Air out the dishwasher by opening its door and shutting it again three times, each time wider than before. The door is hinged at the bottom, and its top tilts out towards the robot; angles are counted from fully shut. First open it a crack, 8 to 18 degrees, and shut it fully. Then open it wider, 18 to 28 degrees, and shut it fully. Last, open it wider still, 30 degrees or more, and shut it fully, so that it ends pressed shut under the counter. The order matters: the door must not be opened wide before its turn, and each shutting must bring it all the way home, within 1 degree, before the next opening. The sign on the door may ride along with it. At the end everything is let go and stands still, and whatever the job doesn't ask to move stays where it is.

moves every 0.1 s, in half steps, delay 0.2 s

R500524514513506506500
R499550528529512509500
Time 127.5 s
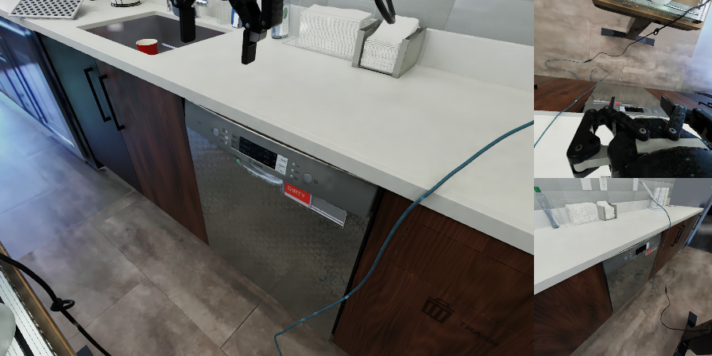C541 R486537346488599502414488550088e399445276

R500572538541516515500
R499582540546516517500
R497584544548516518500
R496582548548516518500
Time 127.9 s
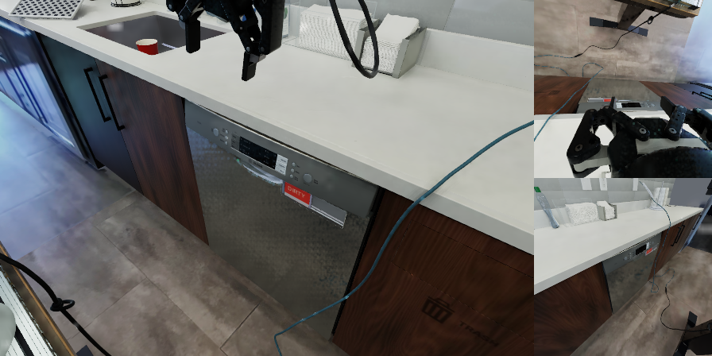C541 R486545351483597519419475554088e401445277

R498580550548516516500
R500580550548516516500
R502582551549516514500
R504584549547516514500
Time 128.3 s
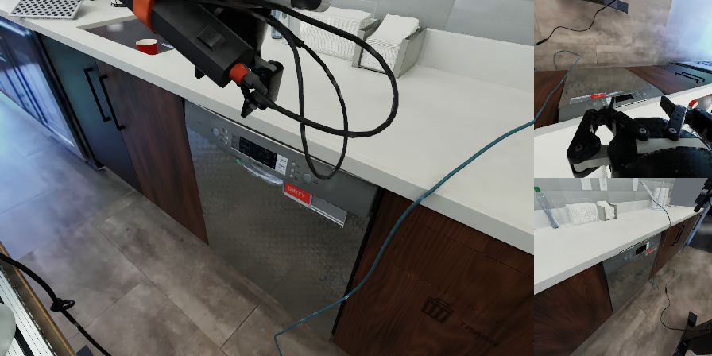C541 R485558358476586545428454552088e407445279

R506588549545516511500
R511590548543516511500
R512568534530510505500
R512568536530510505500
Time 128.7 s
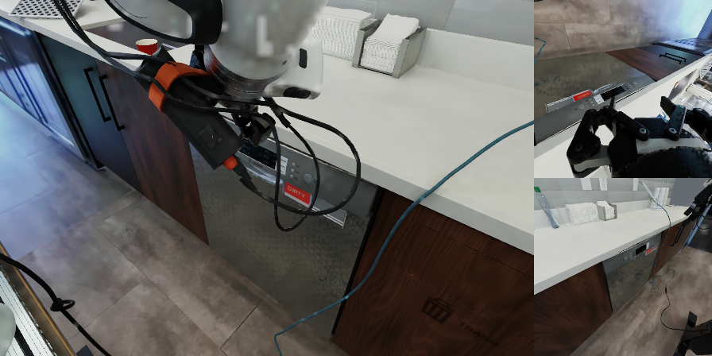C541 R484568364475572565436437545088e415445286

R513566544536512506500
R516548538530510503500
R520562537532512504500
R523568541536516504500
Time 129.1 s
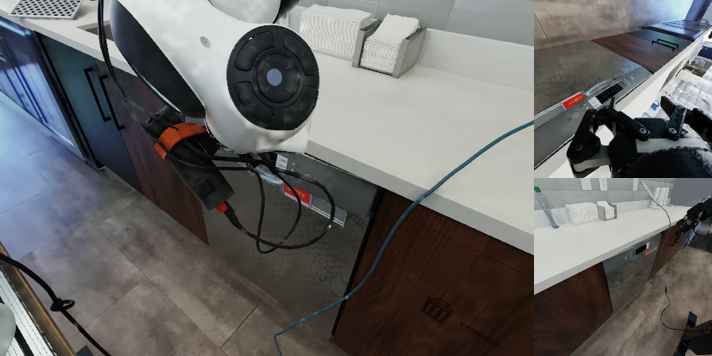C541 R482580370477557579444426537088e425449301

R524554533528512501500
R523568529530516501500
R522570539536518504500
R521574545542524505500
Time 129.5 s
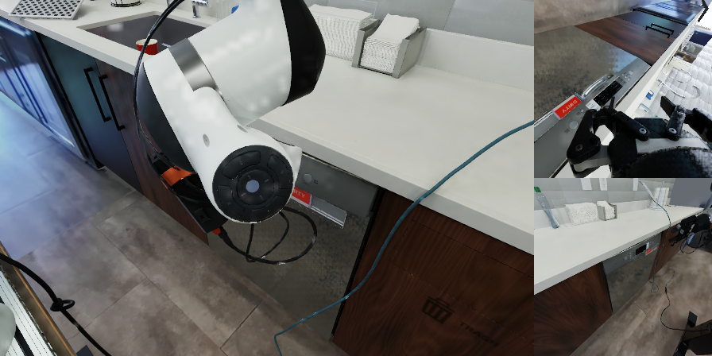C541 R483588374482544588448420529088e434456314

R519584541544526505500
R518586538544526505500
R518582536544528505500
R520574535544528505500
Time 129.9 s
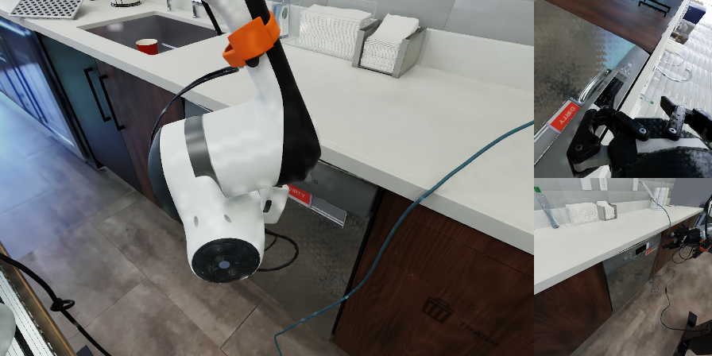C541 R483596380492526596454413519088e445467325

R520568533546530505500
R521560531546530503500
R521556529546530503500
R521552525546532505500
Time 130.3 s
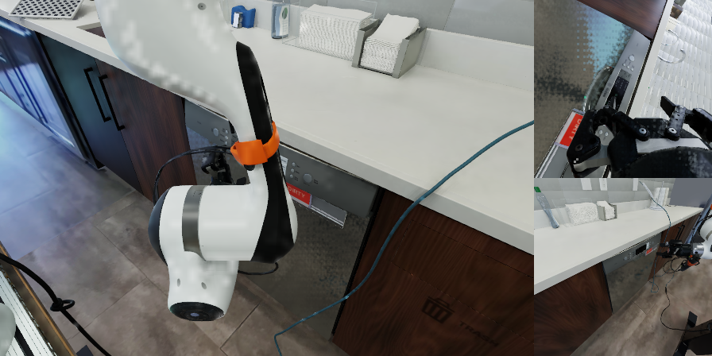C541 R483607385508502600461408504088e459488332

R522548523548532506500
R520544520548532506500
R520540516546532505500
R519530510534524502500
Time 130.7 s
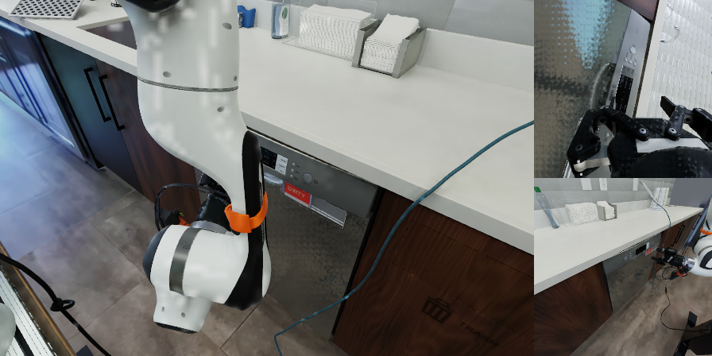C541 R483612389521484596464407492088e467505332

R519524508534524502500
R519516506532522502500
R519514506532522502500
R517516506536524502500
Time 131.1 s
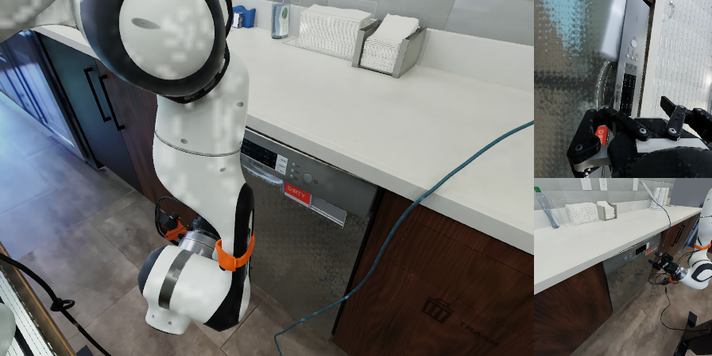C541 R484617391534467588466408479088e472523330

R516518504540528505500
R516516502534524504500
R514514498532524504500
R515512496532522504500
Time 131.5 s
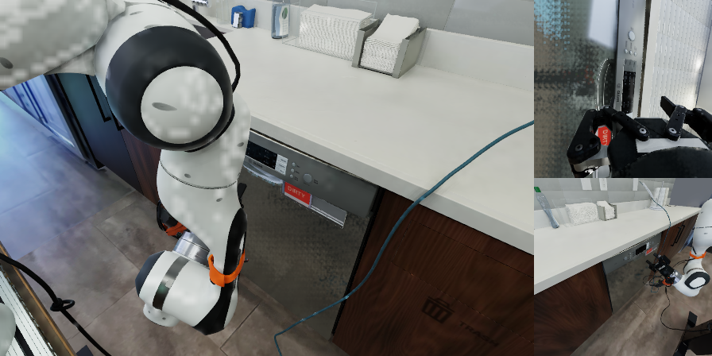C541 R484618392542457580467411469088e472533329

R517506494528520501500
R517504494524518501500
R515504494518512500500
R515502494512508499500
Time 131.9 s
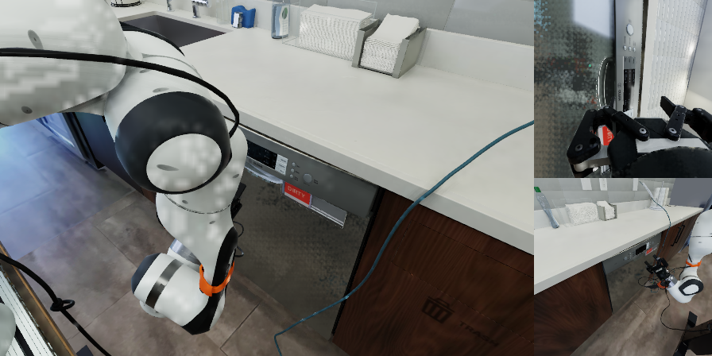C541 R484620393550448570466414461088e472542327

R515500494508506499500
R515498494506506501500
R513496493506504501500
R511496495506504501500
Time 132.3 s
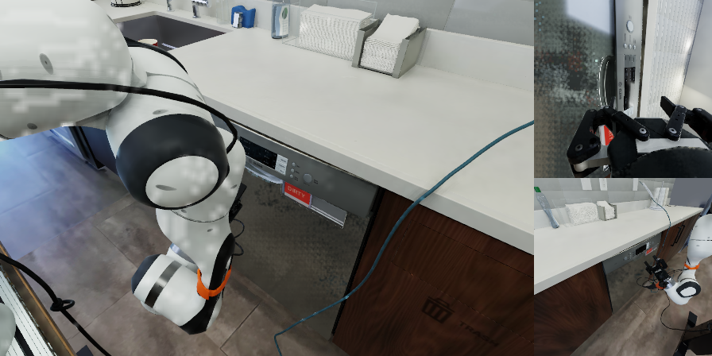C541 R485621393552446566465416459088e471546326

R511496495506504501500
R509496495506504501500
R511496495506504501500
R511496495506504501500
R511496495506504501500
R511496495506504501500
R509496495506504501500
R508498497506504501500
R504500496
R504502496
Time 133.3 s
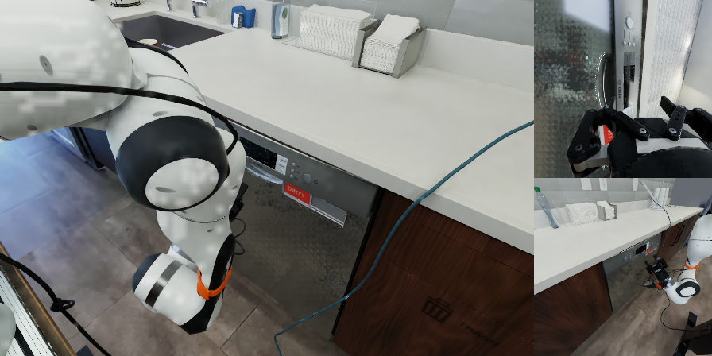C541 R486620392552445565464416458088e471546326

R504502496e495504507
R504502498e495502507
hold
hold
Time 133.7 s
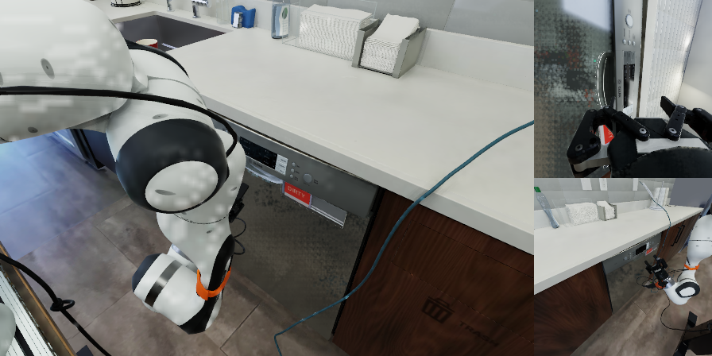C541 R486620392553445564464417458088e471547326

hold
R498500502
R496500504
R496500504
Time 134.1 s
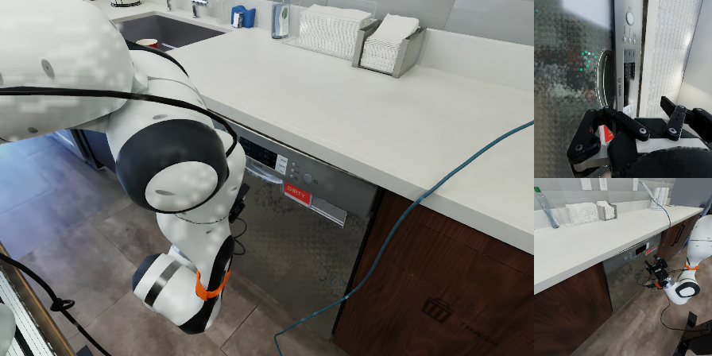C541 R487620392554445563464417458088e471547326

R496500504
R496500504
R509504525
R521508545500496498500
R532500556
R537492561
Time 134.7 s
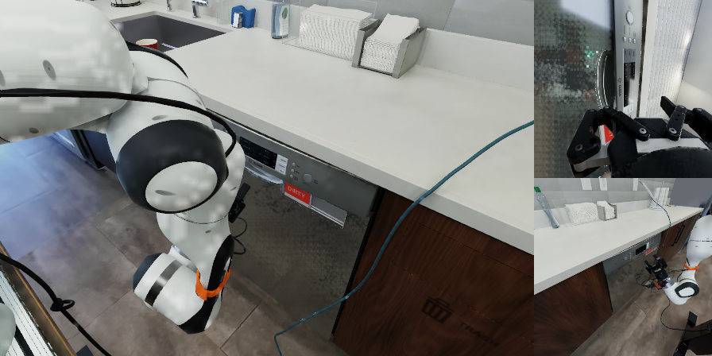C541 R487620392554444563464417457088e471547326

R534486550
R531484544494496501500
R526480535494496501500
R523478531492496501500
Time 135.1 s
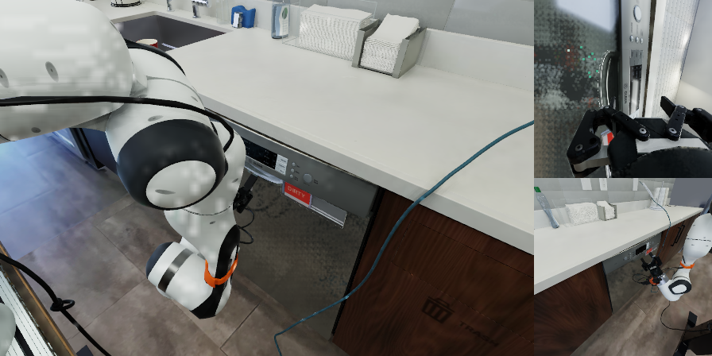C541 R492619399553442562463419455088e470547328

R519476526492496503500
R518476522492496503500
R514474520492498503500
R512472518492498503500
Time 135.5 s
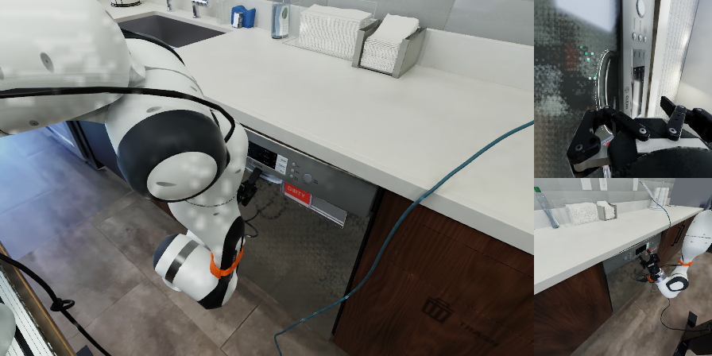C541 R495616403552441562463419455088e471545328

R510470515491498505500
R509468511491498505500
R507466509491498505500
R505466505491498505500
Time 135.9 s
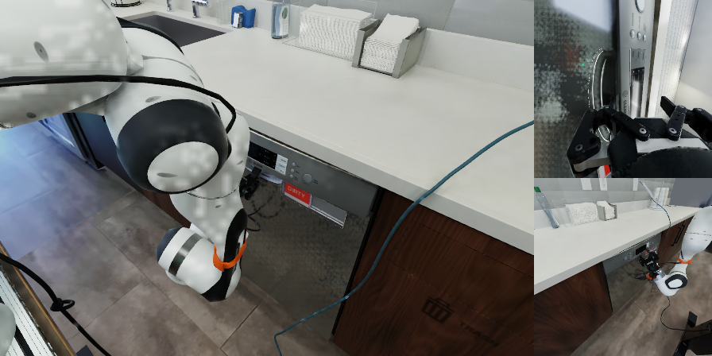C541 R496612405552440561462420454088e471542329

R500468498491498505500
R497468492492498503500
R488468480496498502500
R481468470498498500500e514470482
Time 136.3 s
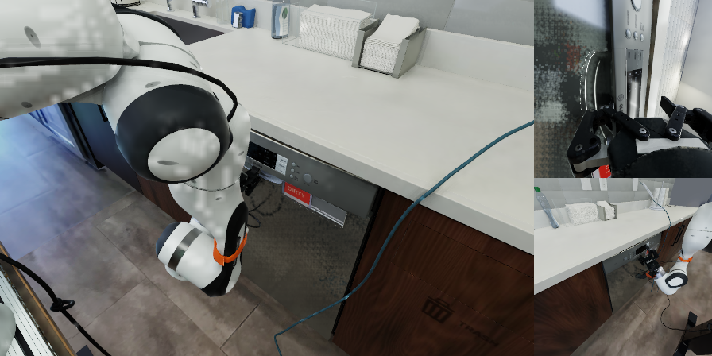C541 R496610406552441562463419455088e471539329

R469470456502498496500
R458470443505498495500
R442472425507498493500
R432474411509498489500
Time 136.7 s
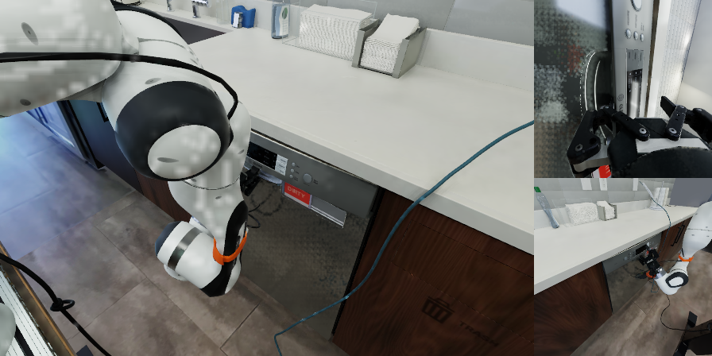C541 R496610405552442563463418455088e472539329

R427476405512500487500
R425478403514500487500
R427480403514500486500
R427480405514500486500
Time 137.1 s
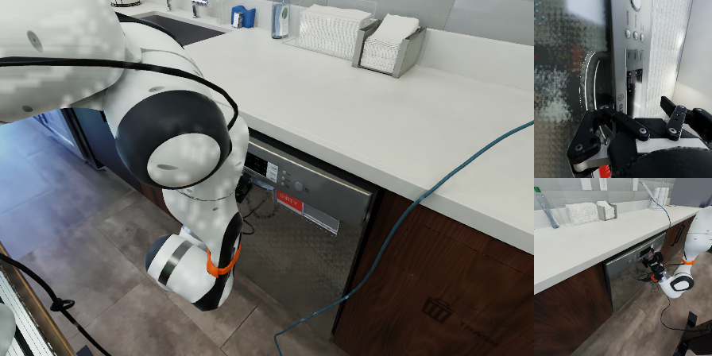C541 R490610398550439561462421452088e471541328

R428482407514500486500
R432484411512500487500
R444482427512500487500
R451480434509502489500
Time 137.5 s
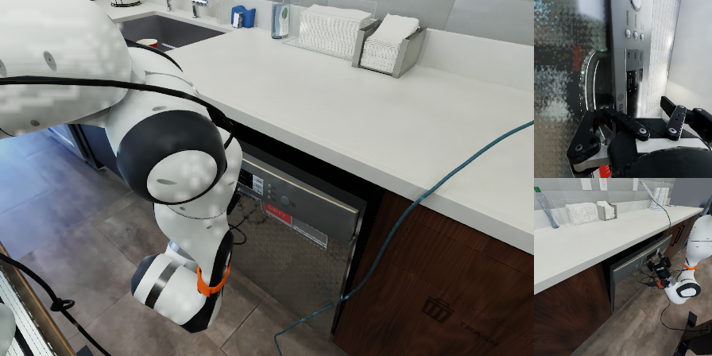C541 R482612388548434558459425448088e470547328

R457480441509500489500
R460480445509500489500
R473480459509500489500
R481482470507500491500
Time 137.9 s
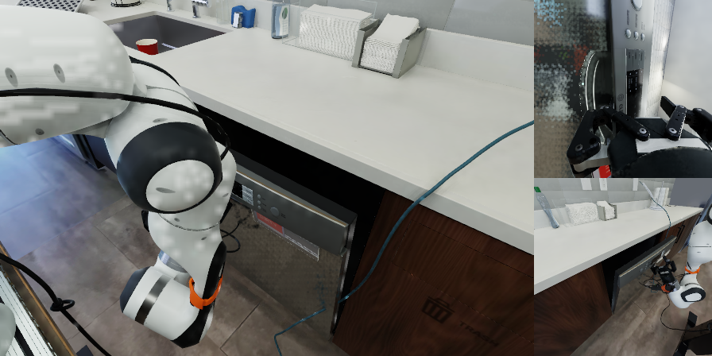C541 R477613382546431556457427447088e468551328

R490484481507500493500
R494486485505500493500
R497488490505500495500e498502504
R501492494503500494500e496502504
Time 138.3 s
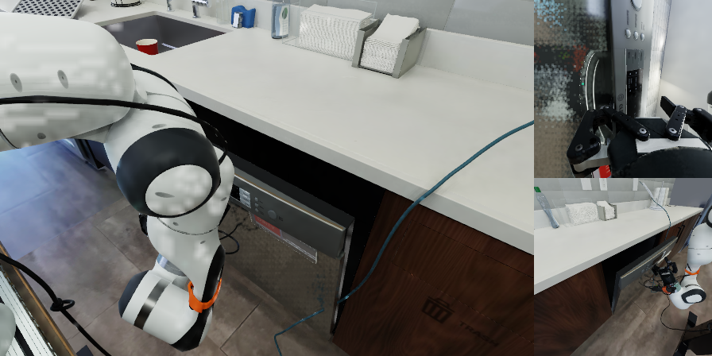C541 R476613381546430555456428445088e468553328

R501492494503500494500
R501492494
R500492496
R500492496
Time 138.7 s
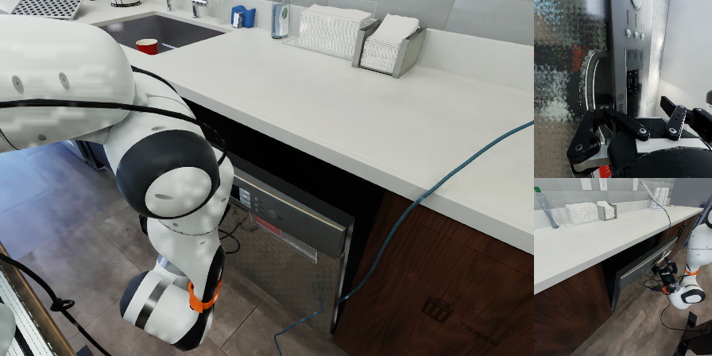C541 R476613381545429554456429445088e467554328

R500492496
R500492496
R500492496
R500492496
R500492496
R502492496
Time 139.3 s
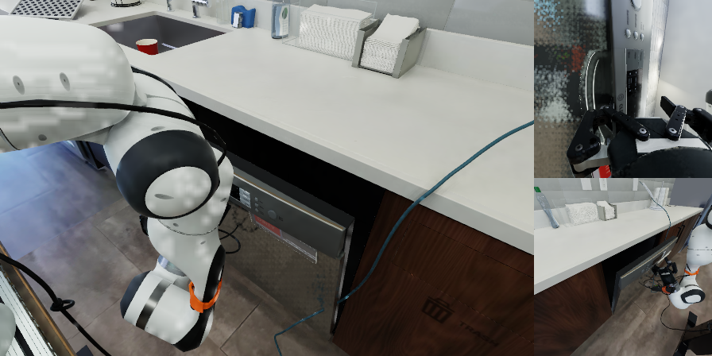C541 R476613381544429554455430445088e467554329

R502492496
R502492496
R502492496
R502492496
R508506503500502500500
R513518508498502502500
R520522518496502504500
R529526528493502505500
R539526543491502507500
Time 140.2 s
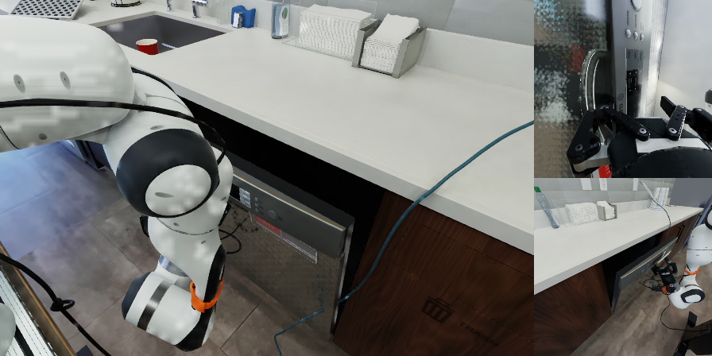C541 R476613381544428554455430444088e467554329

R548526556489500509500
R558524569487500511500
R567520582484500514500
R574516589482498516500
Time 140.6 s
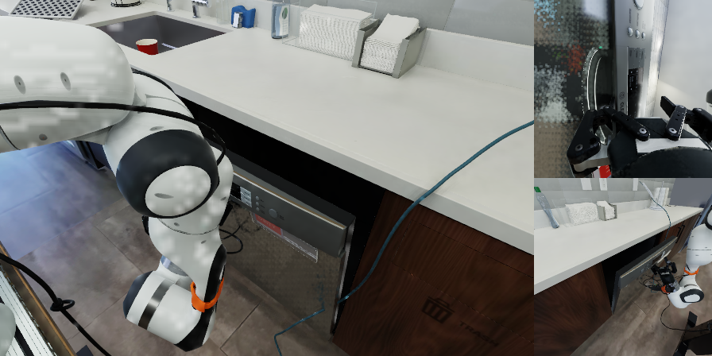C541 R477614381544429554454430445088e467554329

R576512593482498516500
R576512593480498516500e518448502
R574514591480498518500e516448502
R574516589480498518500
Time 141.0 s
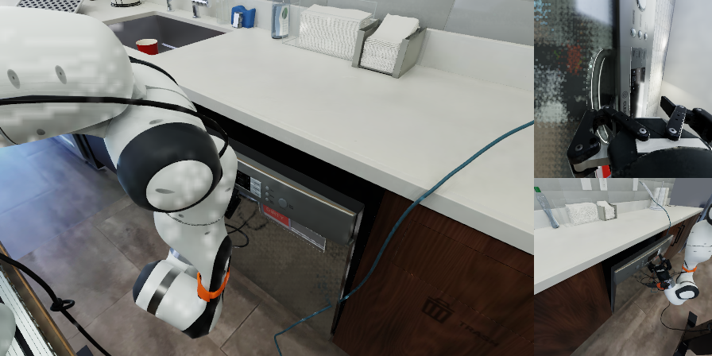C541 R483613388546431556456427447088e468551329

R572518589480498520500
R567520582480498518500
R563522578482498518500
R558522569482498518500
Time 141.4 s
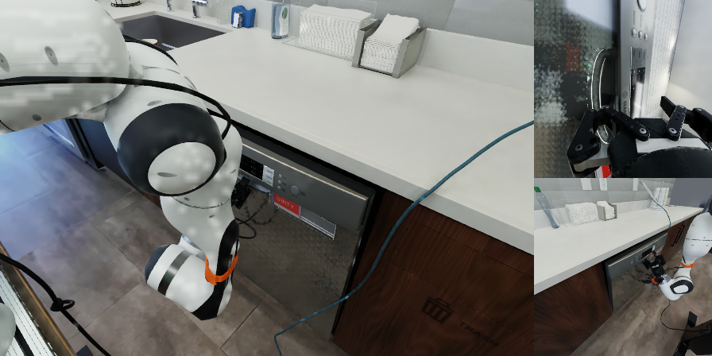C541 R490612398548436560458423451088e469545330

R553524565484498518500e518476480
R548524558486498516500e517482478
R544526553486498516500
R541526549488498513500
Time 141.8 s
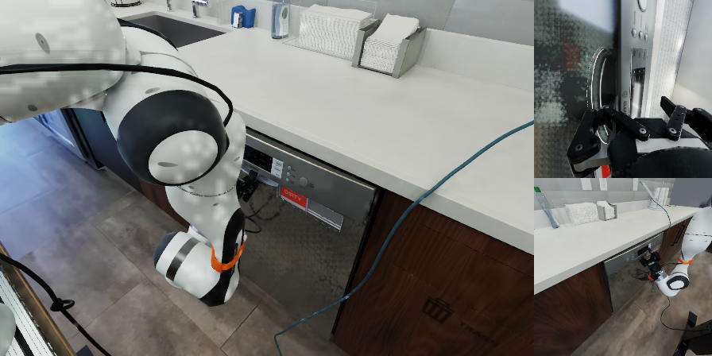C541 R495612403550439561460421454088e470542330

R539526547488496513500
R537526547489496511500
R539528547491496511500
R532524540491496511500
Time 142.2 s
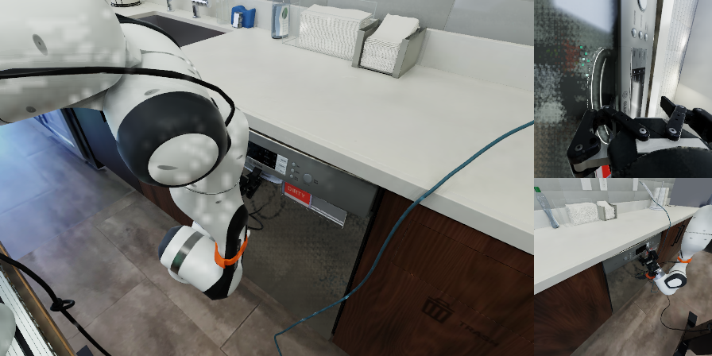C541 R497612405551440562461420455088e470541330

R528522534491496511500
R523520529491496509500
R519518524491496509500
R516516520491496509500e515492478
R512514516493496509500e515492478
R509512511493498509500
R507512511493498509500
R507512513491498509500
R507512513491498509500
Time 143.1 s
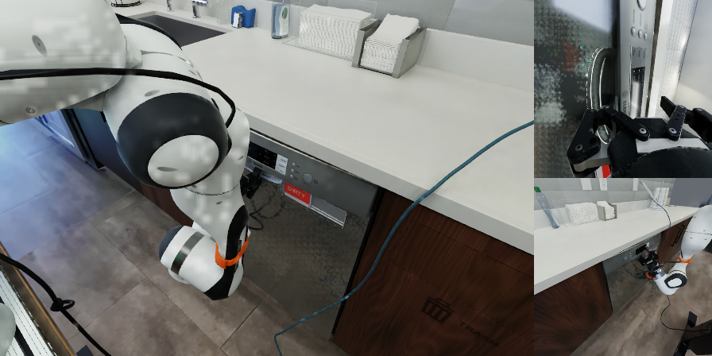C541 R497612405551440562461420454088e471541329

R507512513491498509500
R505512513491498507500
R505512513491498507500
R505512513491498507500
R505514513491496507500
R502514514491496507500
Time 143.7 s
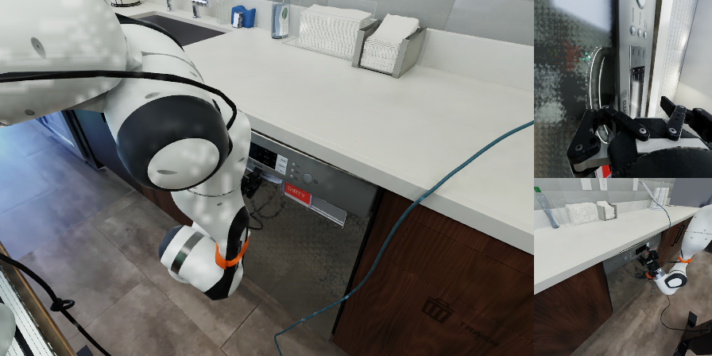C541 R497612405552440561461420454088e471541328

R502514514491496507500
R502514514491496507500
R502514514491498507500
R502514514491498507500
R502514514491498505500
R502514514491496505500
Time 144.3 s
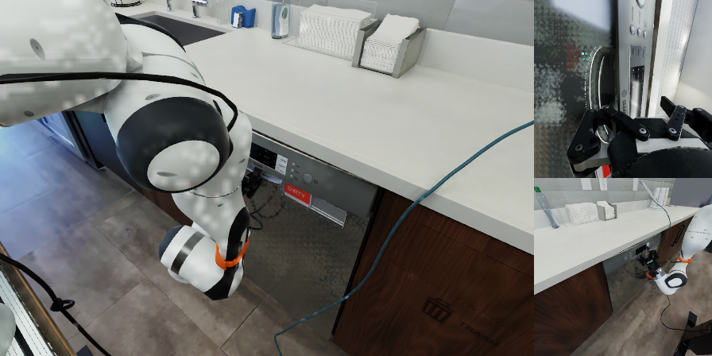C541 R497612405552441561462420454088e472541328

R502514514491496505500
R502514514491496505500
R502514514491498505500
R502514514491498505500
R502514514492498503500
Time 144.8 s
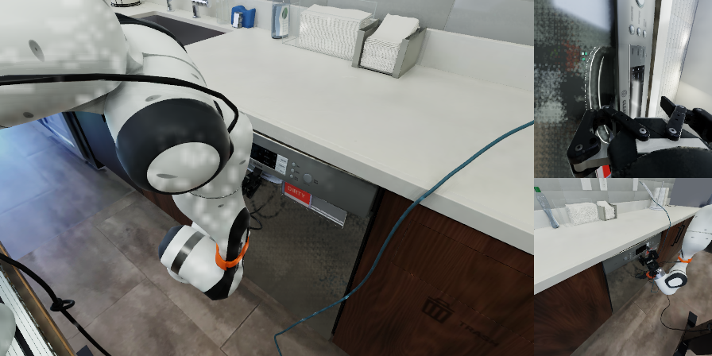C541 R497612405552441562463419454088e472541327

R502514514492498503500
R500514514492498503500
R500514514492498503500
R499508510492498503500
R495502505492498503500
R495494505492498503500
R495486505494498501500
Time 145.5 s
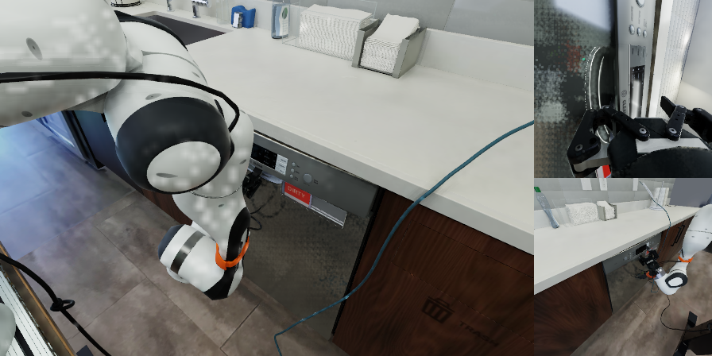C541 R497612405553442562463419455088e472540327

R493480505494498501500
R493476505494498501500
R490474501
R485468494498498500500
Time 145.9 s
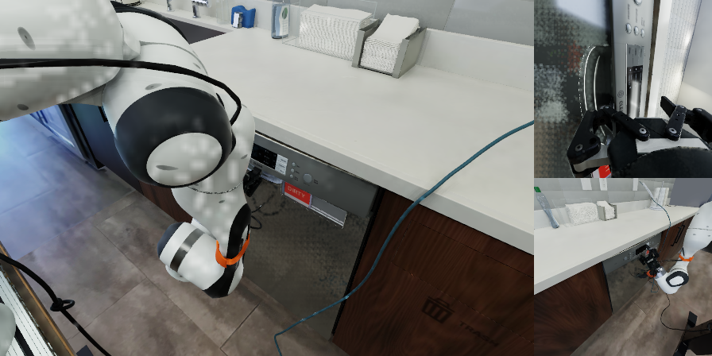C541 R498610405553443563464418456088e473538327

R478470485
R471470474504498496500
R458470461507498495500
R448470448509498493500
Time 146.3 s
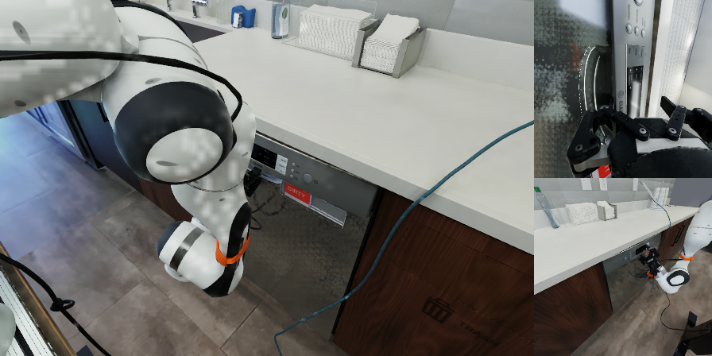C541 R498610405553444564464417457088e473537326

R432472428513498489500
R419474414516498488500
R414476405520500488500
R413478403520500488500
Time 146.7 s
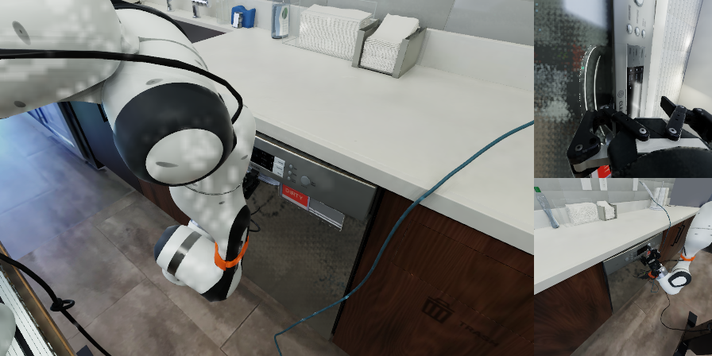C541 R495610402551443564463418457088e473538326

R415480403520500486500
R418482408520500488500
R430480423517498490500
R436480430517498490500
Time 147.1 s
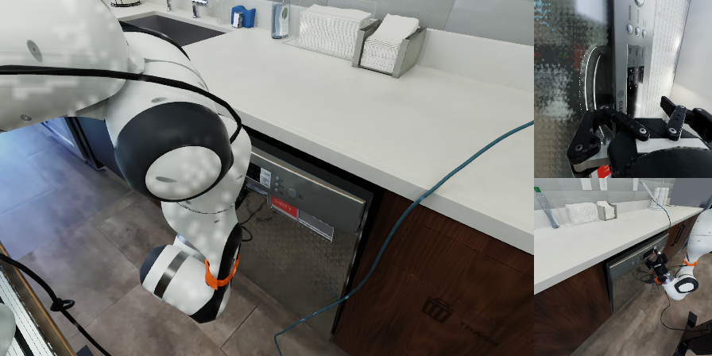C541 R486611391549437561459422452088e472543325

R441480437515498490500
R444480441515498490500
R457482455515498492500
R466484468513498493500e482520520
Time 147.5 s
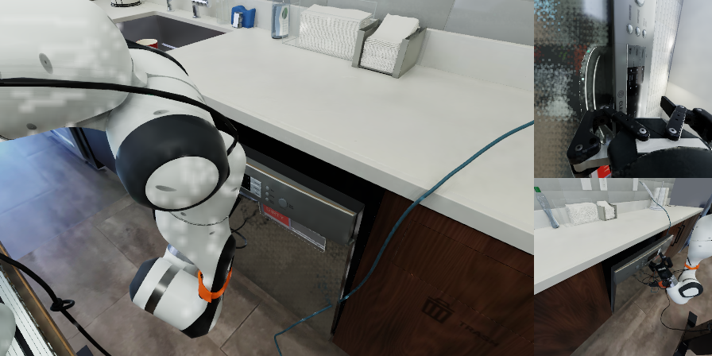C541 R482612386548435559458424451088e471547326

R475486477513498493500e484516520
R478488481511498493500
R482492486511498495500
R485494490511498495500
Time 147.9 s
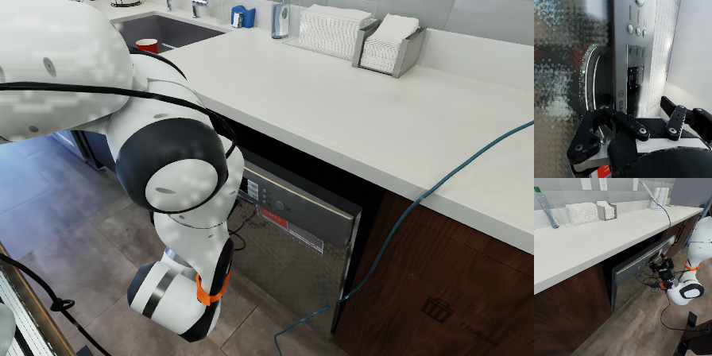C541 R481612385547434559457425450088e471548326

R485494490511498495500
R485494490511498495500
R485494490510498497500
R485494490510498497500
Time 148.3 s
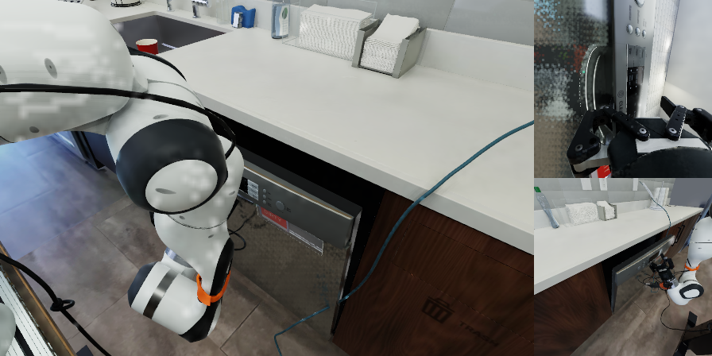C541 R481612385547434558457425450088e471548326

R485494490508498497500
R485494490508498497500
R485494490508498497500
R485494490508498497500
R485494490508498497500
R485494490508498497500
R487494490508498497500
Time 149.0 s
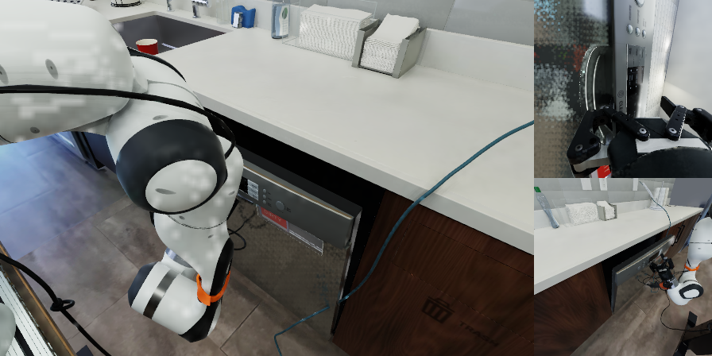C541 R481612385547433558456426449088e470549327

R487494492506498499500
R487494492
R487494492
R487494492
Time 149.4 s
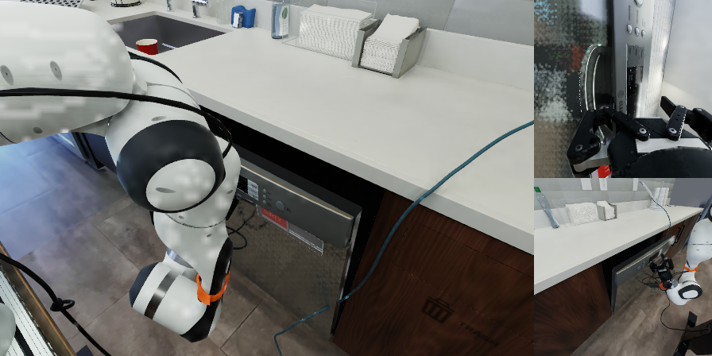C541 R481612385546431557456427448088e469550328

R490512497502500500500
R496530502500500502500
R492544501496498504500
R490558499491496507500
R489566493481492510500
R491568489471488511500
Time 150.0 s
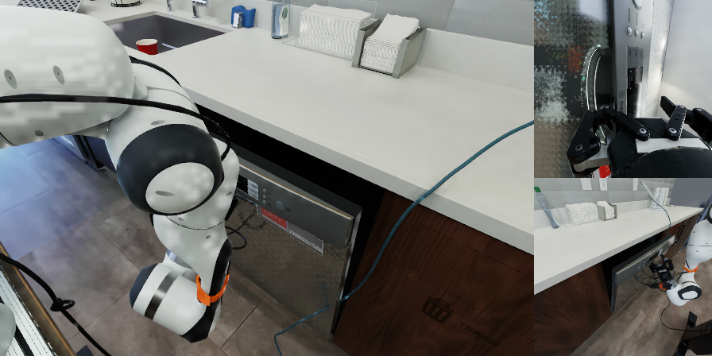C541 R480613385545431556456428447088e469551328

R489560487460484513500
R486546484454482517500
R484522486449480522500
R481498490444478528500
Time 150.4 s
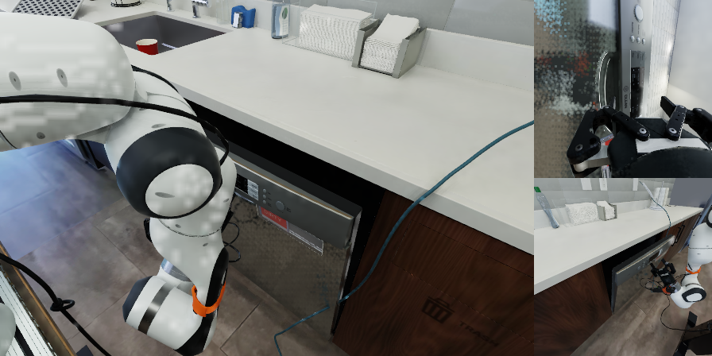C541 R477621381545439566462421453088e469550328

R486468498442476531500
R488446501440476533500
R489426505439478537500
R489414505441482539500
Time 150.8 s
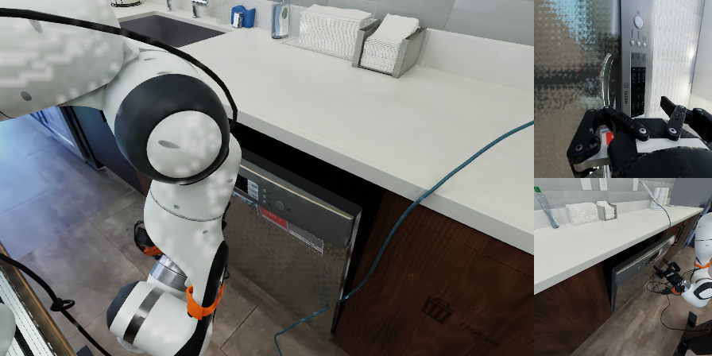C541 R476620379544456578473410465088e471538328

R492412503441486541500
R496416500441492543500
R496430498441496543500
R492440497443500544500
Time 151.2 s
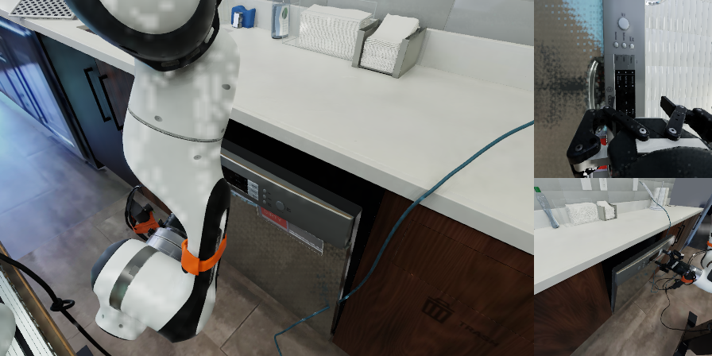C541 R477609383541482589489402485088e469506327

R491456495445502544500
R491470491445502544500
R493488489445504542500
R498498486445504542500
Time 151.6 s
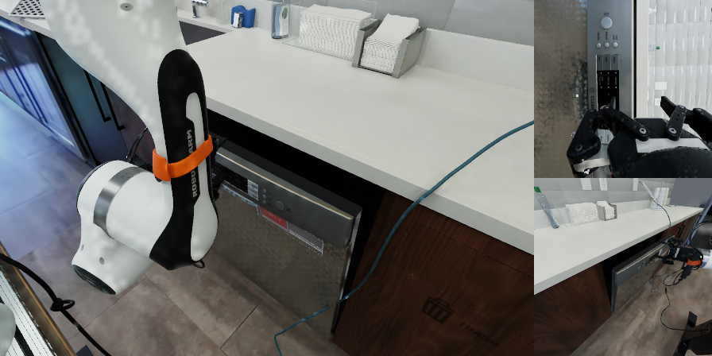C541 R479600387539514591510401512088e452472321

R500508484447506540500
R504516482447506540500
R510522483445508538500
R512526483445506538500
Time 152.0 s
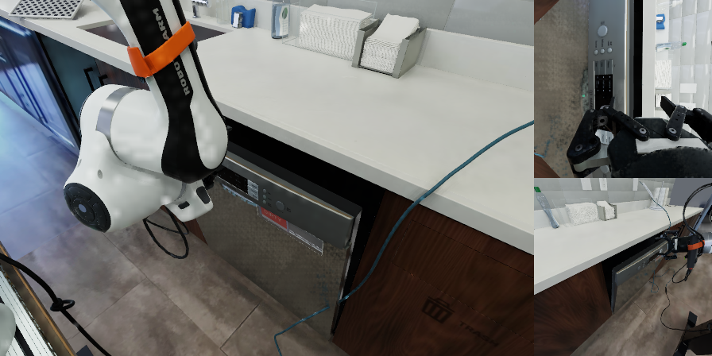C541 R480598390533541585527409533088e437458316

R512528483445506538500
R512530481443504538500
R517544478443504538500
R521558476443504536500
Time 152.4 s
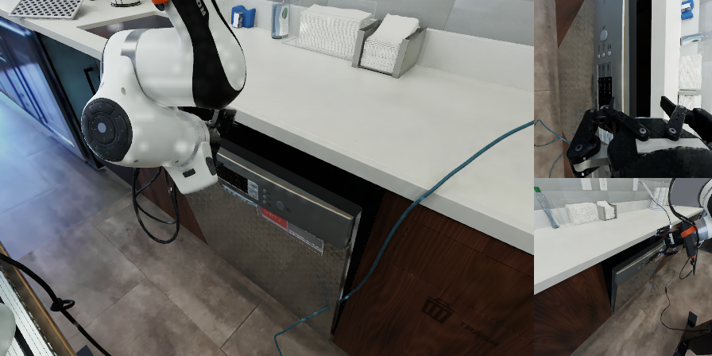C541 R480599393524563574542425550088e432455316

R525578473446506532500
R530594471448508528500
R534596466457510521500
R540588464464510516500
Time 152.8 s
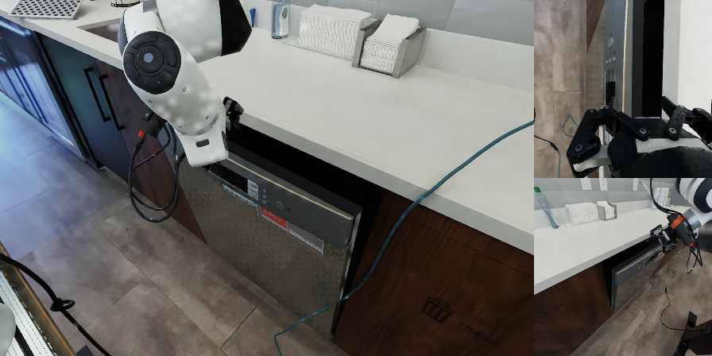C541 R479604395509580559552446566088e434458320

R539570458471510509500
R536552454475510503500
R530532449480510500500
R524520446482510498500
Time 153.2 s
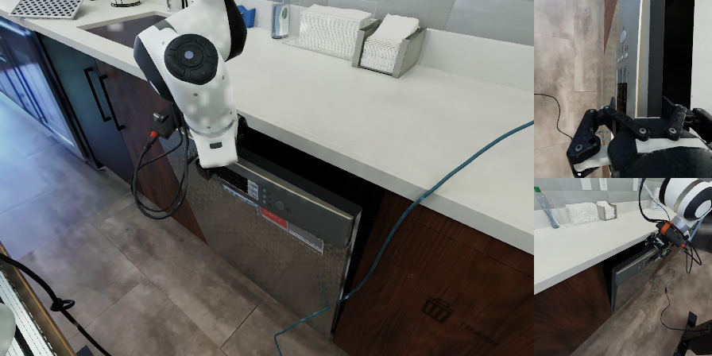C541 R478614395501586550556458571088e441464324

R523512440484508496500
R518510432485508494500
R513512423485508494500
R508514412485508494500
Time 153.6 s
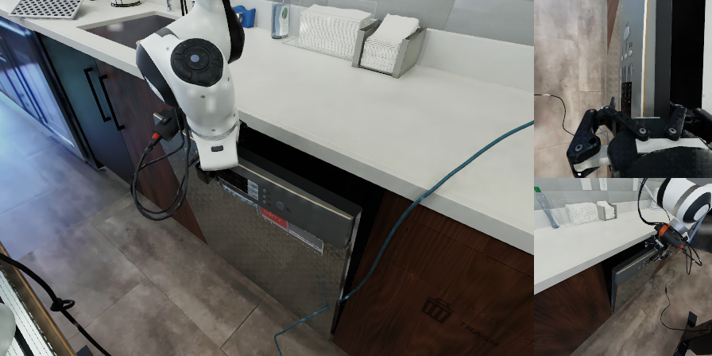C541 R478616394499588548558461572088e443465325

R500516397485506494500
R494518382485506494500
R485520369483506494500
R478522359482506496500
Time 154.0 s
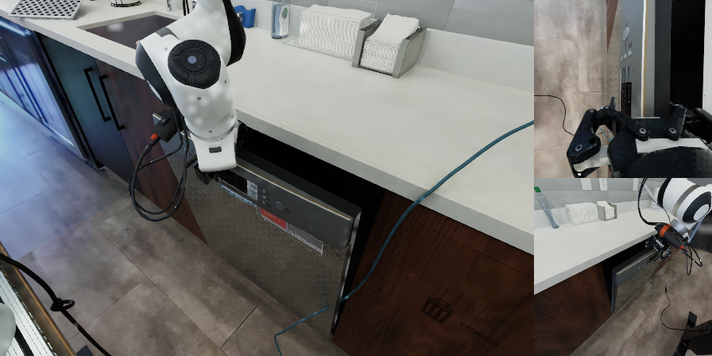C541 R477616393500587548558461571088e442465324

R471524350480506496500
R466526343480506496500
R478524359480506496500
R475526356478506495500
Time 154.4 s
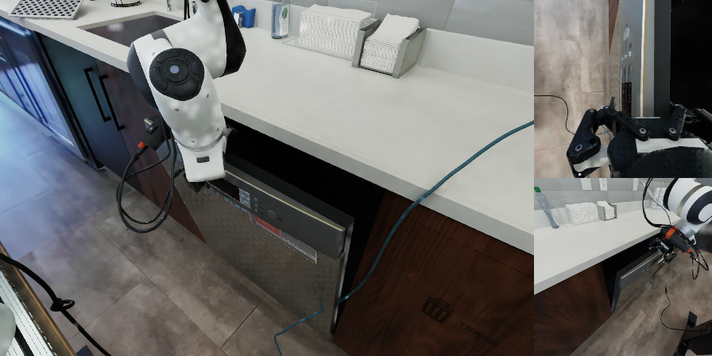C541 R472617388501587549558460571088e441463323

R471526352478506495500
R464528347478506495500
R474526358478506495500
R470526358478506497500
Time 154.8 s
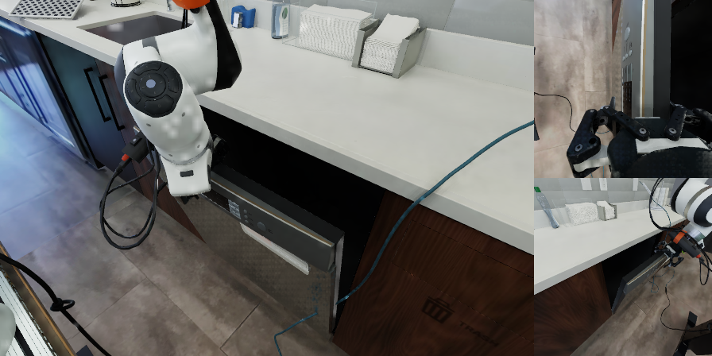C541 R467619381501587549558459570088e439461322

R468528357478504497500
R459530350478504497500
R459532350478506497500
R459532354478506499500
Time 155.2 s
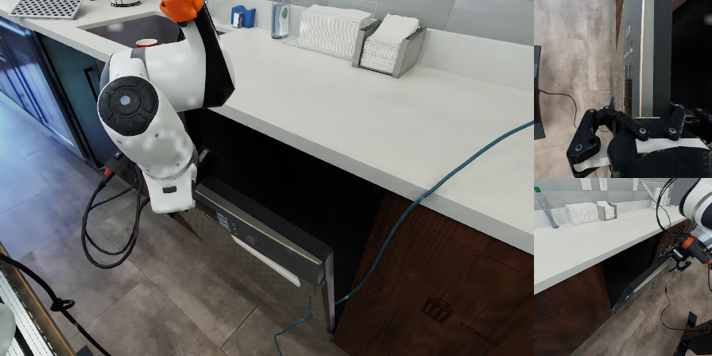C541 R462621372502587549558459571088e437460321

R465528367478504499500
R468524377478504499500
R483514407480504500500
R492506431480504500500
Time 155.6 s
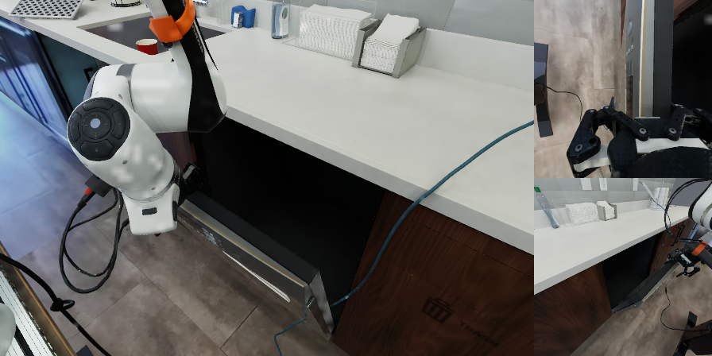C541 R457624363503588548558460571088e437460321

R502502448482504500500
R505500456482504500500
R508498463482504500500e490496503
R510498469482504500500e489496505
R513498473482504500500
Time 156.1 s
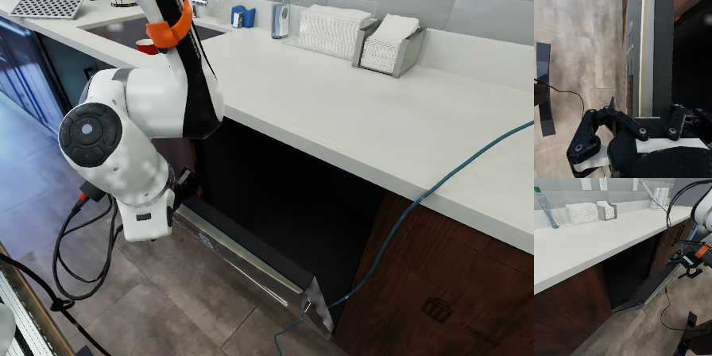C541 R456625363503588547558460571088e437460321

R515496474482502498500
R519498472482502498500
R520498468482504498500
R518500464482504500500
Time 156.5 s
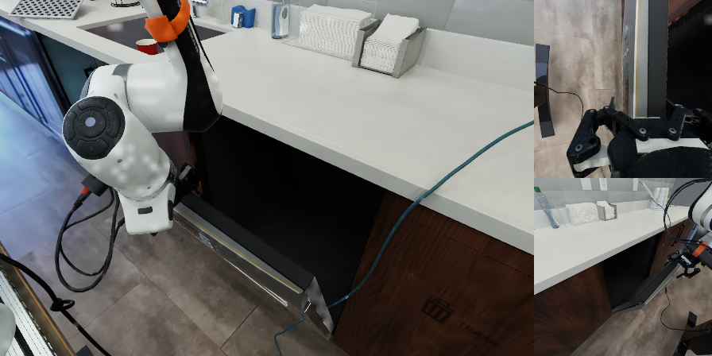C541 R456624366503588547558460571088e436460322

R515502457482504500500
R511504455482502500500
R509504455482502500500
R510504453482502500500
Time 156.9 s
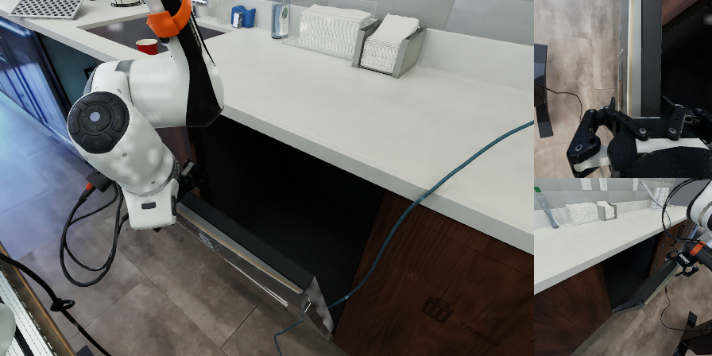C541 R457623367503588547559460570088e435460323

R510504453482502500500
R510504453482502500500
R510504453482502500500
R510504453482502500500
R509504461484502500500
R508502469488502499500
R504500480492502499500
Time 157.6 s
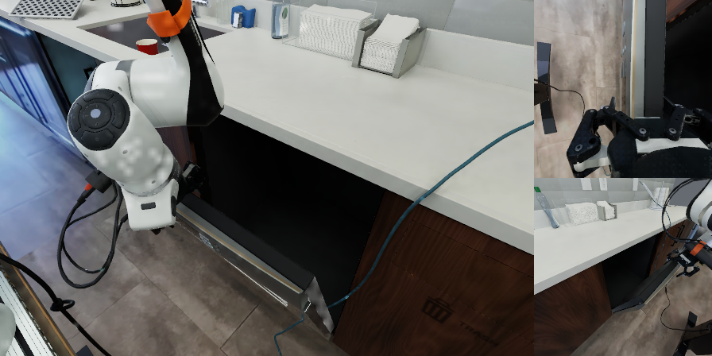C541 R458624365503590544559463572088e435460323

R504500484
R504500486
R504500486
R502500486
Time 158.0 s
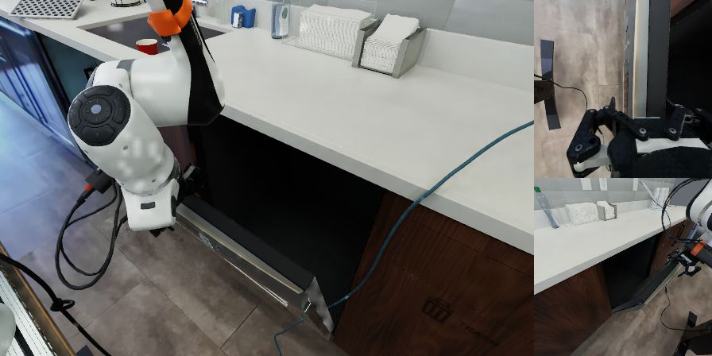C541 R458624363503591542559464572088e435460323

R502500486
R501500490
R501500490
R501500492
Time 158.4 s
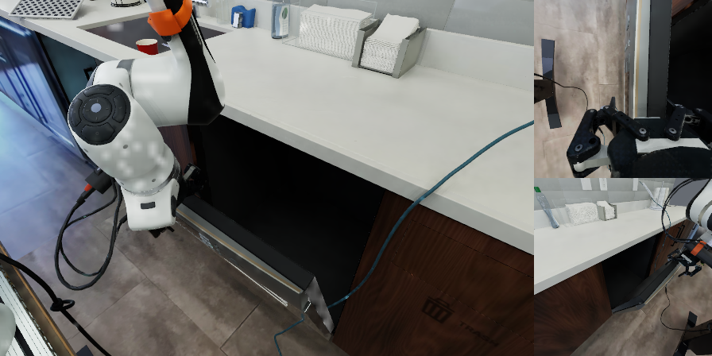C541 R458624362503591541559465573088e435460323

R501500492
R501500492
R501500492
R501500492
R501500494
R500500496
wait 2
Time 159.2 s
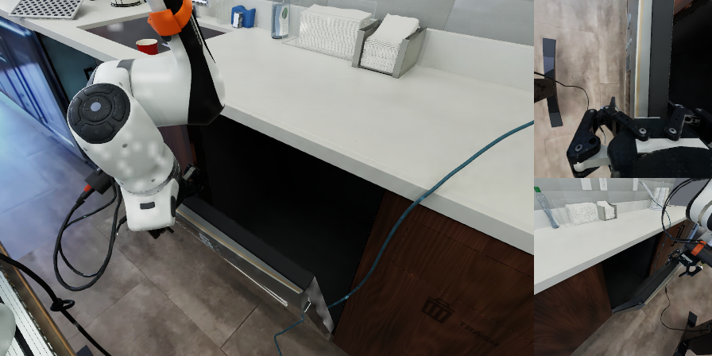C541 R458624362504592540559466573088e435460323

hold
R509496509504500502500
R516494518505498505500
R520492522504498504500
R518492522
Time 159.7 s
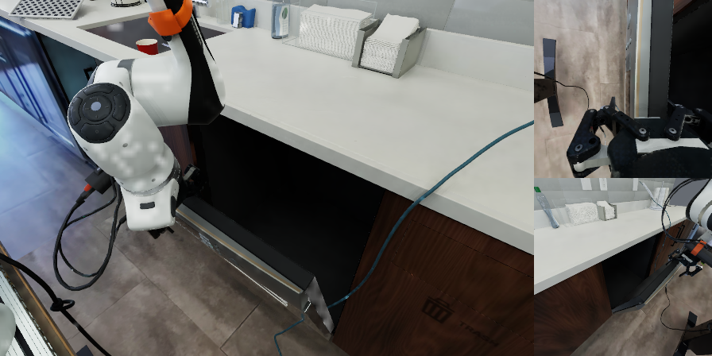C541 R459624362503591540560466573088e436460322

R512494518
R507496513
R508496515
R512494520
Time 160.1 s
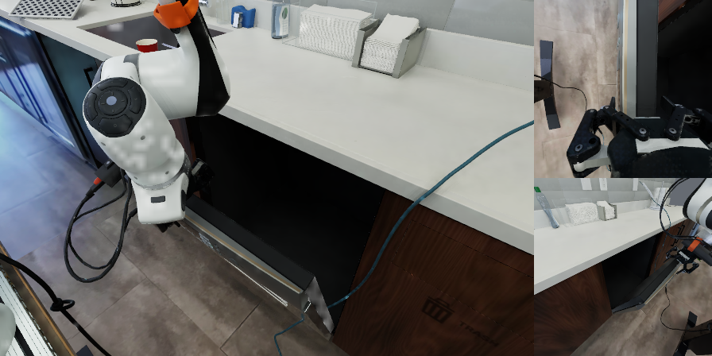C541 R462622365502591542560465572088e436460321

R517488524506496499500
R519486528511496495500
R528474539520496488500
R536464551526496481500
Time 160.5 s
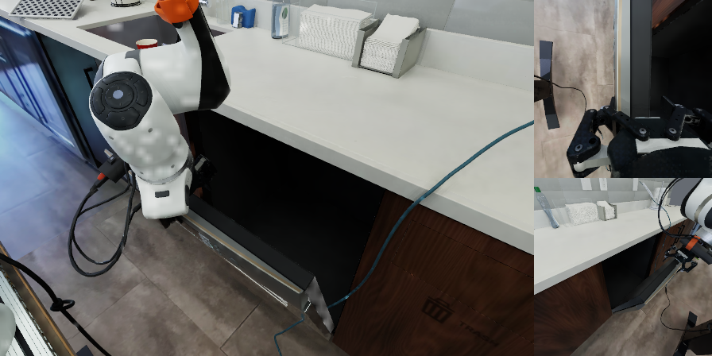C541 R462622366502591541560466572088e436460321

R545452564535498476500
R556442575542498471500
R566434588546496467500
R575428599549496463500
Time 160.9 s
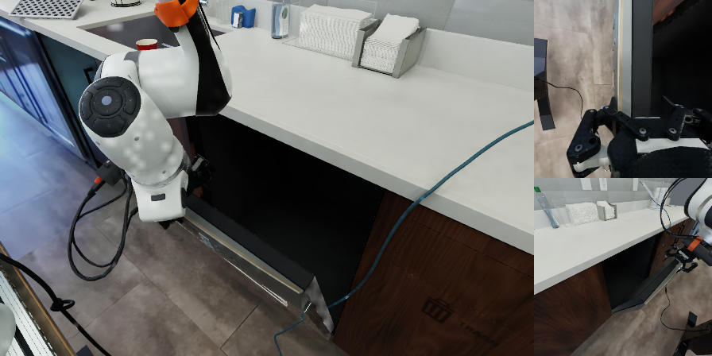C541 R462621366506589545558460571088e436459321

R582424608551496462500
R586424611551498460500
R588428609551498460500
R586432605551498458500
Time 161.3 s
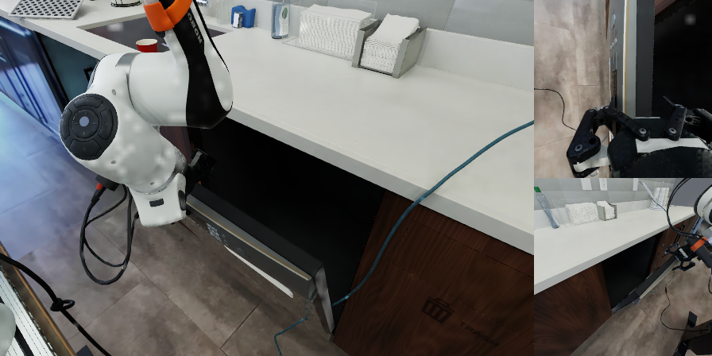C541 R467616372516579559552443563088e435457318

R583436598551498458500
R582442592549498457500
R578448588549500459500
R577452585547500459500
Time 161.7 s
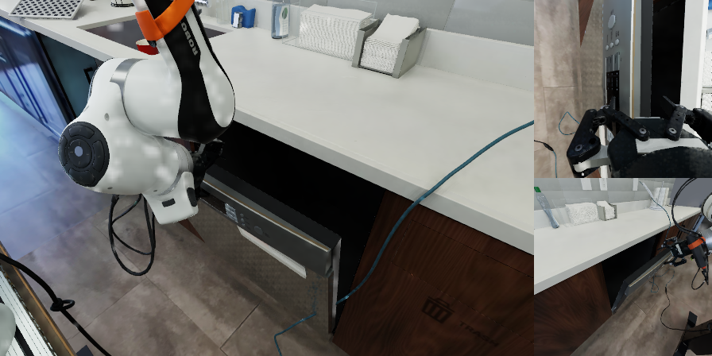C541 R474611380526565571543426552088e435457318

R575456581547502459500
R575460579547502459500
R574464577545502459500
R576468577545502459500
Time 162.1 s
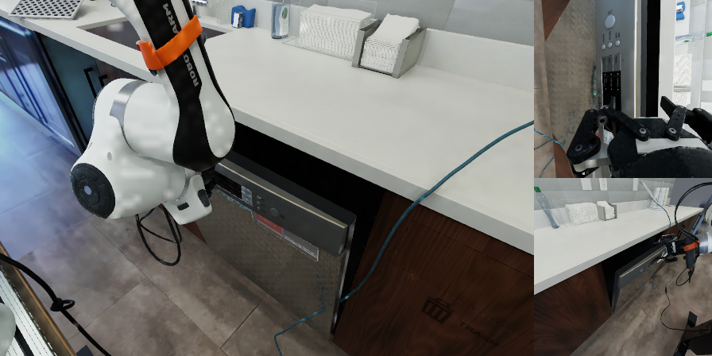C541 R481605389535542583529410533088e441462320

R574472575543502461500
R572474573541504460500
R565480566536506464500
R560482559532506467500
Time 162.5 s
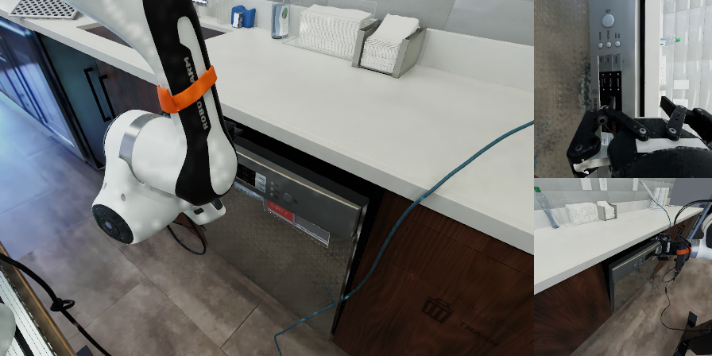C541 R487602397541520589514402515088e448470325

R552486550527506473500e561574509
R547488544525506477500e561568499
R542490537520506480500
R536492532518504482500
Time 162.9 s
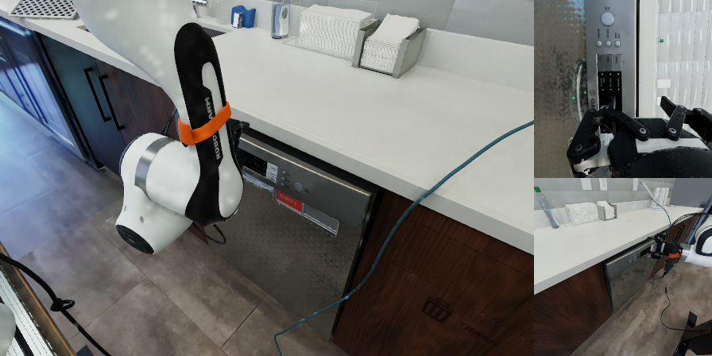C541 R492601402545505589504400503088e455478328

R533492528516502484500
R531494526514502486500e542544485
R529494524512502487500e543540479
R528494521512502487500
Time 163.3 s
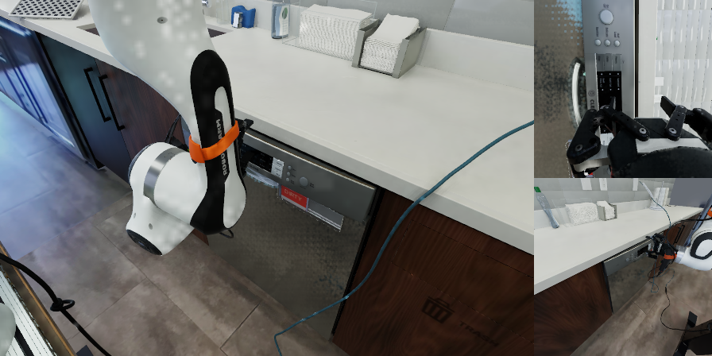C541 R494600404546498589500400498088e459483327

R528494521512502487500
R528494521510502487500
R528494521510502487500e534540484
R528494521512502487500e537542480
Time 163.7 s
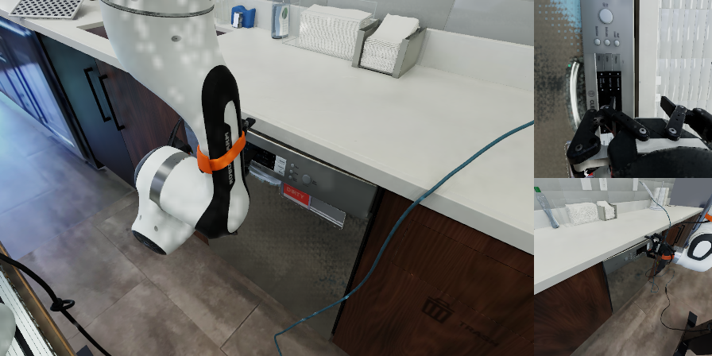C541 R495600406547495588498400495088e463485325

R529494524512502487500
R533496528512502487500
R515496506518506482500
R496496483525510477500e550586486
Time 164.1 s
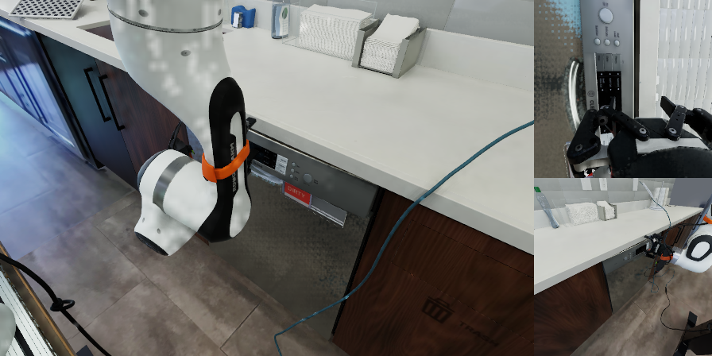C541 R496600406548492588496400493088e466488323

R493496477527510477500e550588482
R480516461531512475500
R468536450535514474500
R461562453539514472500
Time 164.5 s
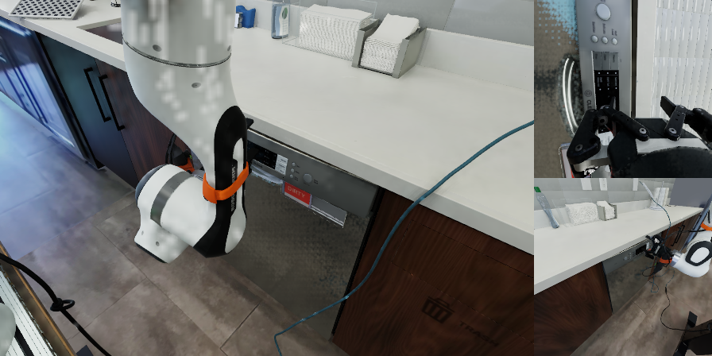C541 R495599405550481584488402485088e470496322

R461586457541514473500
R469582468533510478500
R472580479529508479500
R475568489524504481500
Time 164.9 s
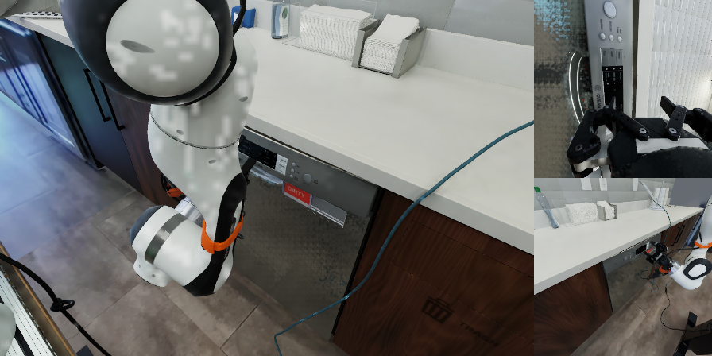C541 R492605398554463575477407471088e475516322

R478554495522502480500
R478540497518500482500
R478532497516498484500
R478528497514498486500
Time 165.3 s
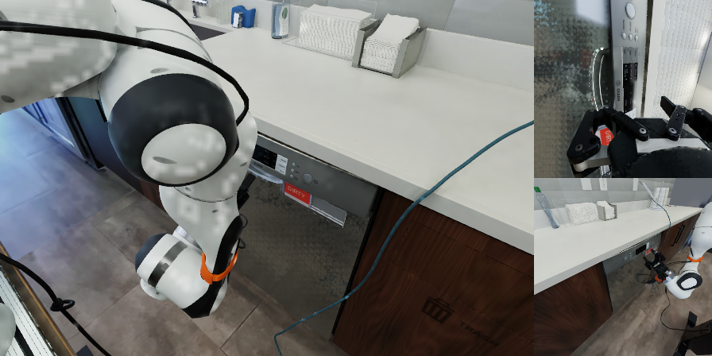C541 R491616396556453568471412464088e475535323

R480522496512498487500
R478520495512496487500
R478514495509496489500
R480504500509496491500
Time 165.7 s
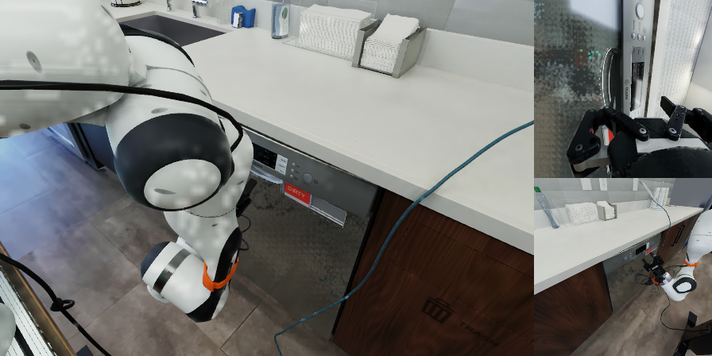C541 R492620397556449565467414461088e473543324

R481496504507494491500e481516526
R483488506507494493500e483508528
R483490504507494493500
R484492500507496495500
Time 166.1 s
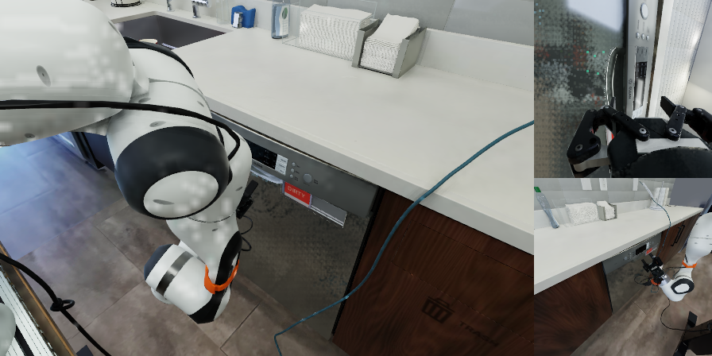C541 R492622397555447565466415460088e472546324

R484494496505496495500
R485496494505496495500
R485496492504496496500
R485496492504496496500
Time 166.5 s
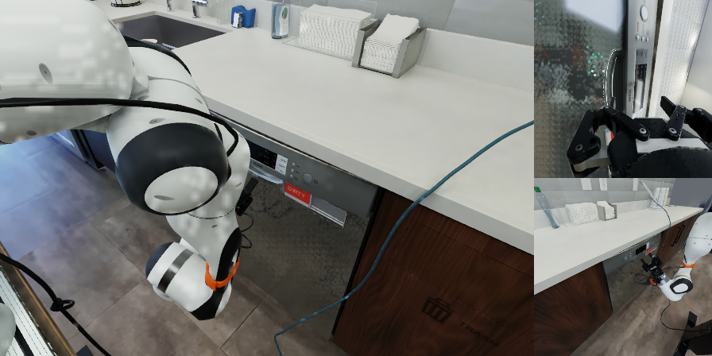C541 R492621399555446564465416459088e472546325

R485496492504496496500
R485496492504496496500
R485496492504496496500
R485498494504496496500
R488500497
R494502497
R498502496
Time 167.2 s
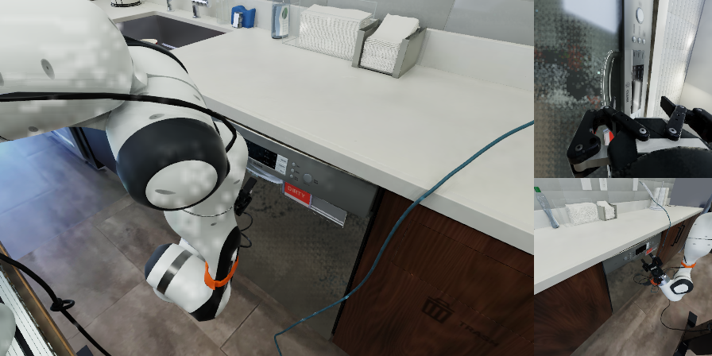C541 R491620398553445564465417457088e471546327

R500502496
R500502496
hold
hold
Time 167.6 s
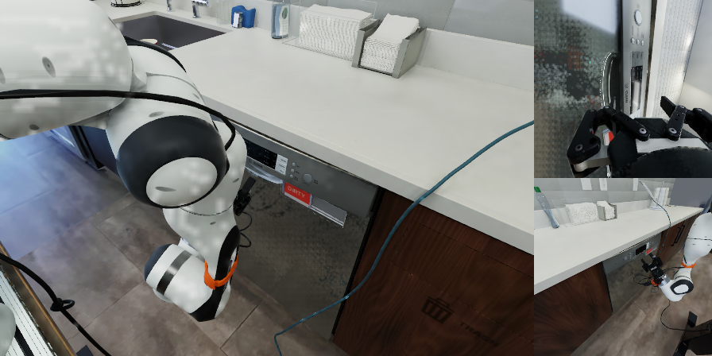C541 R490620398553444564465417457088e471546327

hold
hold
hold
hold
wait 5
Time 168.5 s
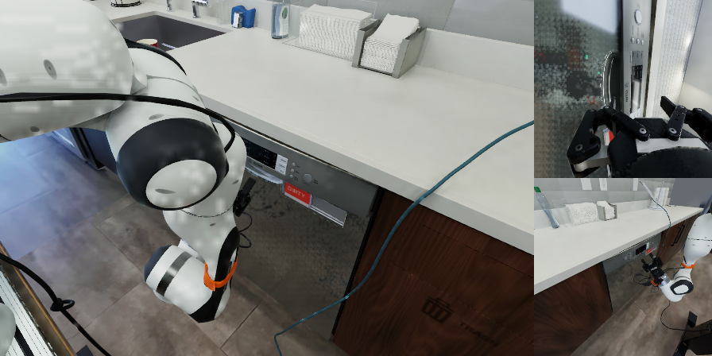C541 R491621398553444564465417457088e470547327

R507496511
R516490522
R523484529
R526480535
R524476535
R522474535
R521474531494500503500
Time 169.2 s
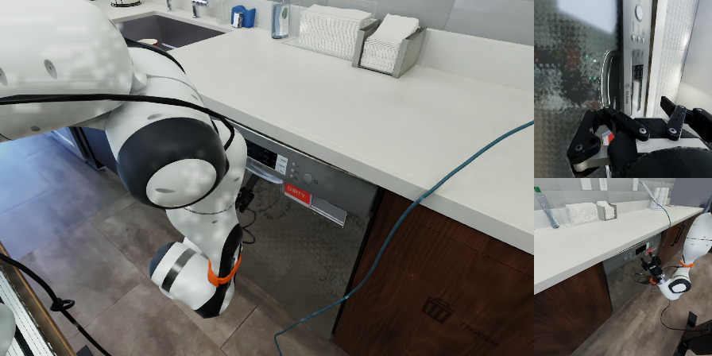C541 R493619400552442563463419455088e470547327

R519474526494500503500
R515472524493500505500
R514470522493500505500
R512468520491500507500
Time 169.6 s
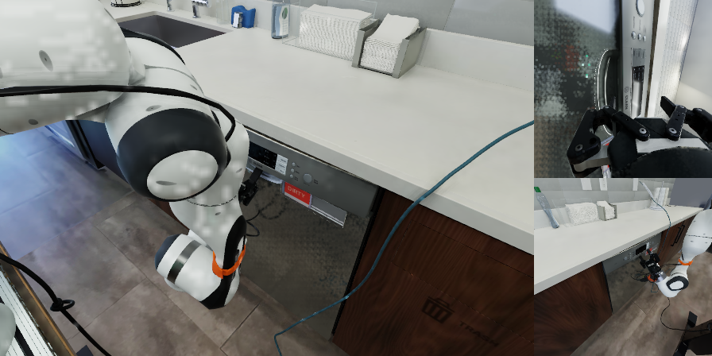C541 R495615403551441562462420454088e471544328

R510466517491500507500
R507464513491500507500
R505464509491500507500
R502466502491500507500
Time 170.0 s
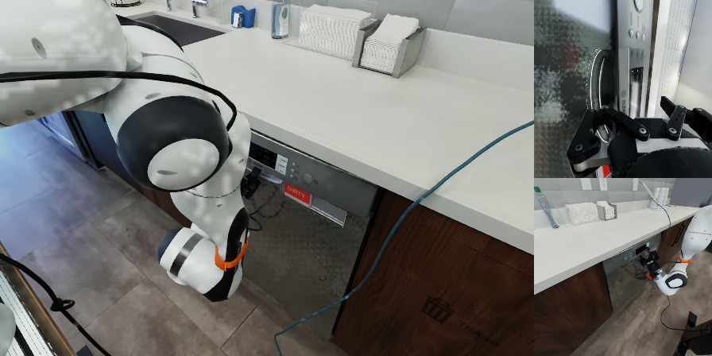C541 R496611405551440562462420454088e471541328

R497466494493500505500
R488466484498500502500
R481466474
R468468460502500498500
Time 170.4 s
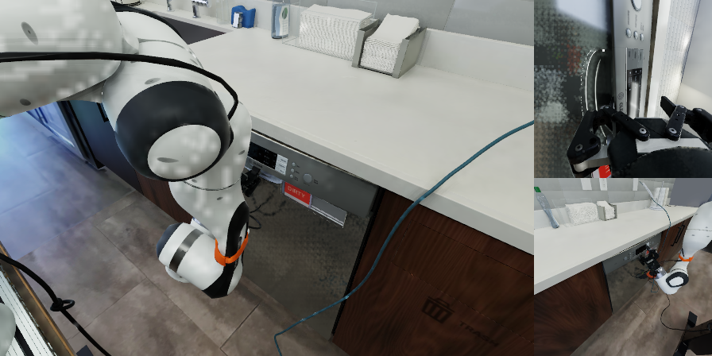C541 R496610405551442563463419455088e472538329

R458468447506500497500
R442470427509500493500
R431470415511500491500
R424472407513502489500
R425474405514502487500
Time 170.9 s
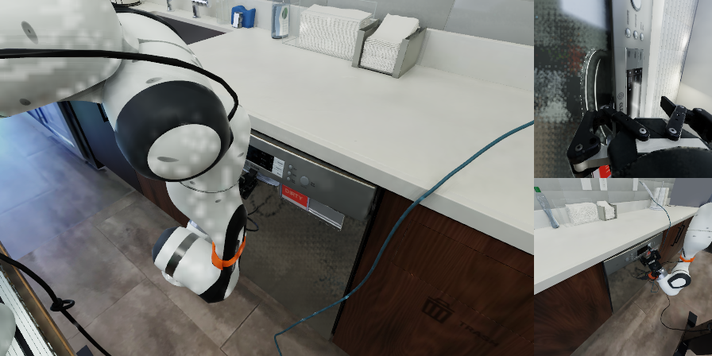C541 R493610401550441563463420454088e471540329

R424478407516502488500
R430478411516502488500
R442476427513504489500
R449476436511504491500
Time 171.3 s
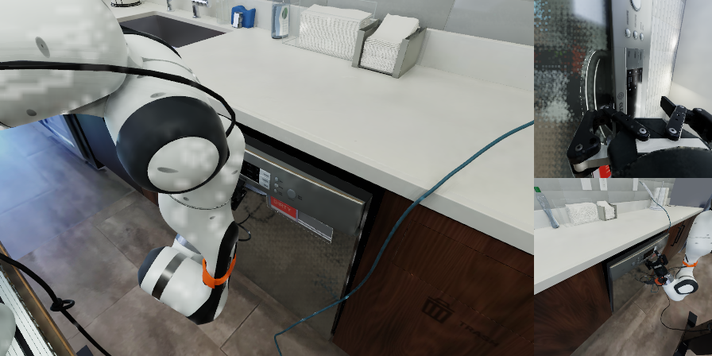C541 R485611391547436560460424450088e470545329

R454476442511504491500
R458476447509502491500
R470478460509502493500
R481478474509502493500
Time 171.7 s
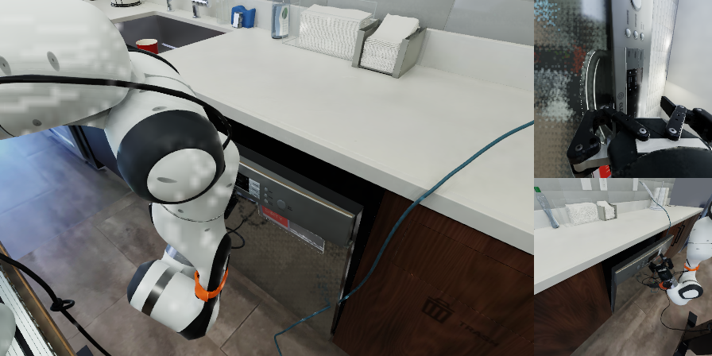C541 R480612386547433558458425448088e469548329

R490480485507504495500
R493484489507504495500
R497486494505504495500
R500490498504504496500
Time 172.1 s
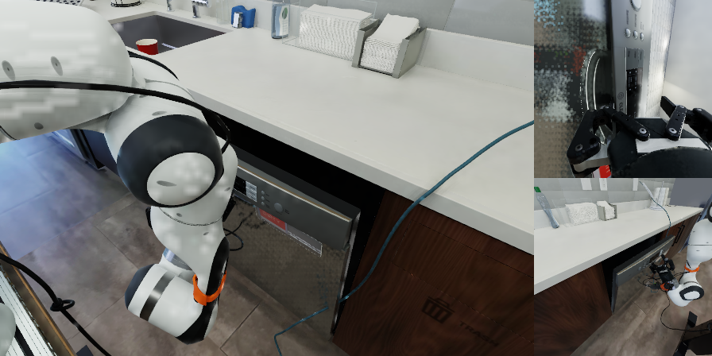C541 R479612384546432558458426447088e469550329

R500490498504502496500
R500490498
R498490498e500500500
R498492500e500500500
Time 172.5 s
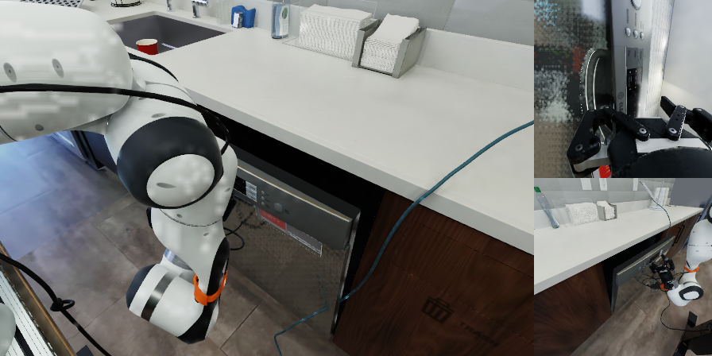C541 R480612384545431557457427446088e468550329

R498492500
R498492500
R498492500
R498492500
R498492500
R498492500
R498492500
R498492500
R498492500
R498492500
R498510500500502500500
R498530500498502502500
R496544498494500503500
R494558497487498505500
R491566493479494508500
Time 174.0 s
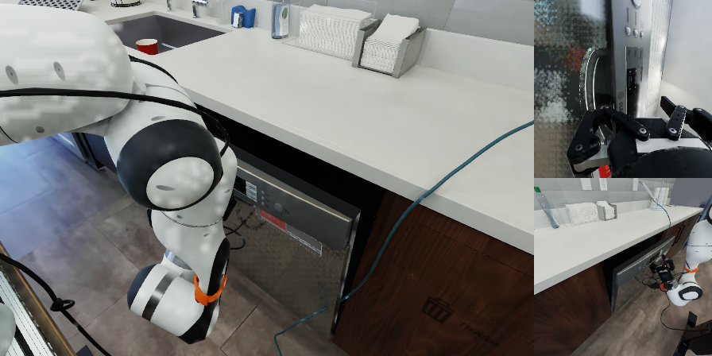C541 R479612384545430556456428446088e468551329

R489570491469488510500
R486562486458482513500
R482550482452478518500
R480526482447476524500
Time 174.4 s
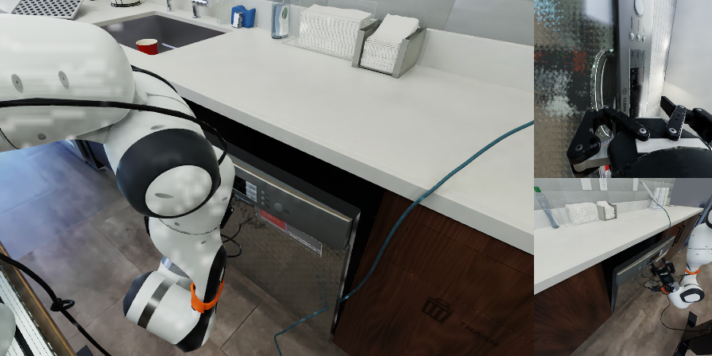C541 R477619382545435561459424450088e468552328

R482502484442476527500
R487472492442476533500
R490450497439476537500
R492430499439478539500
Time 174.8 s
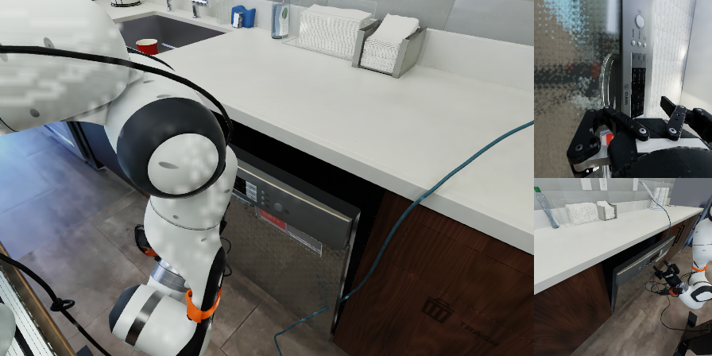C541 R475621379544450574468414461088e470544329

R492418497439480541500
R496416498440486545500
R501420494440492547500
R501432490440498547500
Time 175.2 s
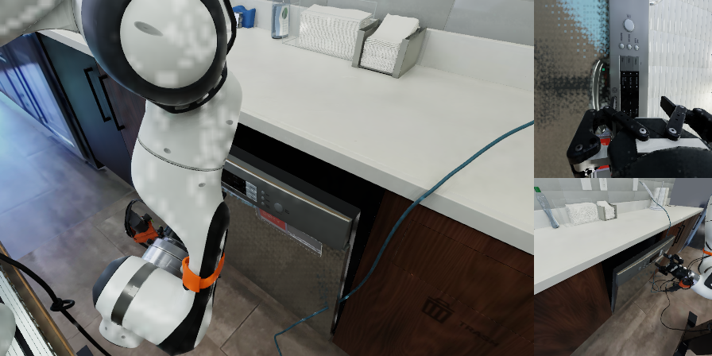C541 R475611382540477589485403481088e469511328

R499442488442502548500
R496458485442504548500
R496472483444506548500
R500486480446508548500
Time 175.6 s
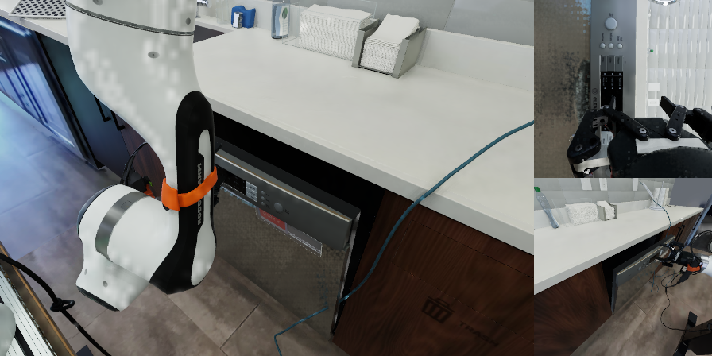C541 R478602386538507592503400506088e457479324

R503498476446510546500
R505508474447512544500
R507516475447512544500
R511522475447514544500
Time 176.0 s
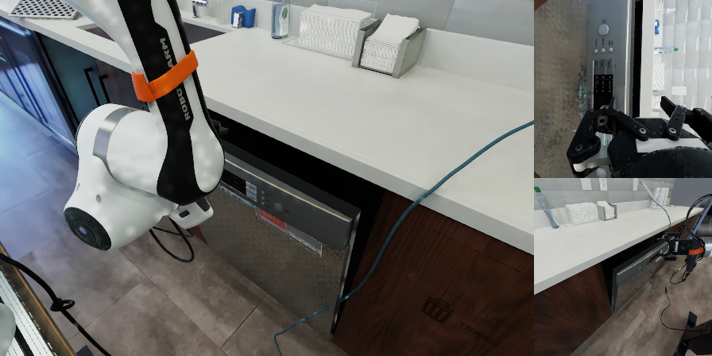C541 R478599389534534588520406529088e440460318

R515526476447514544500
R513530475447514544500
R515532474445512544500
R518546470445512542500
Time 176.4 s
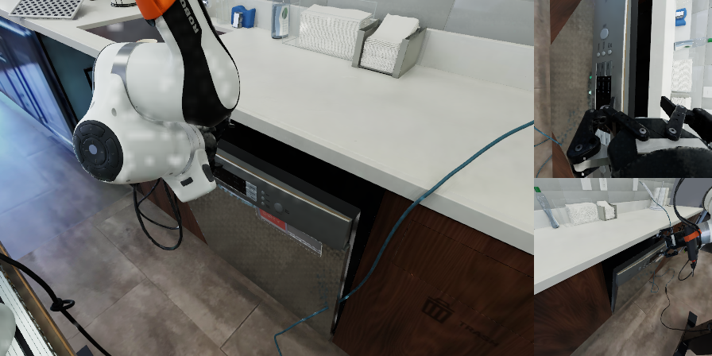C541 R479599392526558577535420548088e432455316

R522558468445512538500
R524580467448514534500
R526596465448514532500
R529598459455516527500
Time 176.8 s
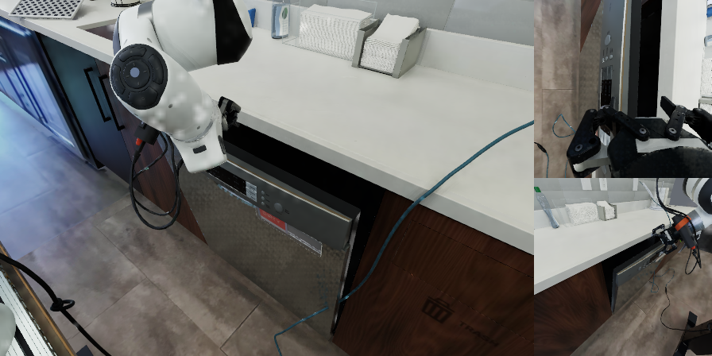C541 R479602395512576564546438564088e432457319

R535592458461518520500
R536574452470520513500
R533556445475520509500
R527536439477518505500
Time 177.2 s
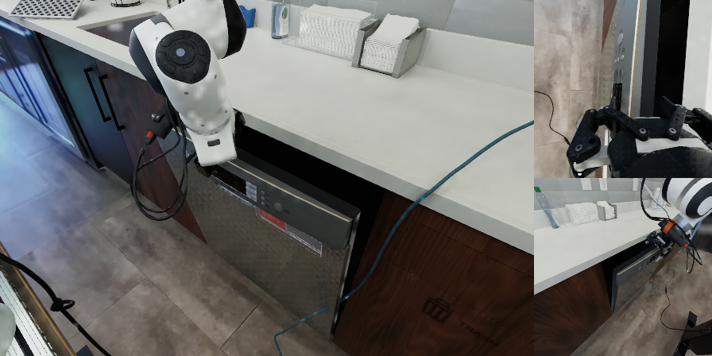C541 R478613395502586552552455573088e439462324

R522522436480518502500
R520514432484518498500
R515510425484516498500
R512510417486516498500
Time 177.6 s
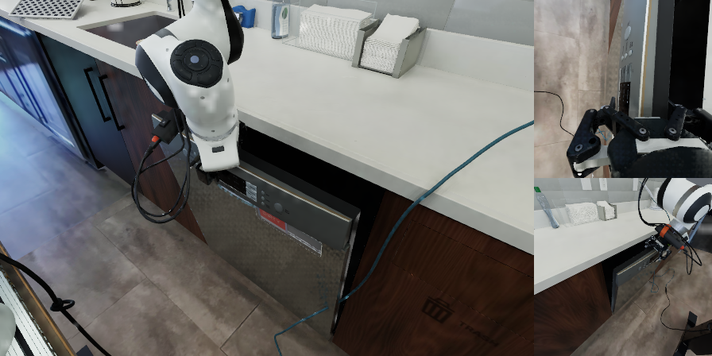C541 R477617394499588548554460574088e442465325

R508508410486516496500
R500510395486516496500
R494512382484514496500
R485516367484514498500
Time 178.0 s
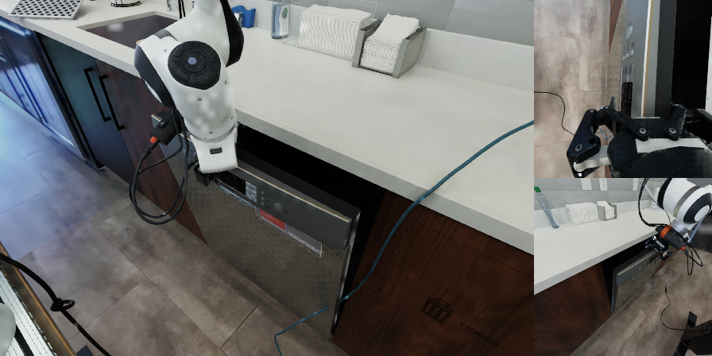C541 R477617393499588548555460573088e442465325

R479518357482514498500
R472520348482514498500
R480518359482514498500
R477520354480514500500
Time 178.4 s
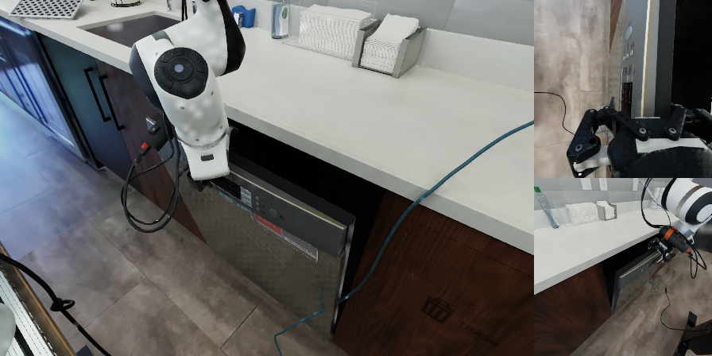C541 R473618389500587549555459573088e441464324

R473522350478514499500
R480520361478514499500
R475522354478514499500
R469524349478514499500
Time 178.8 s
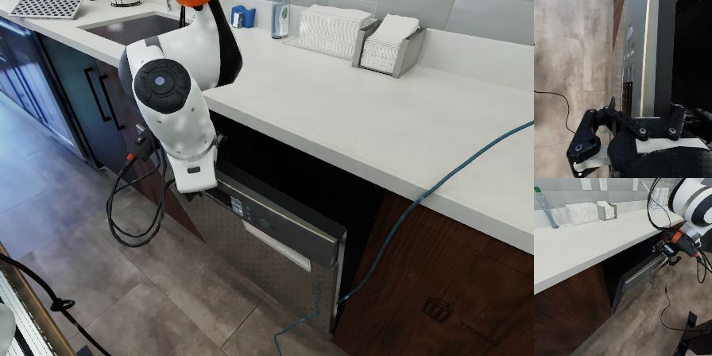C541 R468619382500587549555459573088e439462323

R478522361480514498500
R473524356478516499500
R469526351478516499500
R460528346478514499500
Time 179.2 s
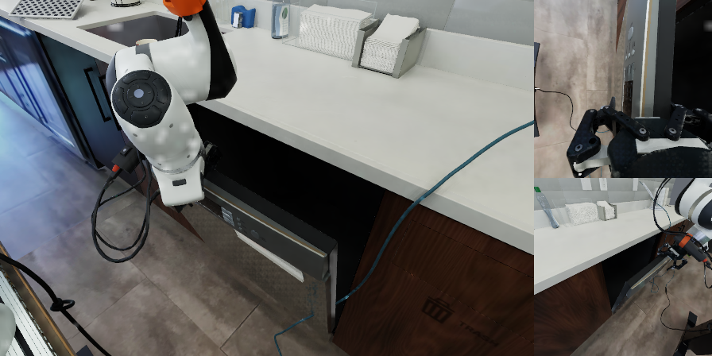C541 R464620376501587549555458573088e437461322

R468524359478514501500
R466526357478514501500
R462528357478514501500
R457532352477514503500
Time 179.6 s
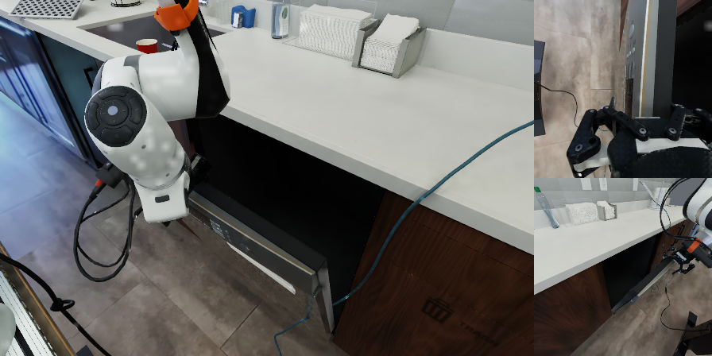C541 R460622369502587548555459573088e437460322

R463528365477514503500
R461530365475514505500
R457532366475512505500
R450538361475512505500
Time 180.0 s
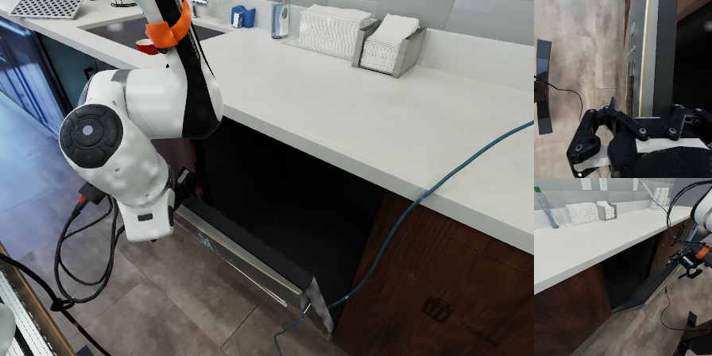C541 R455625362502588547555459573088e437460322

R444544357473512507500
R455538370475512507500
R455542370473512507500
R453546370473512507500
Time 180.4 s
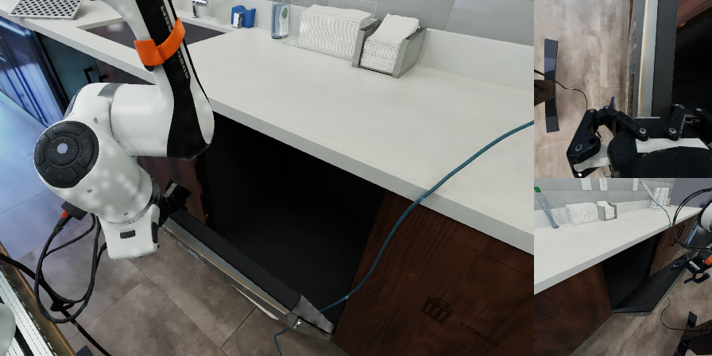C541 R449628354502589546555461574088e437461322

R445552365473512509500
R443556365473512509500
R443556368473512511500e528538536
R448550377473512509500e526538535
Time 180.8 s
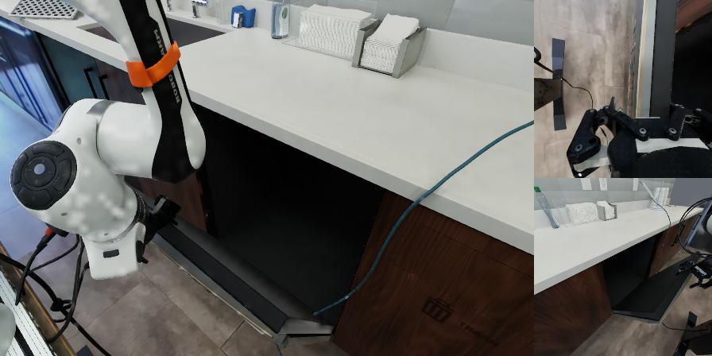C541 R445633347502590544556463574088e439463324

R453546388475510509500
R466526415477510507500
R477510439479510506500
R487500458481510506500
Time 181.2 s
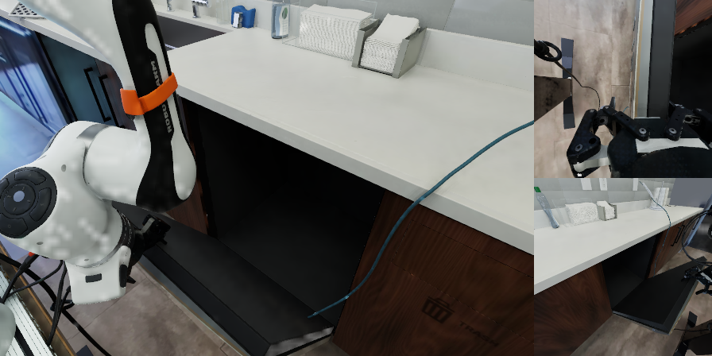C541 R441637340501591541557466575088e442466327

R492496467481508504500
R495492471481510504500
R497490473481510504500
R497488473483510506500
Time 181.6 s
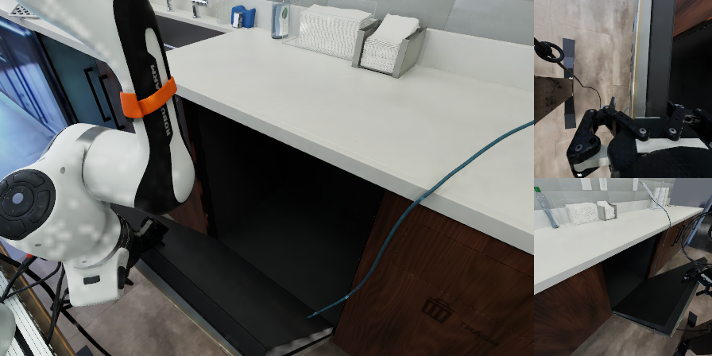C541 R440638341501591541557466575088e442467328

R497486471483512506500
R497486471483512506500e478484495
R498484470483512506500e476482495
R496486465481510506500
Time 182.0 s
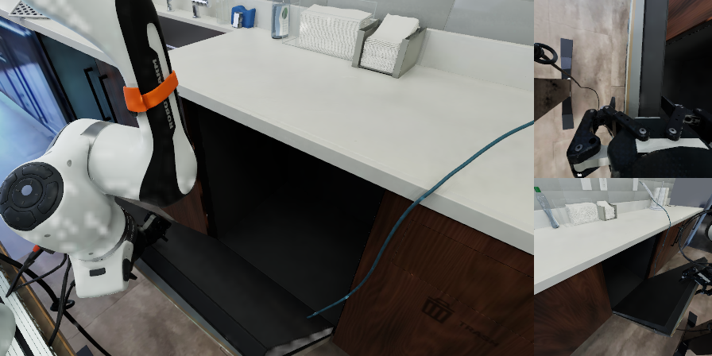C541 R441637344501591541557466575088e441467329

R497488457481510504500
R500490452481510504500
R500490448481512504500
R502492446481512504500
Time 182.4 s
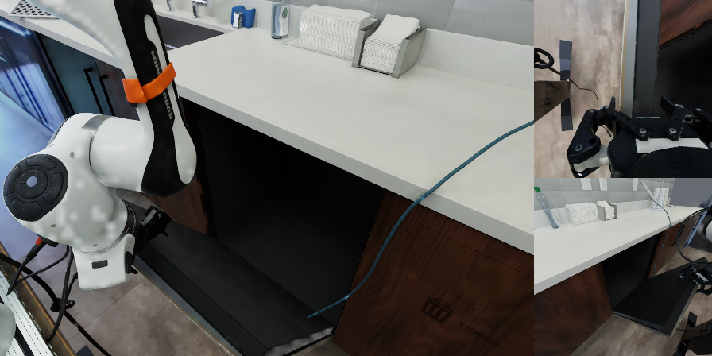C541 R441637346500591541556466575088e439466330

R502492448481512504500
R502492448481512504500
R502492448481512504500
R500492448481512504500
R500492448483512504500
R499492454486510502500
R499492458486508502500
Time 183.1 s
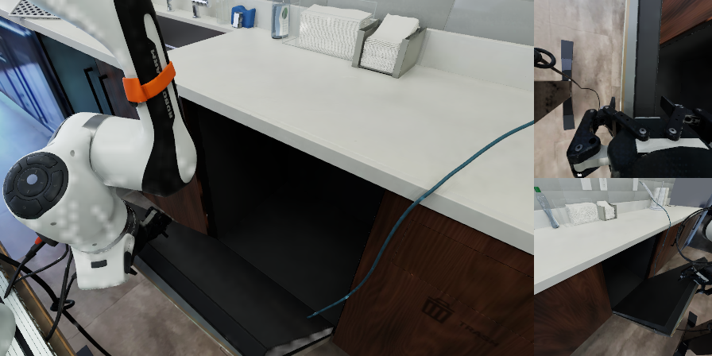C541 R441637345500592540558467575088e439466330

R497492457486508502500
R497492457486508502500
R497492457486508502500
R495492459486508502500
R495492459486508502500
R496492465490506503500
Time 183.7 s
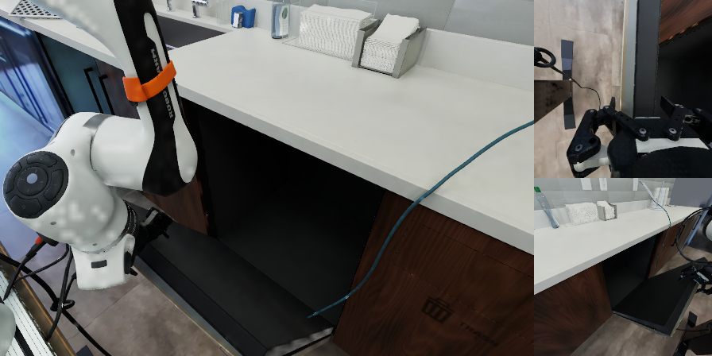C541 R441636344500592539558468575088e439466329

R496494469490506503500
R494494469492504503500
R494494469492504501500
R494494469492504501500
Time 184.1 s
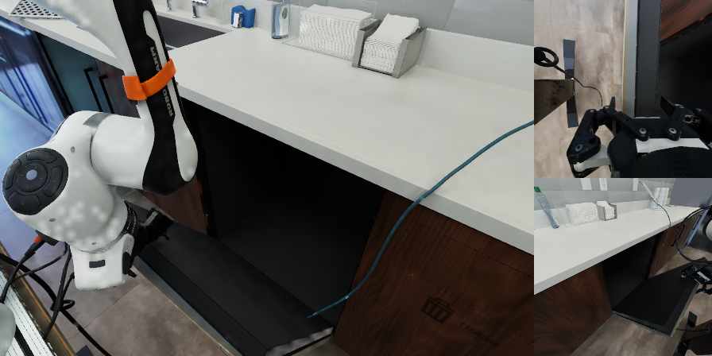C541 R441636344501593538559469575088e439466329

R494494469492504501500
R494494469492504501500
R494494469492504501500
R495494475492504501500
R498494484
R499496494
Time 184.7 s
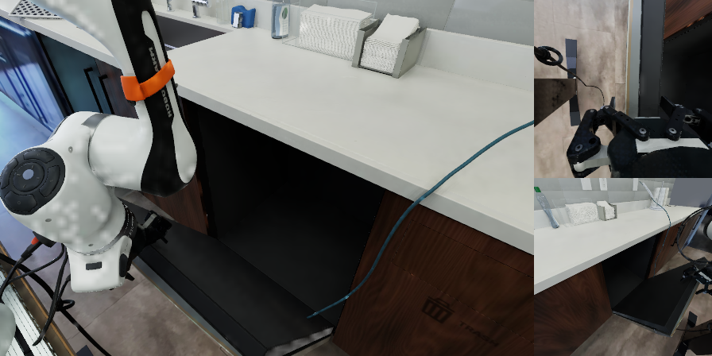C541 R441636341501594535560472575088e438465329

hold
hold
hold
hold
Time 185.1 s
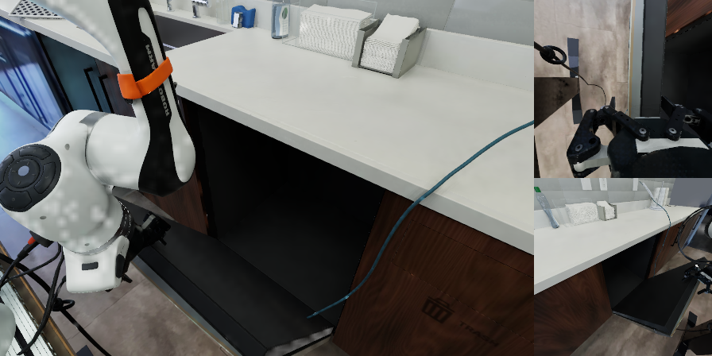C541 R441635340501594534560472575088e438465329

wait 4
R511512513
R523524529502500500500
R525520531
R523518529
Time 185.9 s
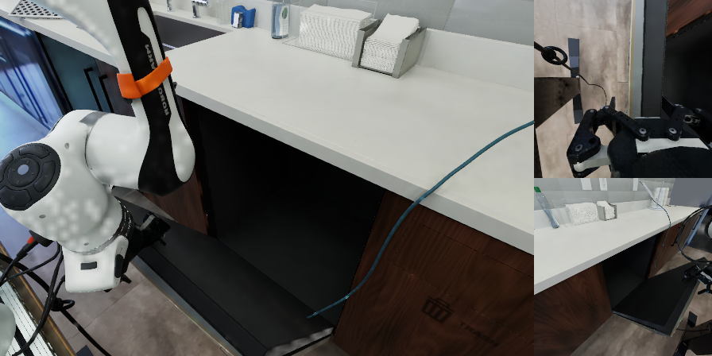C541 R442635341501594534561472574088e438465329

R514516518
R509514513
R508510517498496504500
R510506521500496504500
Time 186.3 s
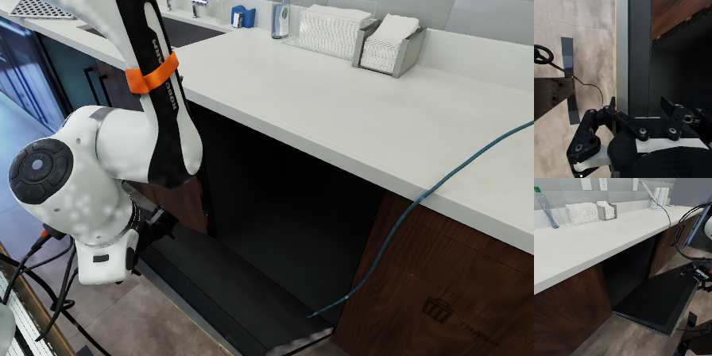C541 R445635344503594535561471573088e438465329

R513500528502494504500
R518494536504496504500
R527486547506496503500
R537478561508496501500
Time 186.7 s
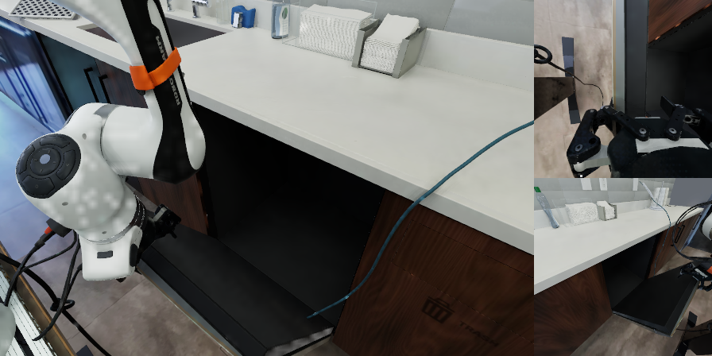C541 R445635344501594534561473574088e438465329

R548470572510498497500
R558464585513498495500e490482483
R567456596517498494500
R574450607519498492500
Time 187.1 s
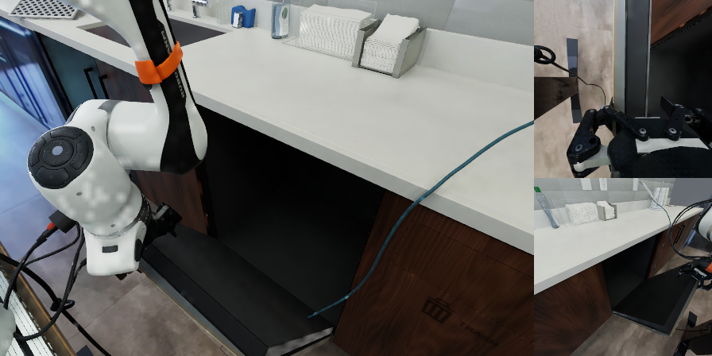C541 R445635345499595531561476575088e437464329

R581444614521498492500
R585442621523500491500
R578448612523500491500
R580448612525500491500
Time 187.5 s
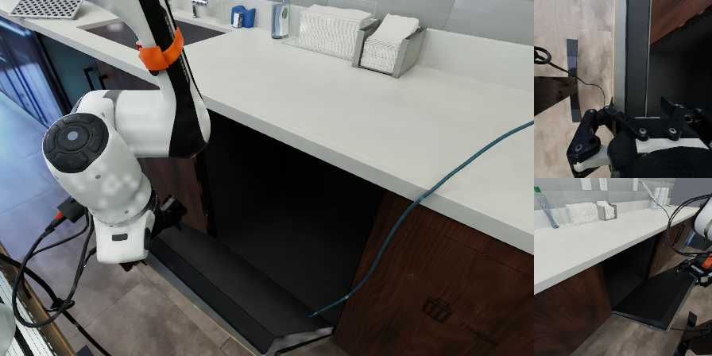C541 R448632348498595531561477576088e436463328

R581448614525500491500
R583440618532500486500
R578446610530500485500
R580438612536498482500
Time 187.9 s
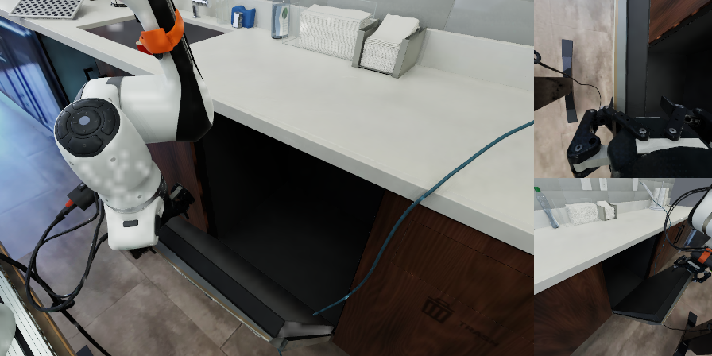C541 R451629353499594533560474575088e435461326

R579432614543498479500
R583424616547498473500
R578432610545498477500
R580430612547498473500
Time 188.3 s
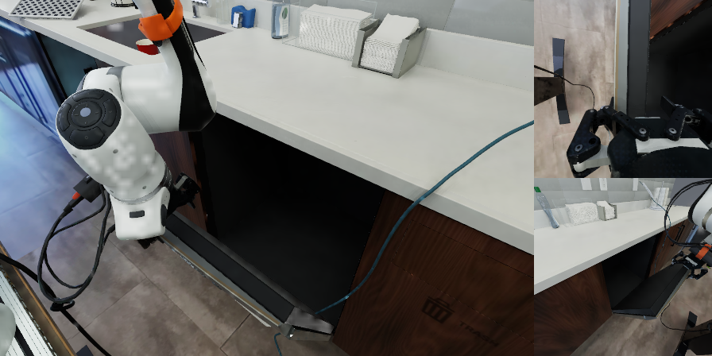C541 R455625358503592539559467574088e433459324

R583430614548498471500
R576438606543498475500
R580436610546498471500
R584436612548498469500
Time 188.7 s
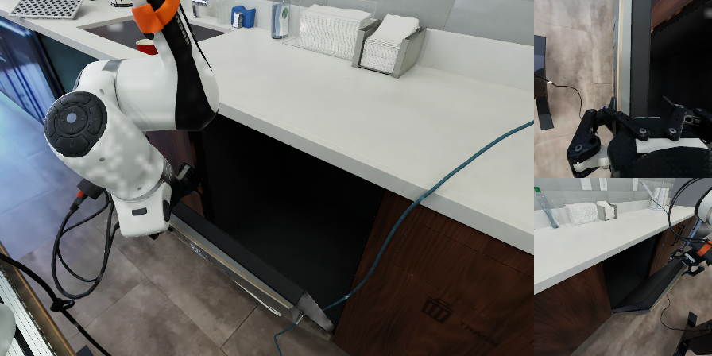C541 R459621362509588547556456570088e432457321

R589434619550498466500
R580442606544498471500
R582444606544498469500
R584446607546498467500
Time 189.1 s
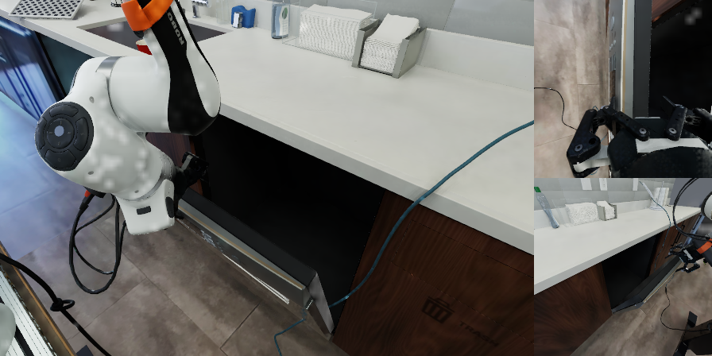C541 R463616368516580558552443564088e430456319

R588444609549498463500
R590448607551498462500
R591452603549498459500
R589458599549498459500
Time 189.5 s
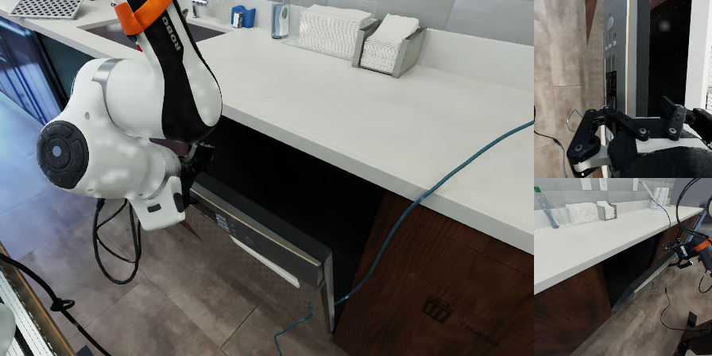C541 R470610377526566571543427553088e431456318

R588462595547500459500
R586468591547500461500
R586472591547500461500
R588476591545500459500
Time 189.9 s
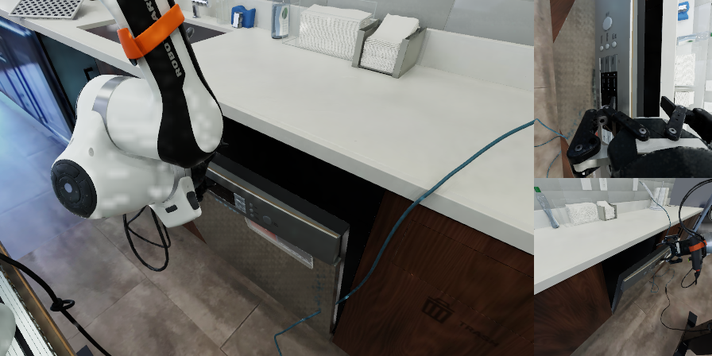C541 R477605385534548581532413538088e435458320

R590480591545500459500
R585484584543502463500
R580490578538504464500
R572494569534506468500
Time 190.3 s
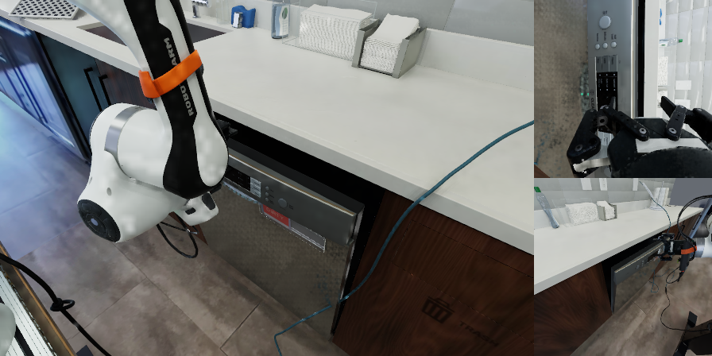C541 R484601393540526588517404520088e442465325

R567498562532508471500e581590517
R560502553527508475500e580582503
R555504547525508479500
R548506540520506482500
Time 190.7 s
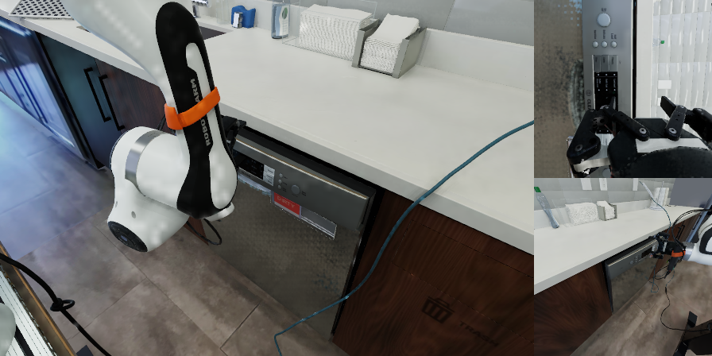C541 R490599401544506590504400505088e450475331

R542506533518504486500
R539508529514504487500e561558479
R537508526513504489500e562554473
R535508524513504489500
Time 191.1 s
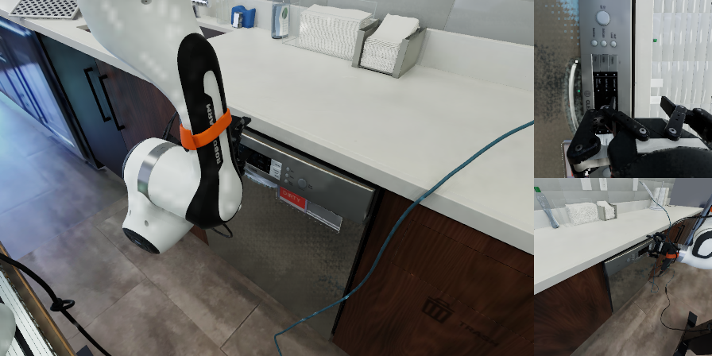C541 R493599404545498589499400499088e455480330

R533508524513502489500
R533510524511502489500
R533510524511502489500e553554474
R533510524513504489500e558556469
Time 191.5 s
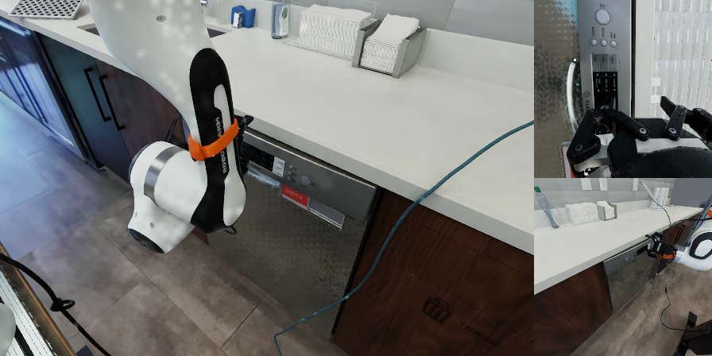C541 R494598405546495589497400496088e458482328

R534510522513504489500
R535510524513504491500
R537510526511504491500
R518508502511504491500e548552467
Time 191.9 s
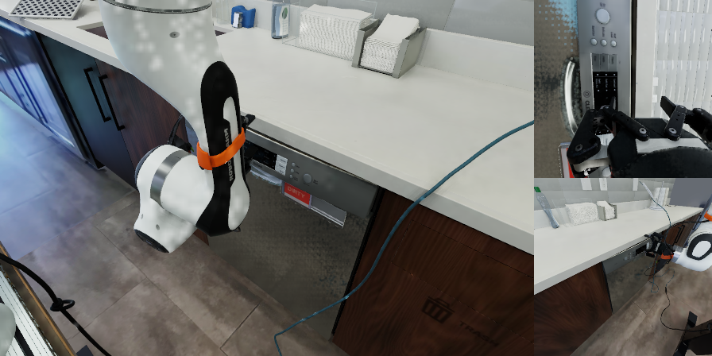C541 R495598407547492588495400494088e462485326

R498506480513504489500e551550460
R498506480513504491500
R483496460509502495500
R464482447506500497500
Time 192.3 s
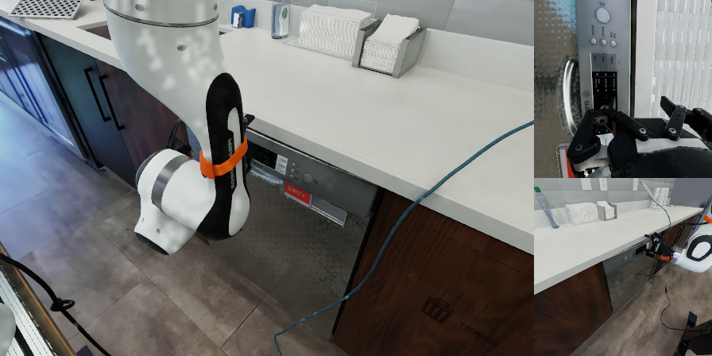C541 R495598406547489588492401492088e464487324

R462474449504498498500
R453448438502496500500e497452443
R448422431498496502500e473418434
R452402432
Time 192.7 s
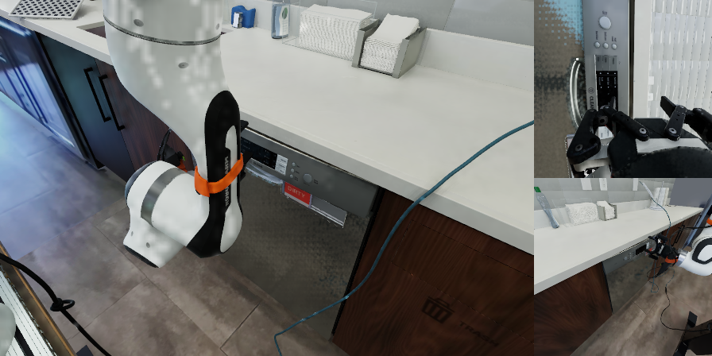C541 R491599401547489588493401492088e466487320

R455392438496498502500
R467416458
R477442475
R489466487
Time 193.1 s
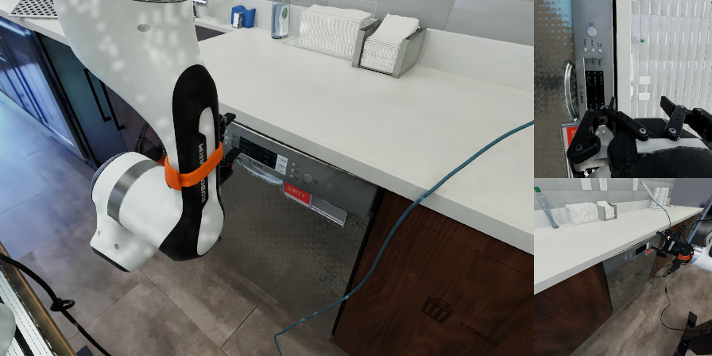C541 R485589393547491588494400493088e462477314

R497484492
R501494494
R502496496
R504496496
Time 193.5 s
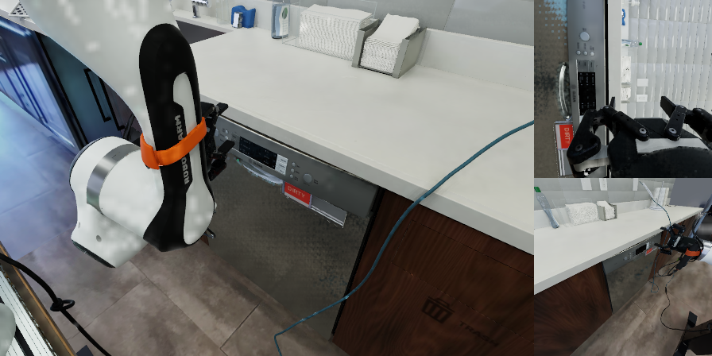C541 R483583391545493589493400495088e456470312

R504496496
R504496496
R504496496
R504496496
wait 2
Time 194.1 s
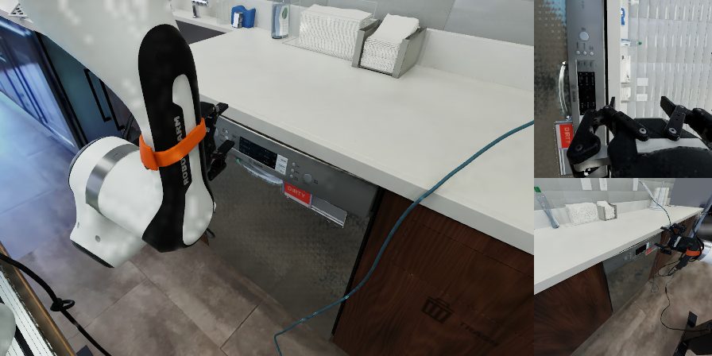C541 R483583390546492589494400494088e456470311

hold
R496500502
hold
hold
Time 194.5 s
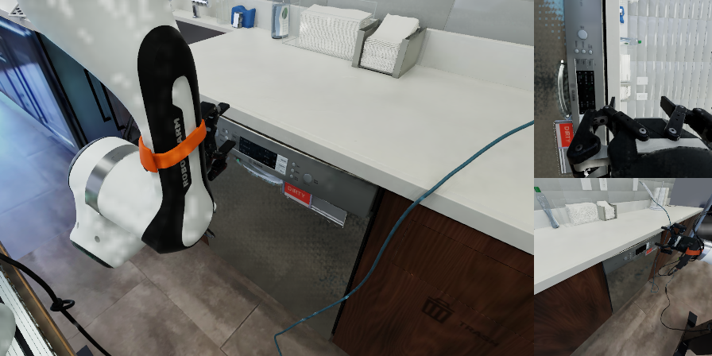C541 R483583390546492588494400494088e457470310

hold
hold
hold
hold
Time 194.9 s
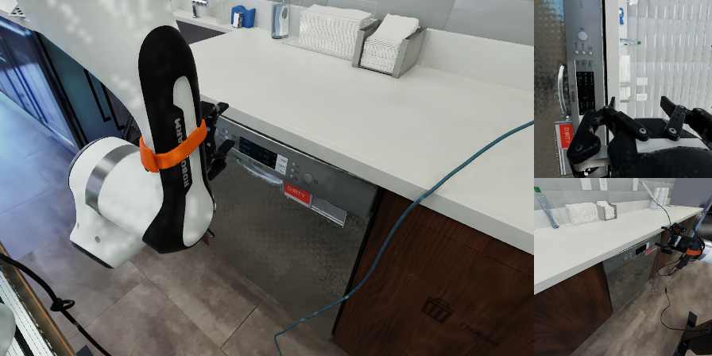C541 R483583390546492589495400494088e457470310

hold
hold
hold
hold
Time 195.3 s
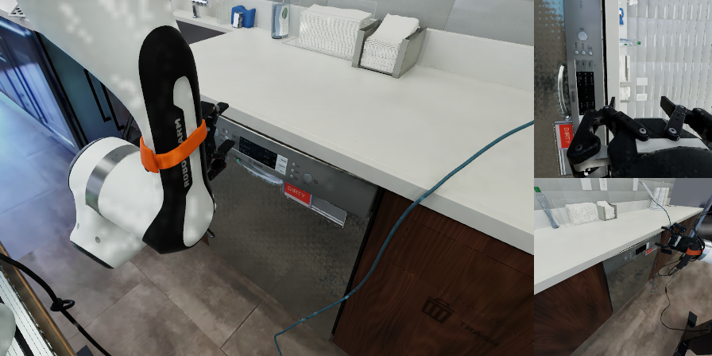C541 R483583390546492589495400494088e457470310

hold
hold
hold
hold
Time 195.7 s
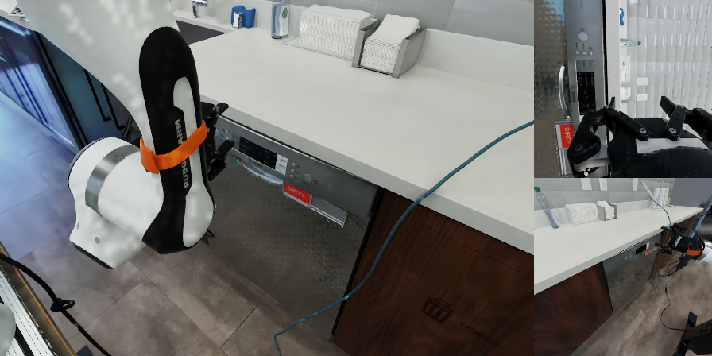C541 R483583390546492589495400494088e457470310

hold
hold
hold
hold
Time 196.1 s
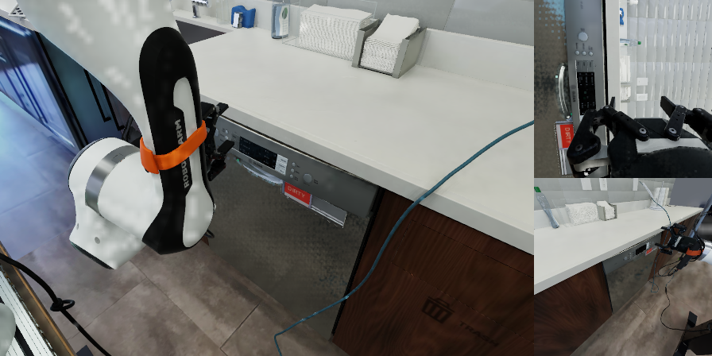C541 R483583390546492589495400494088e457470310

done
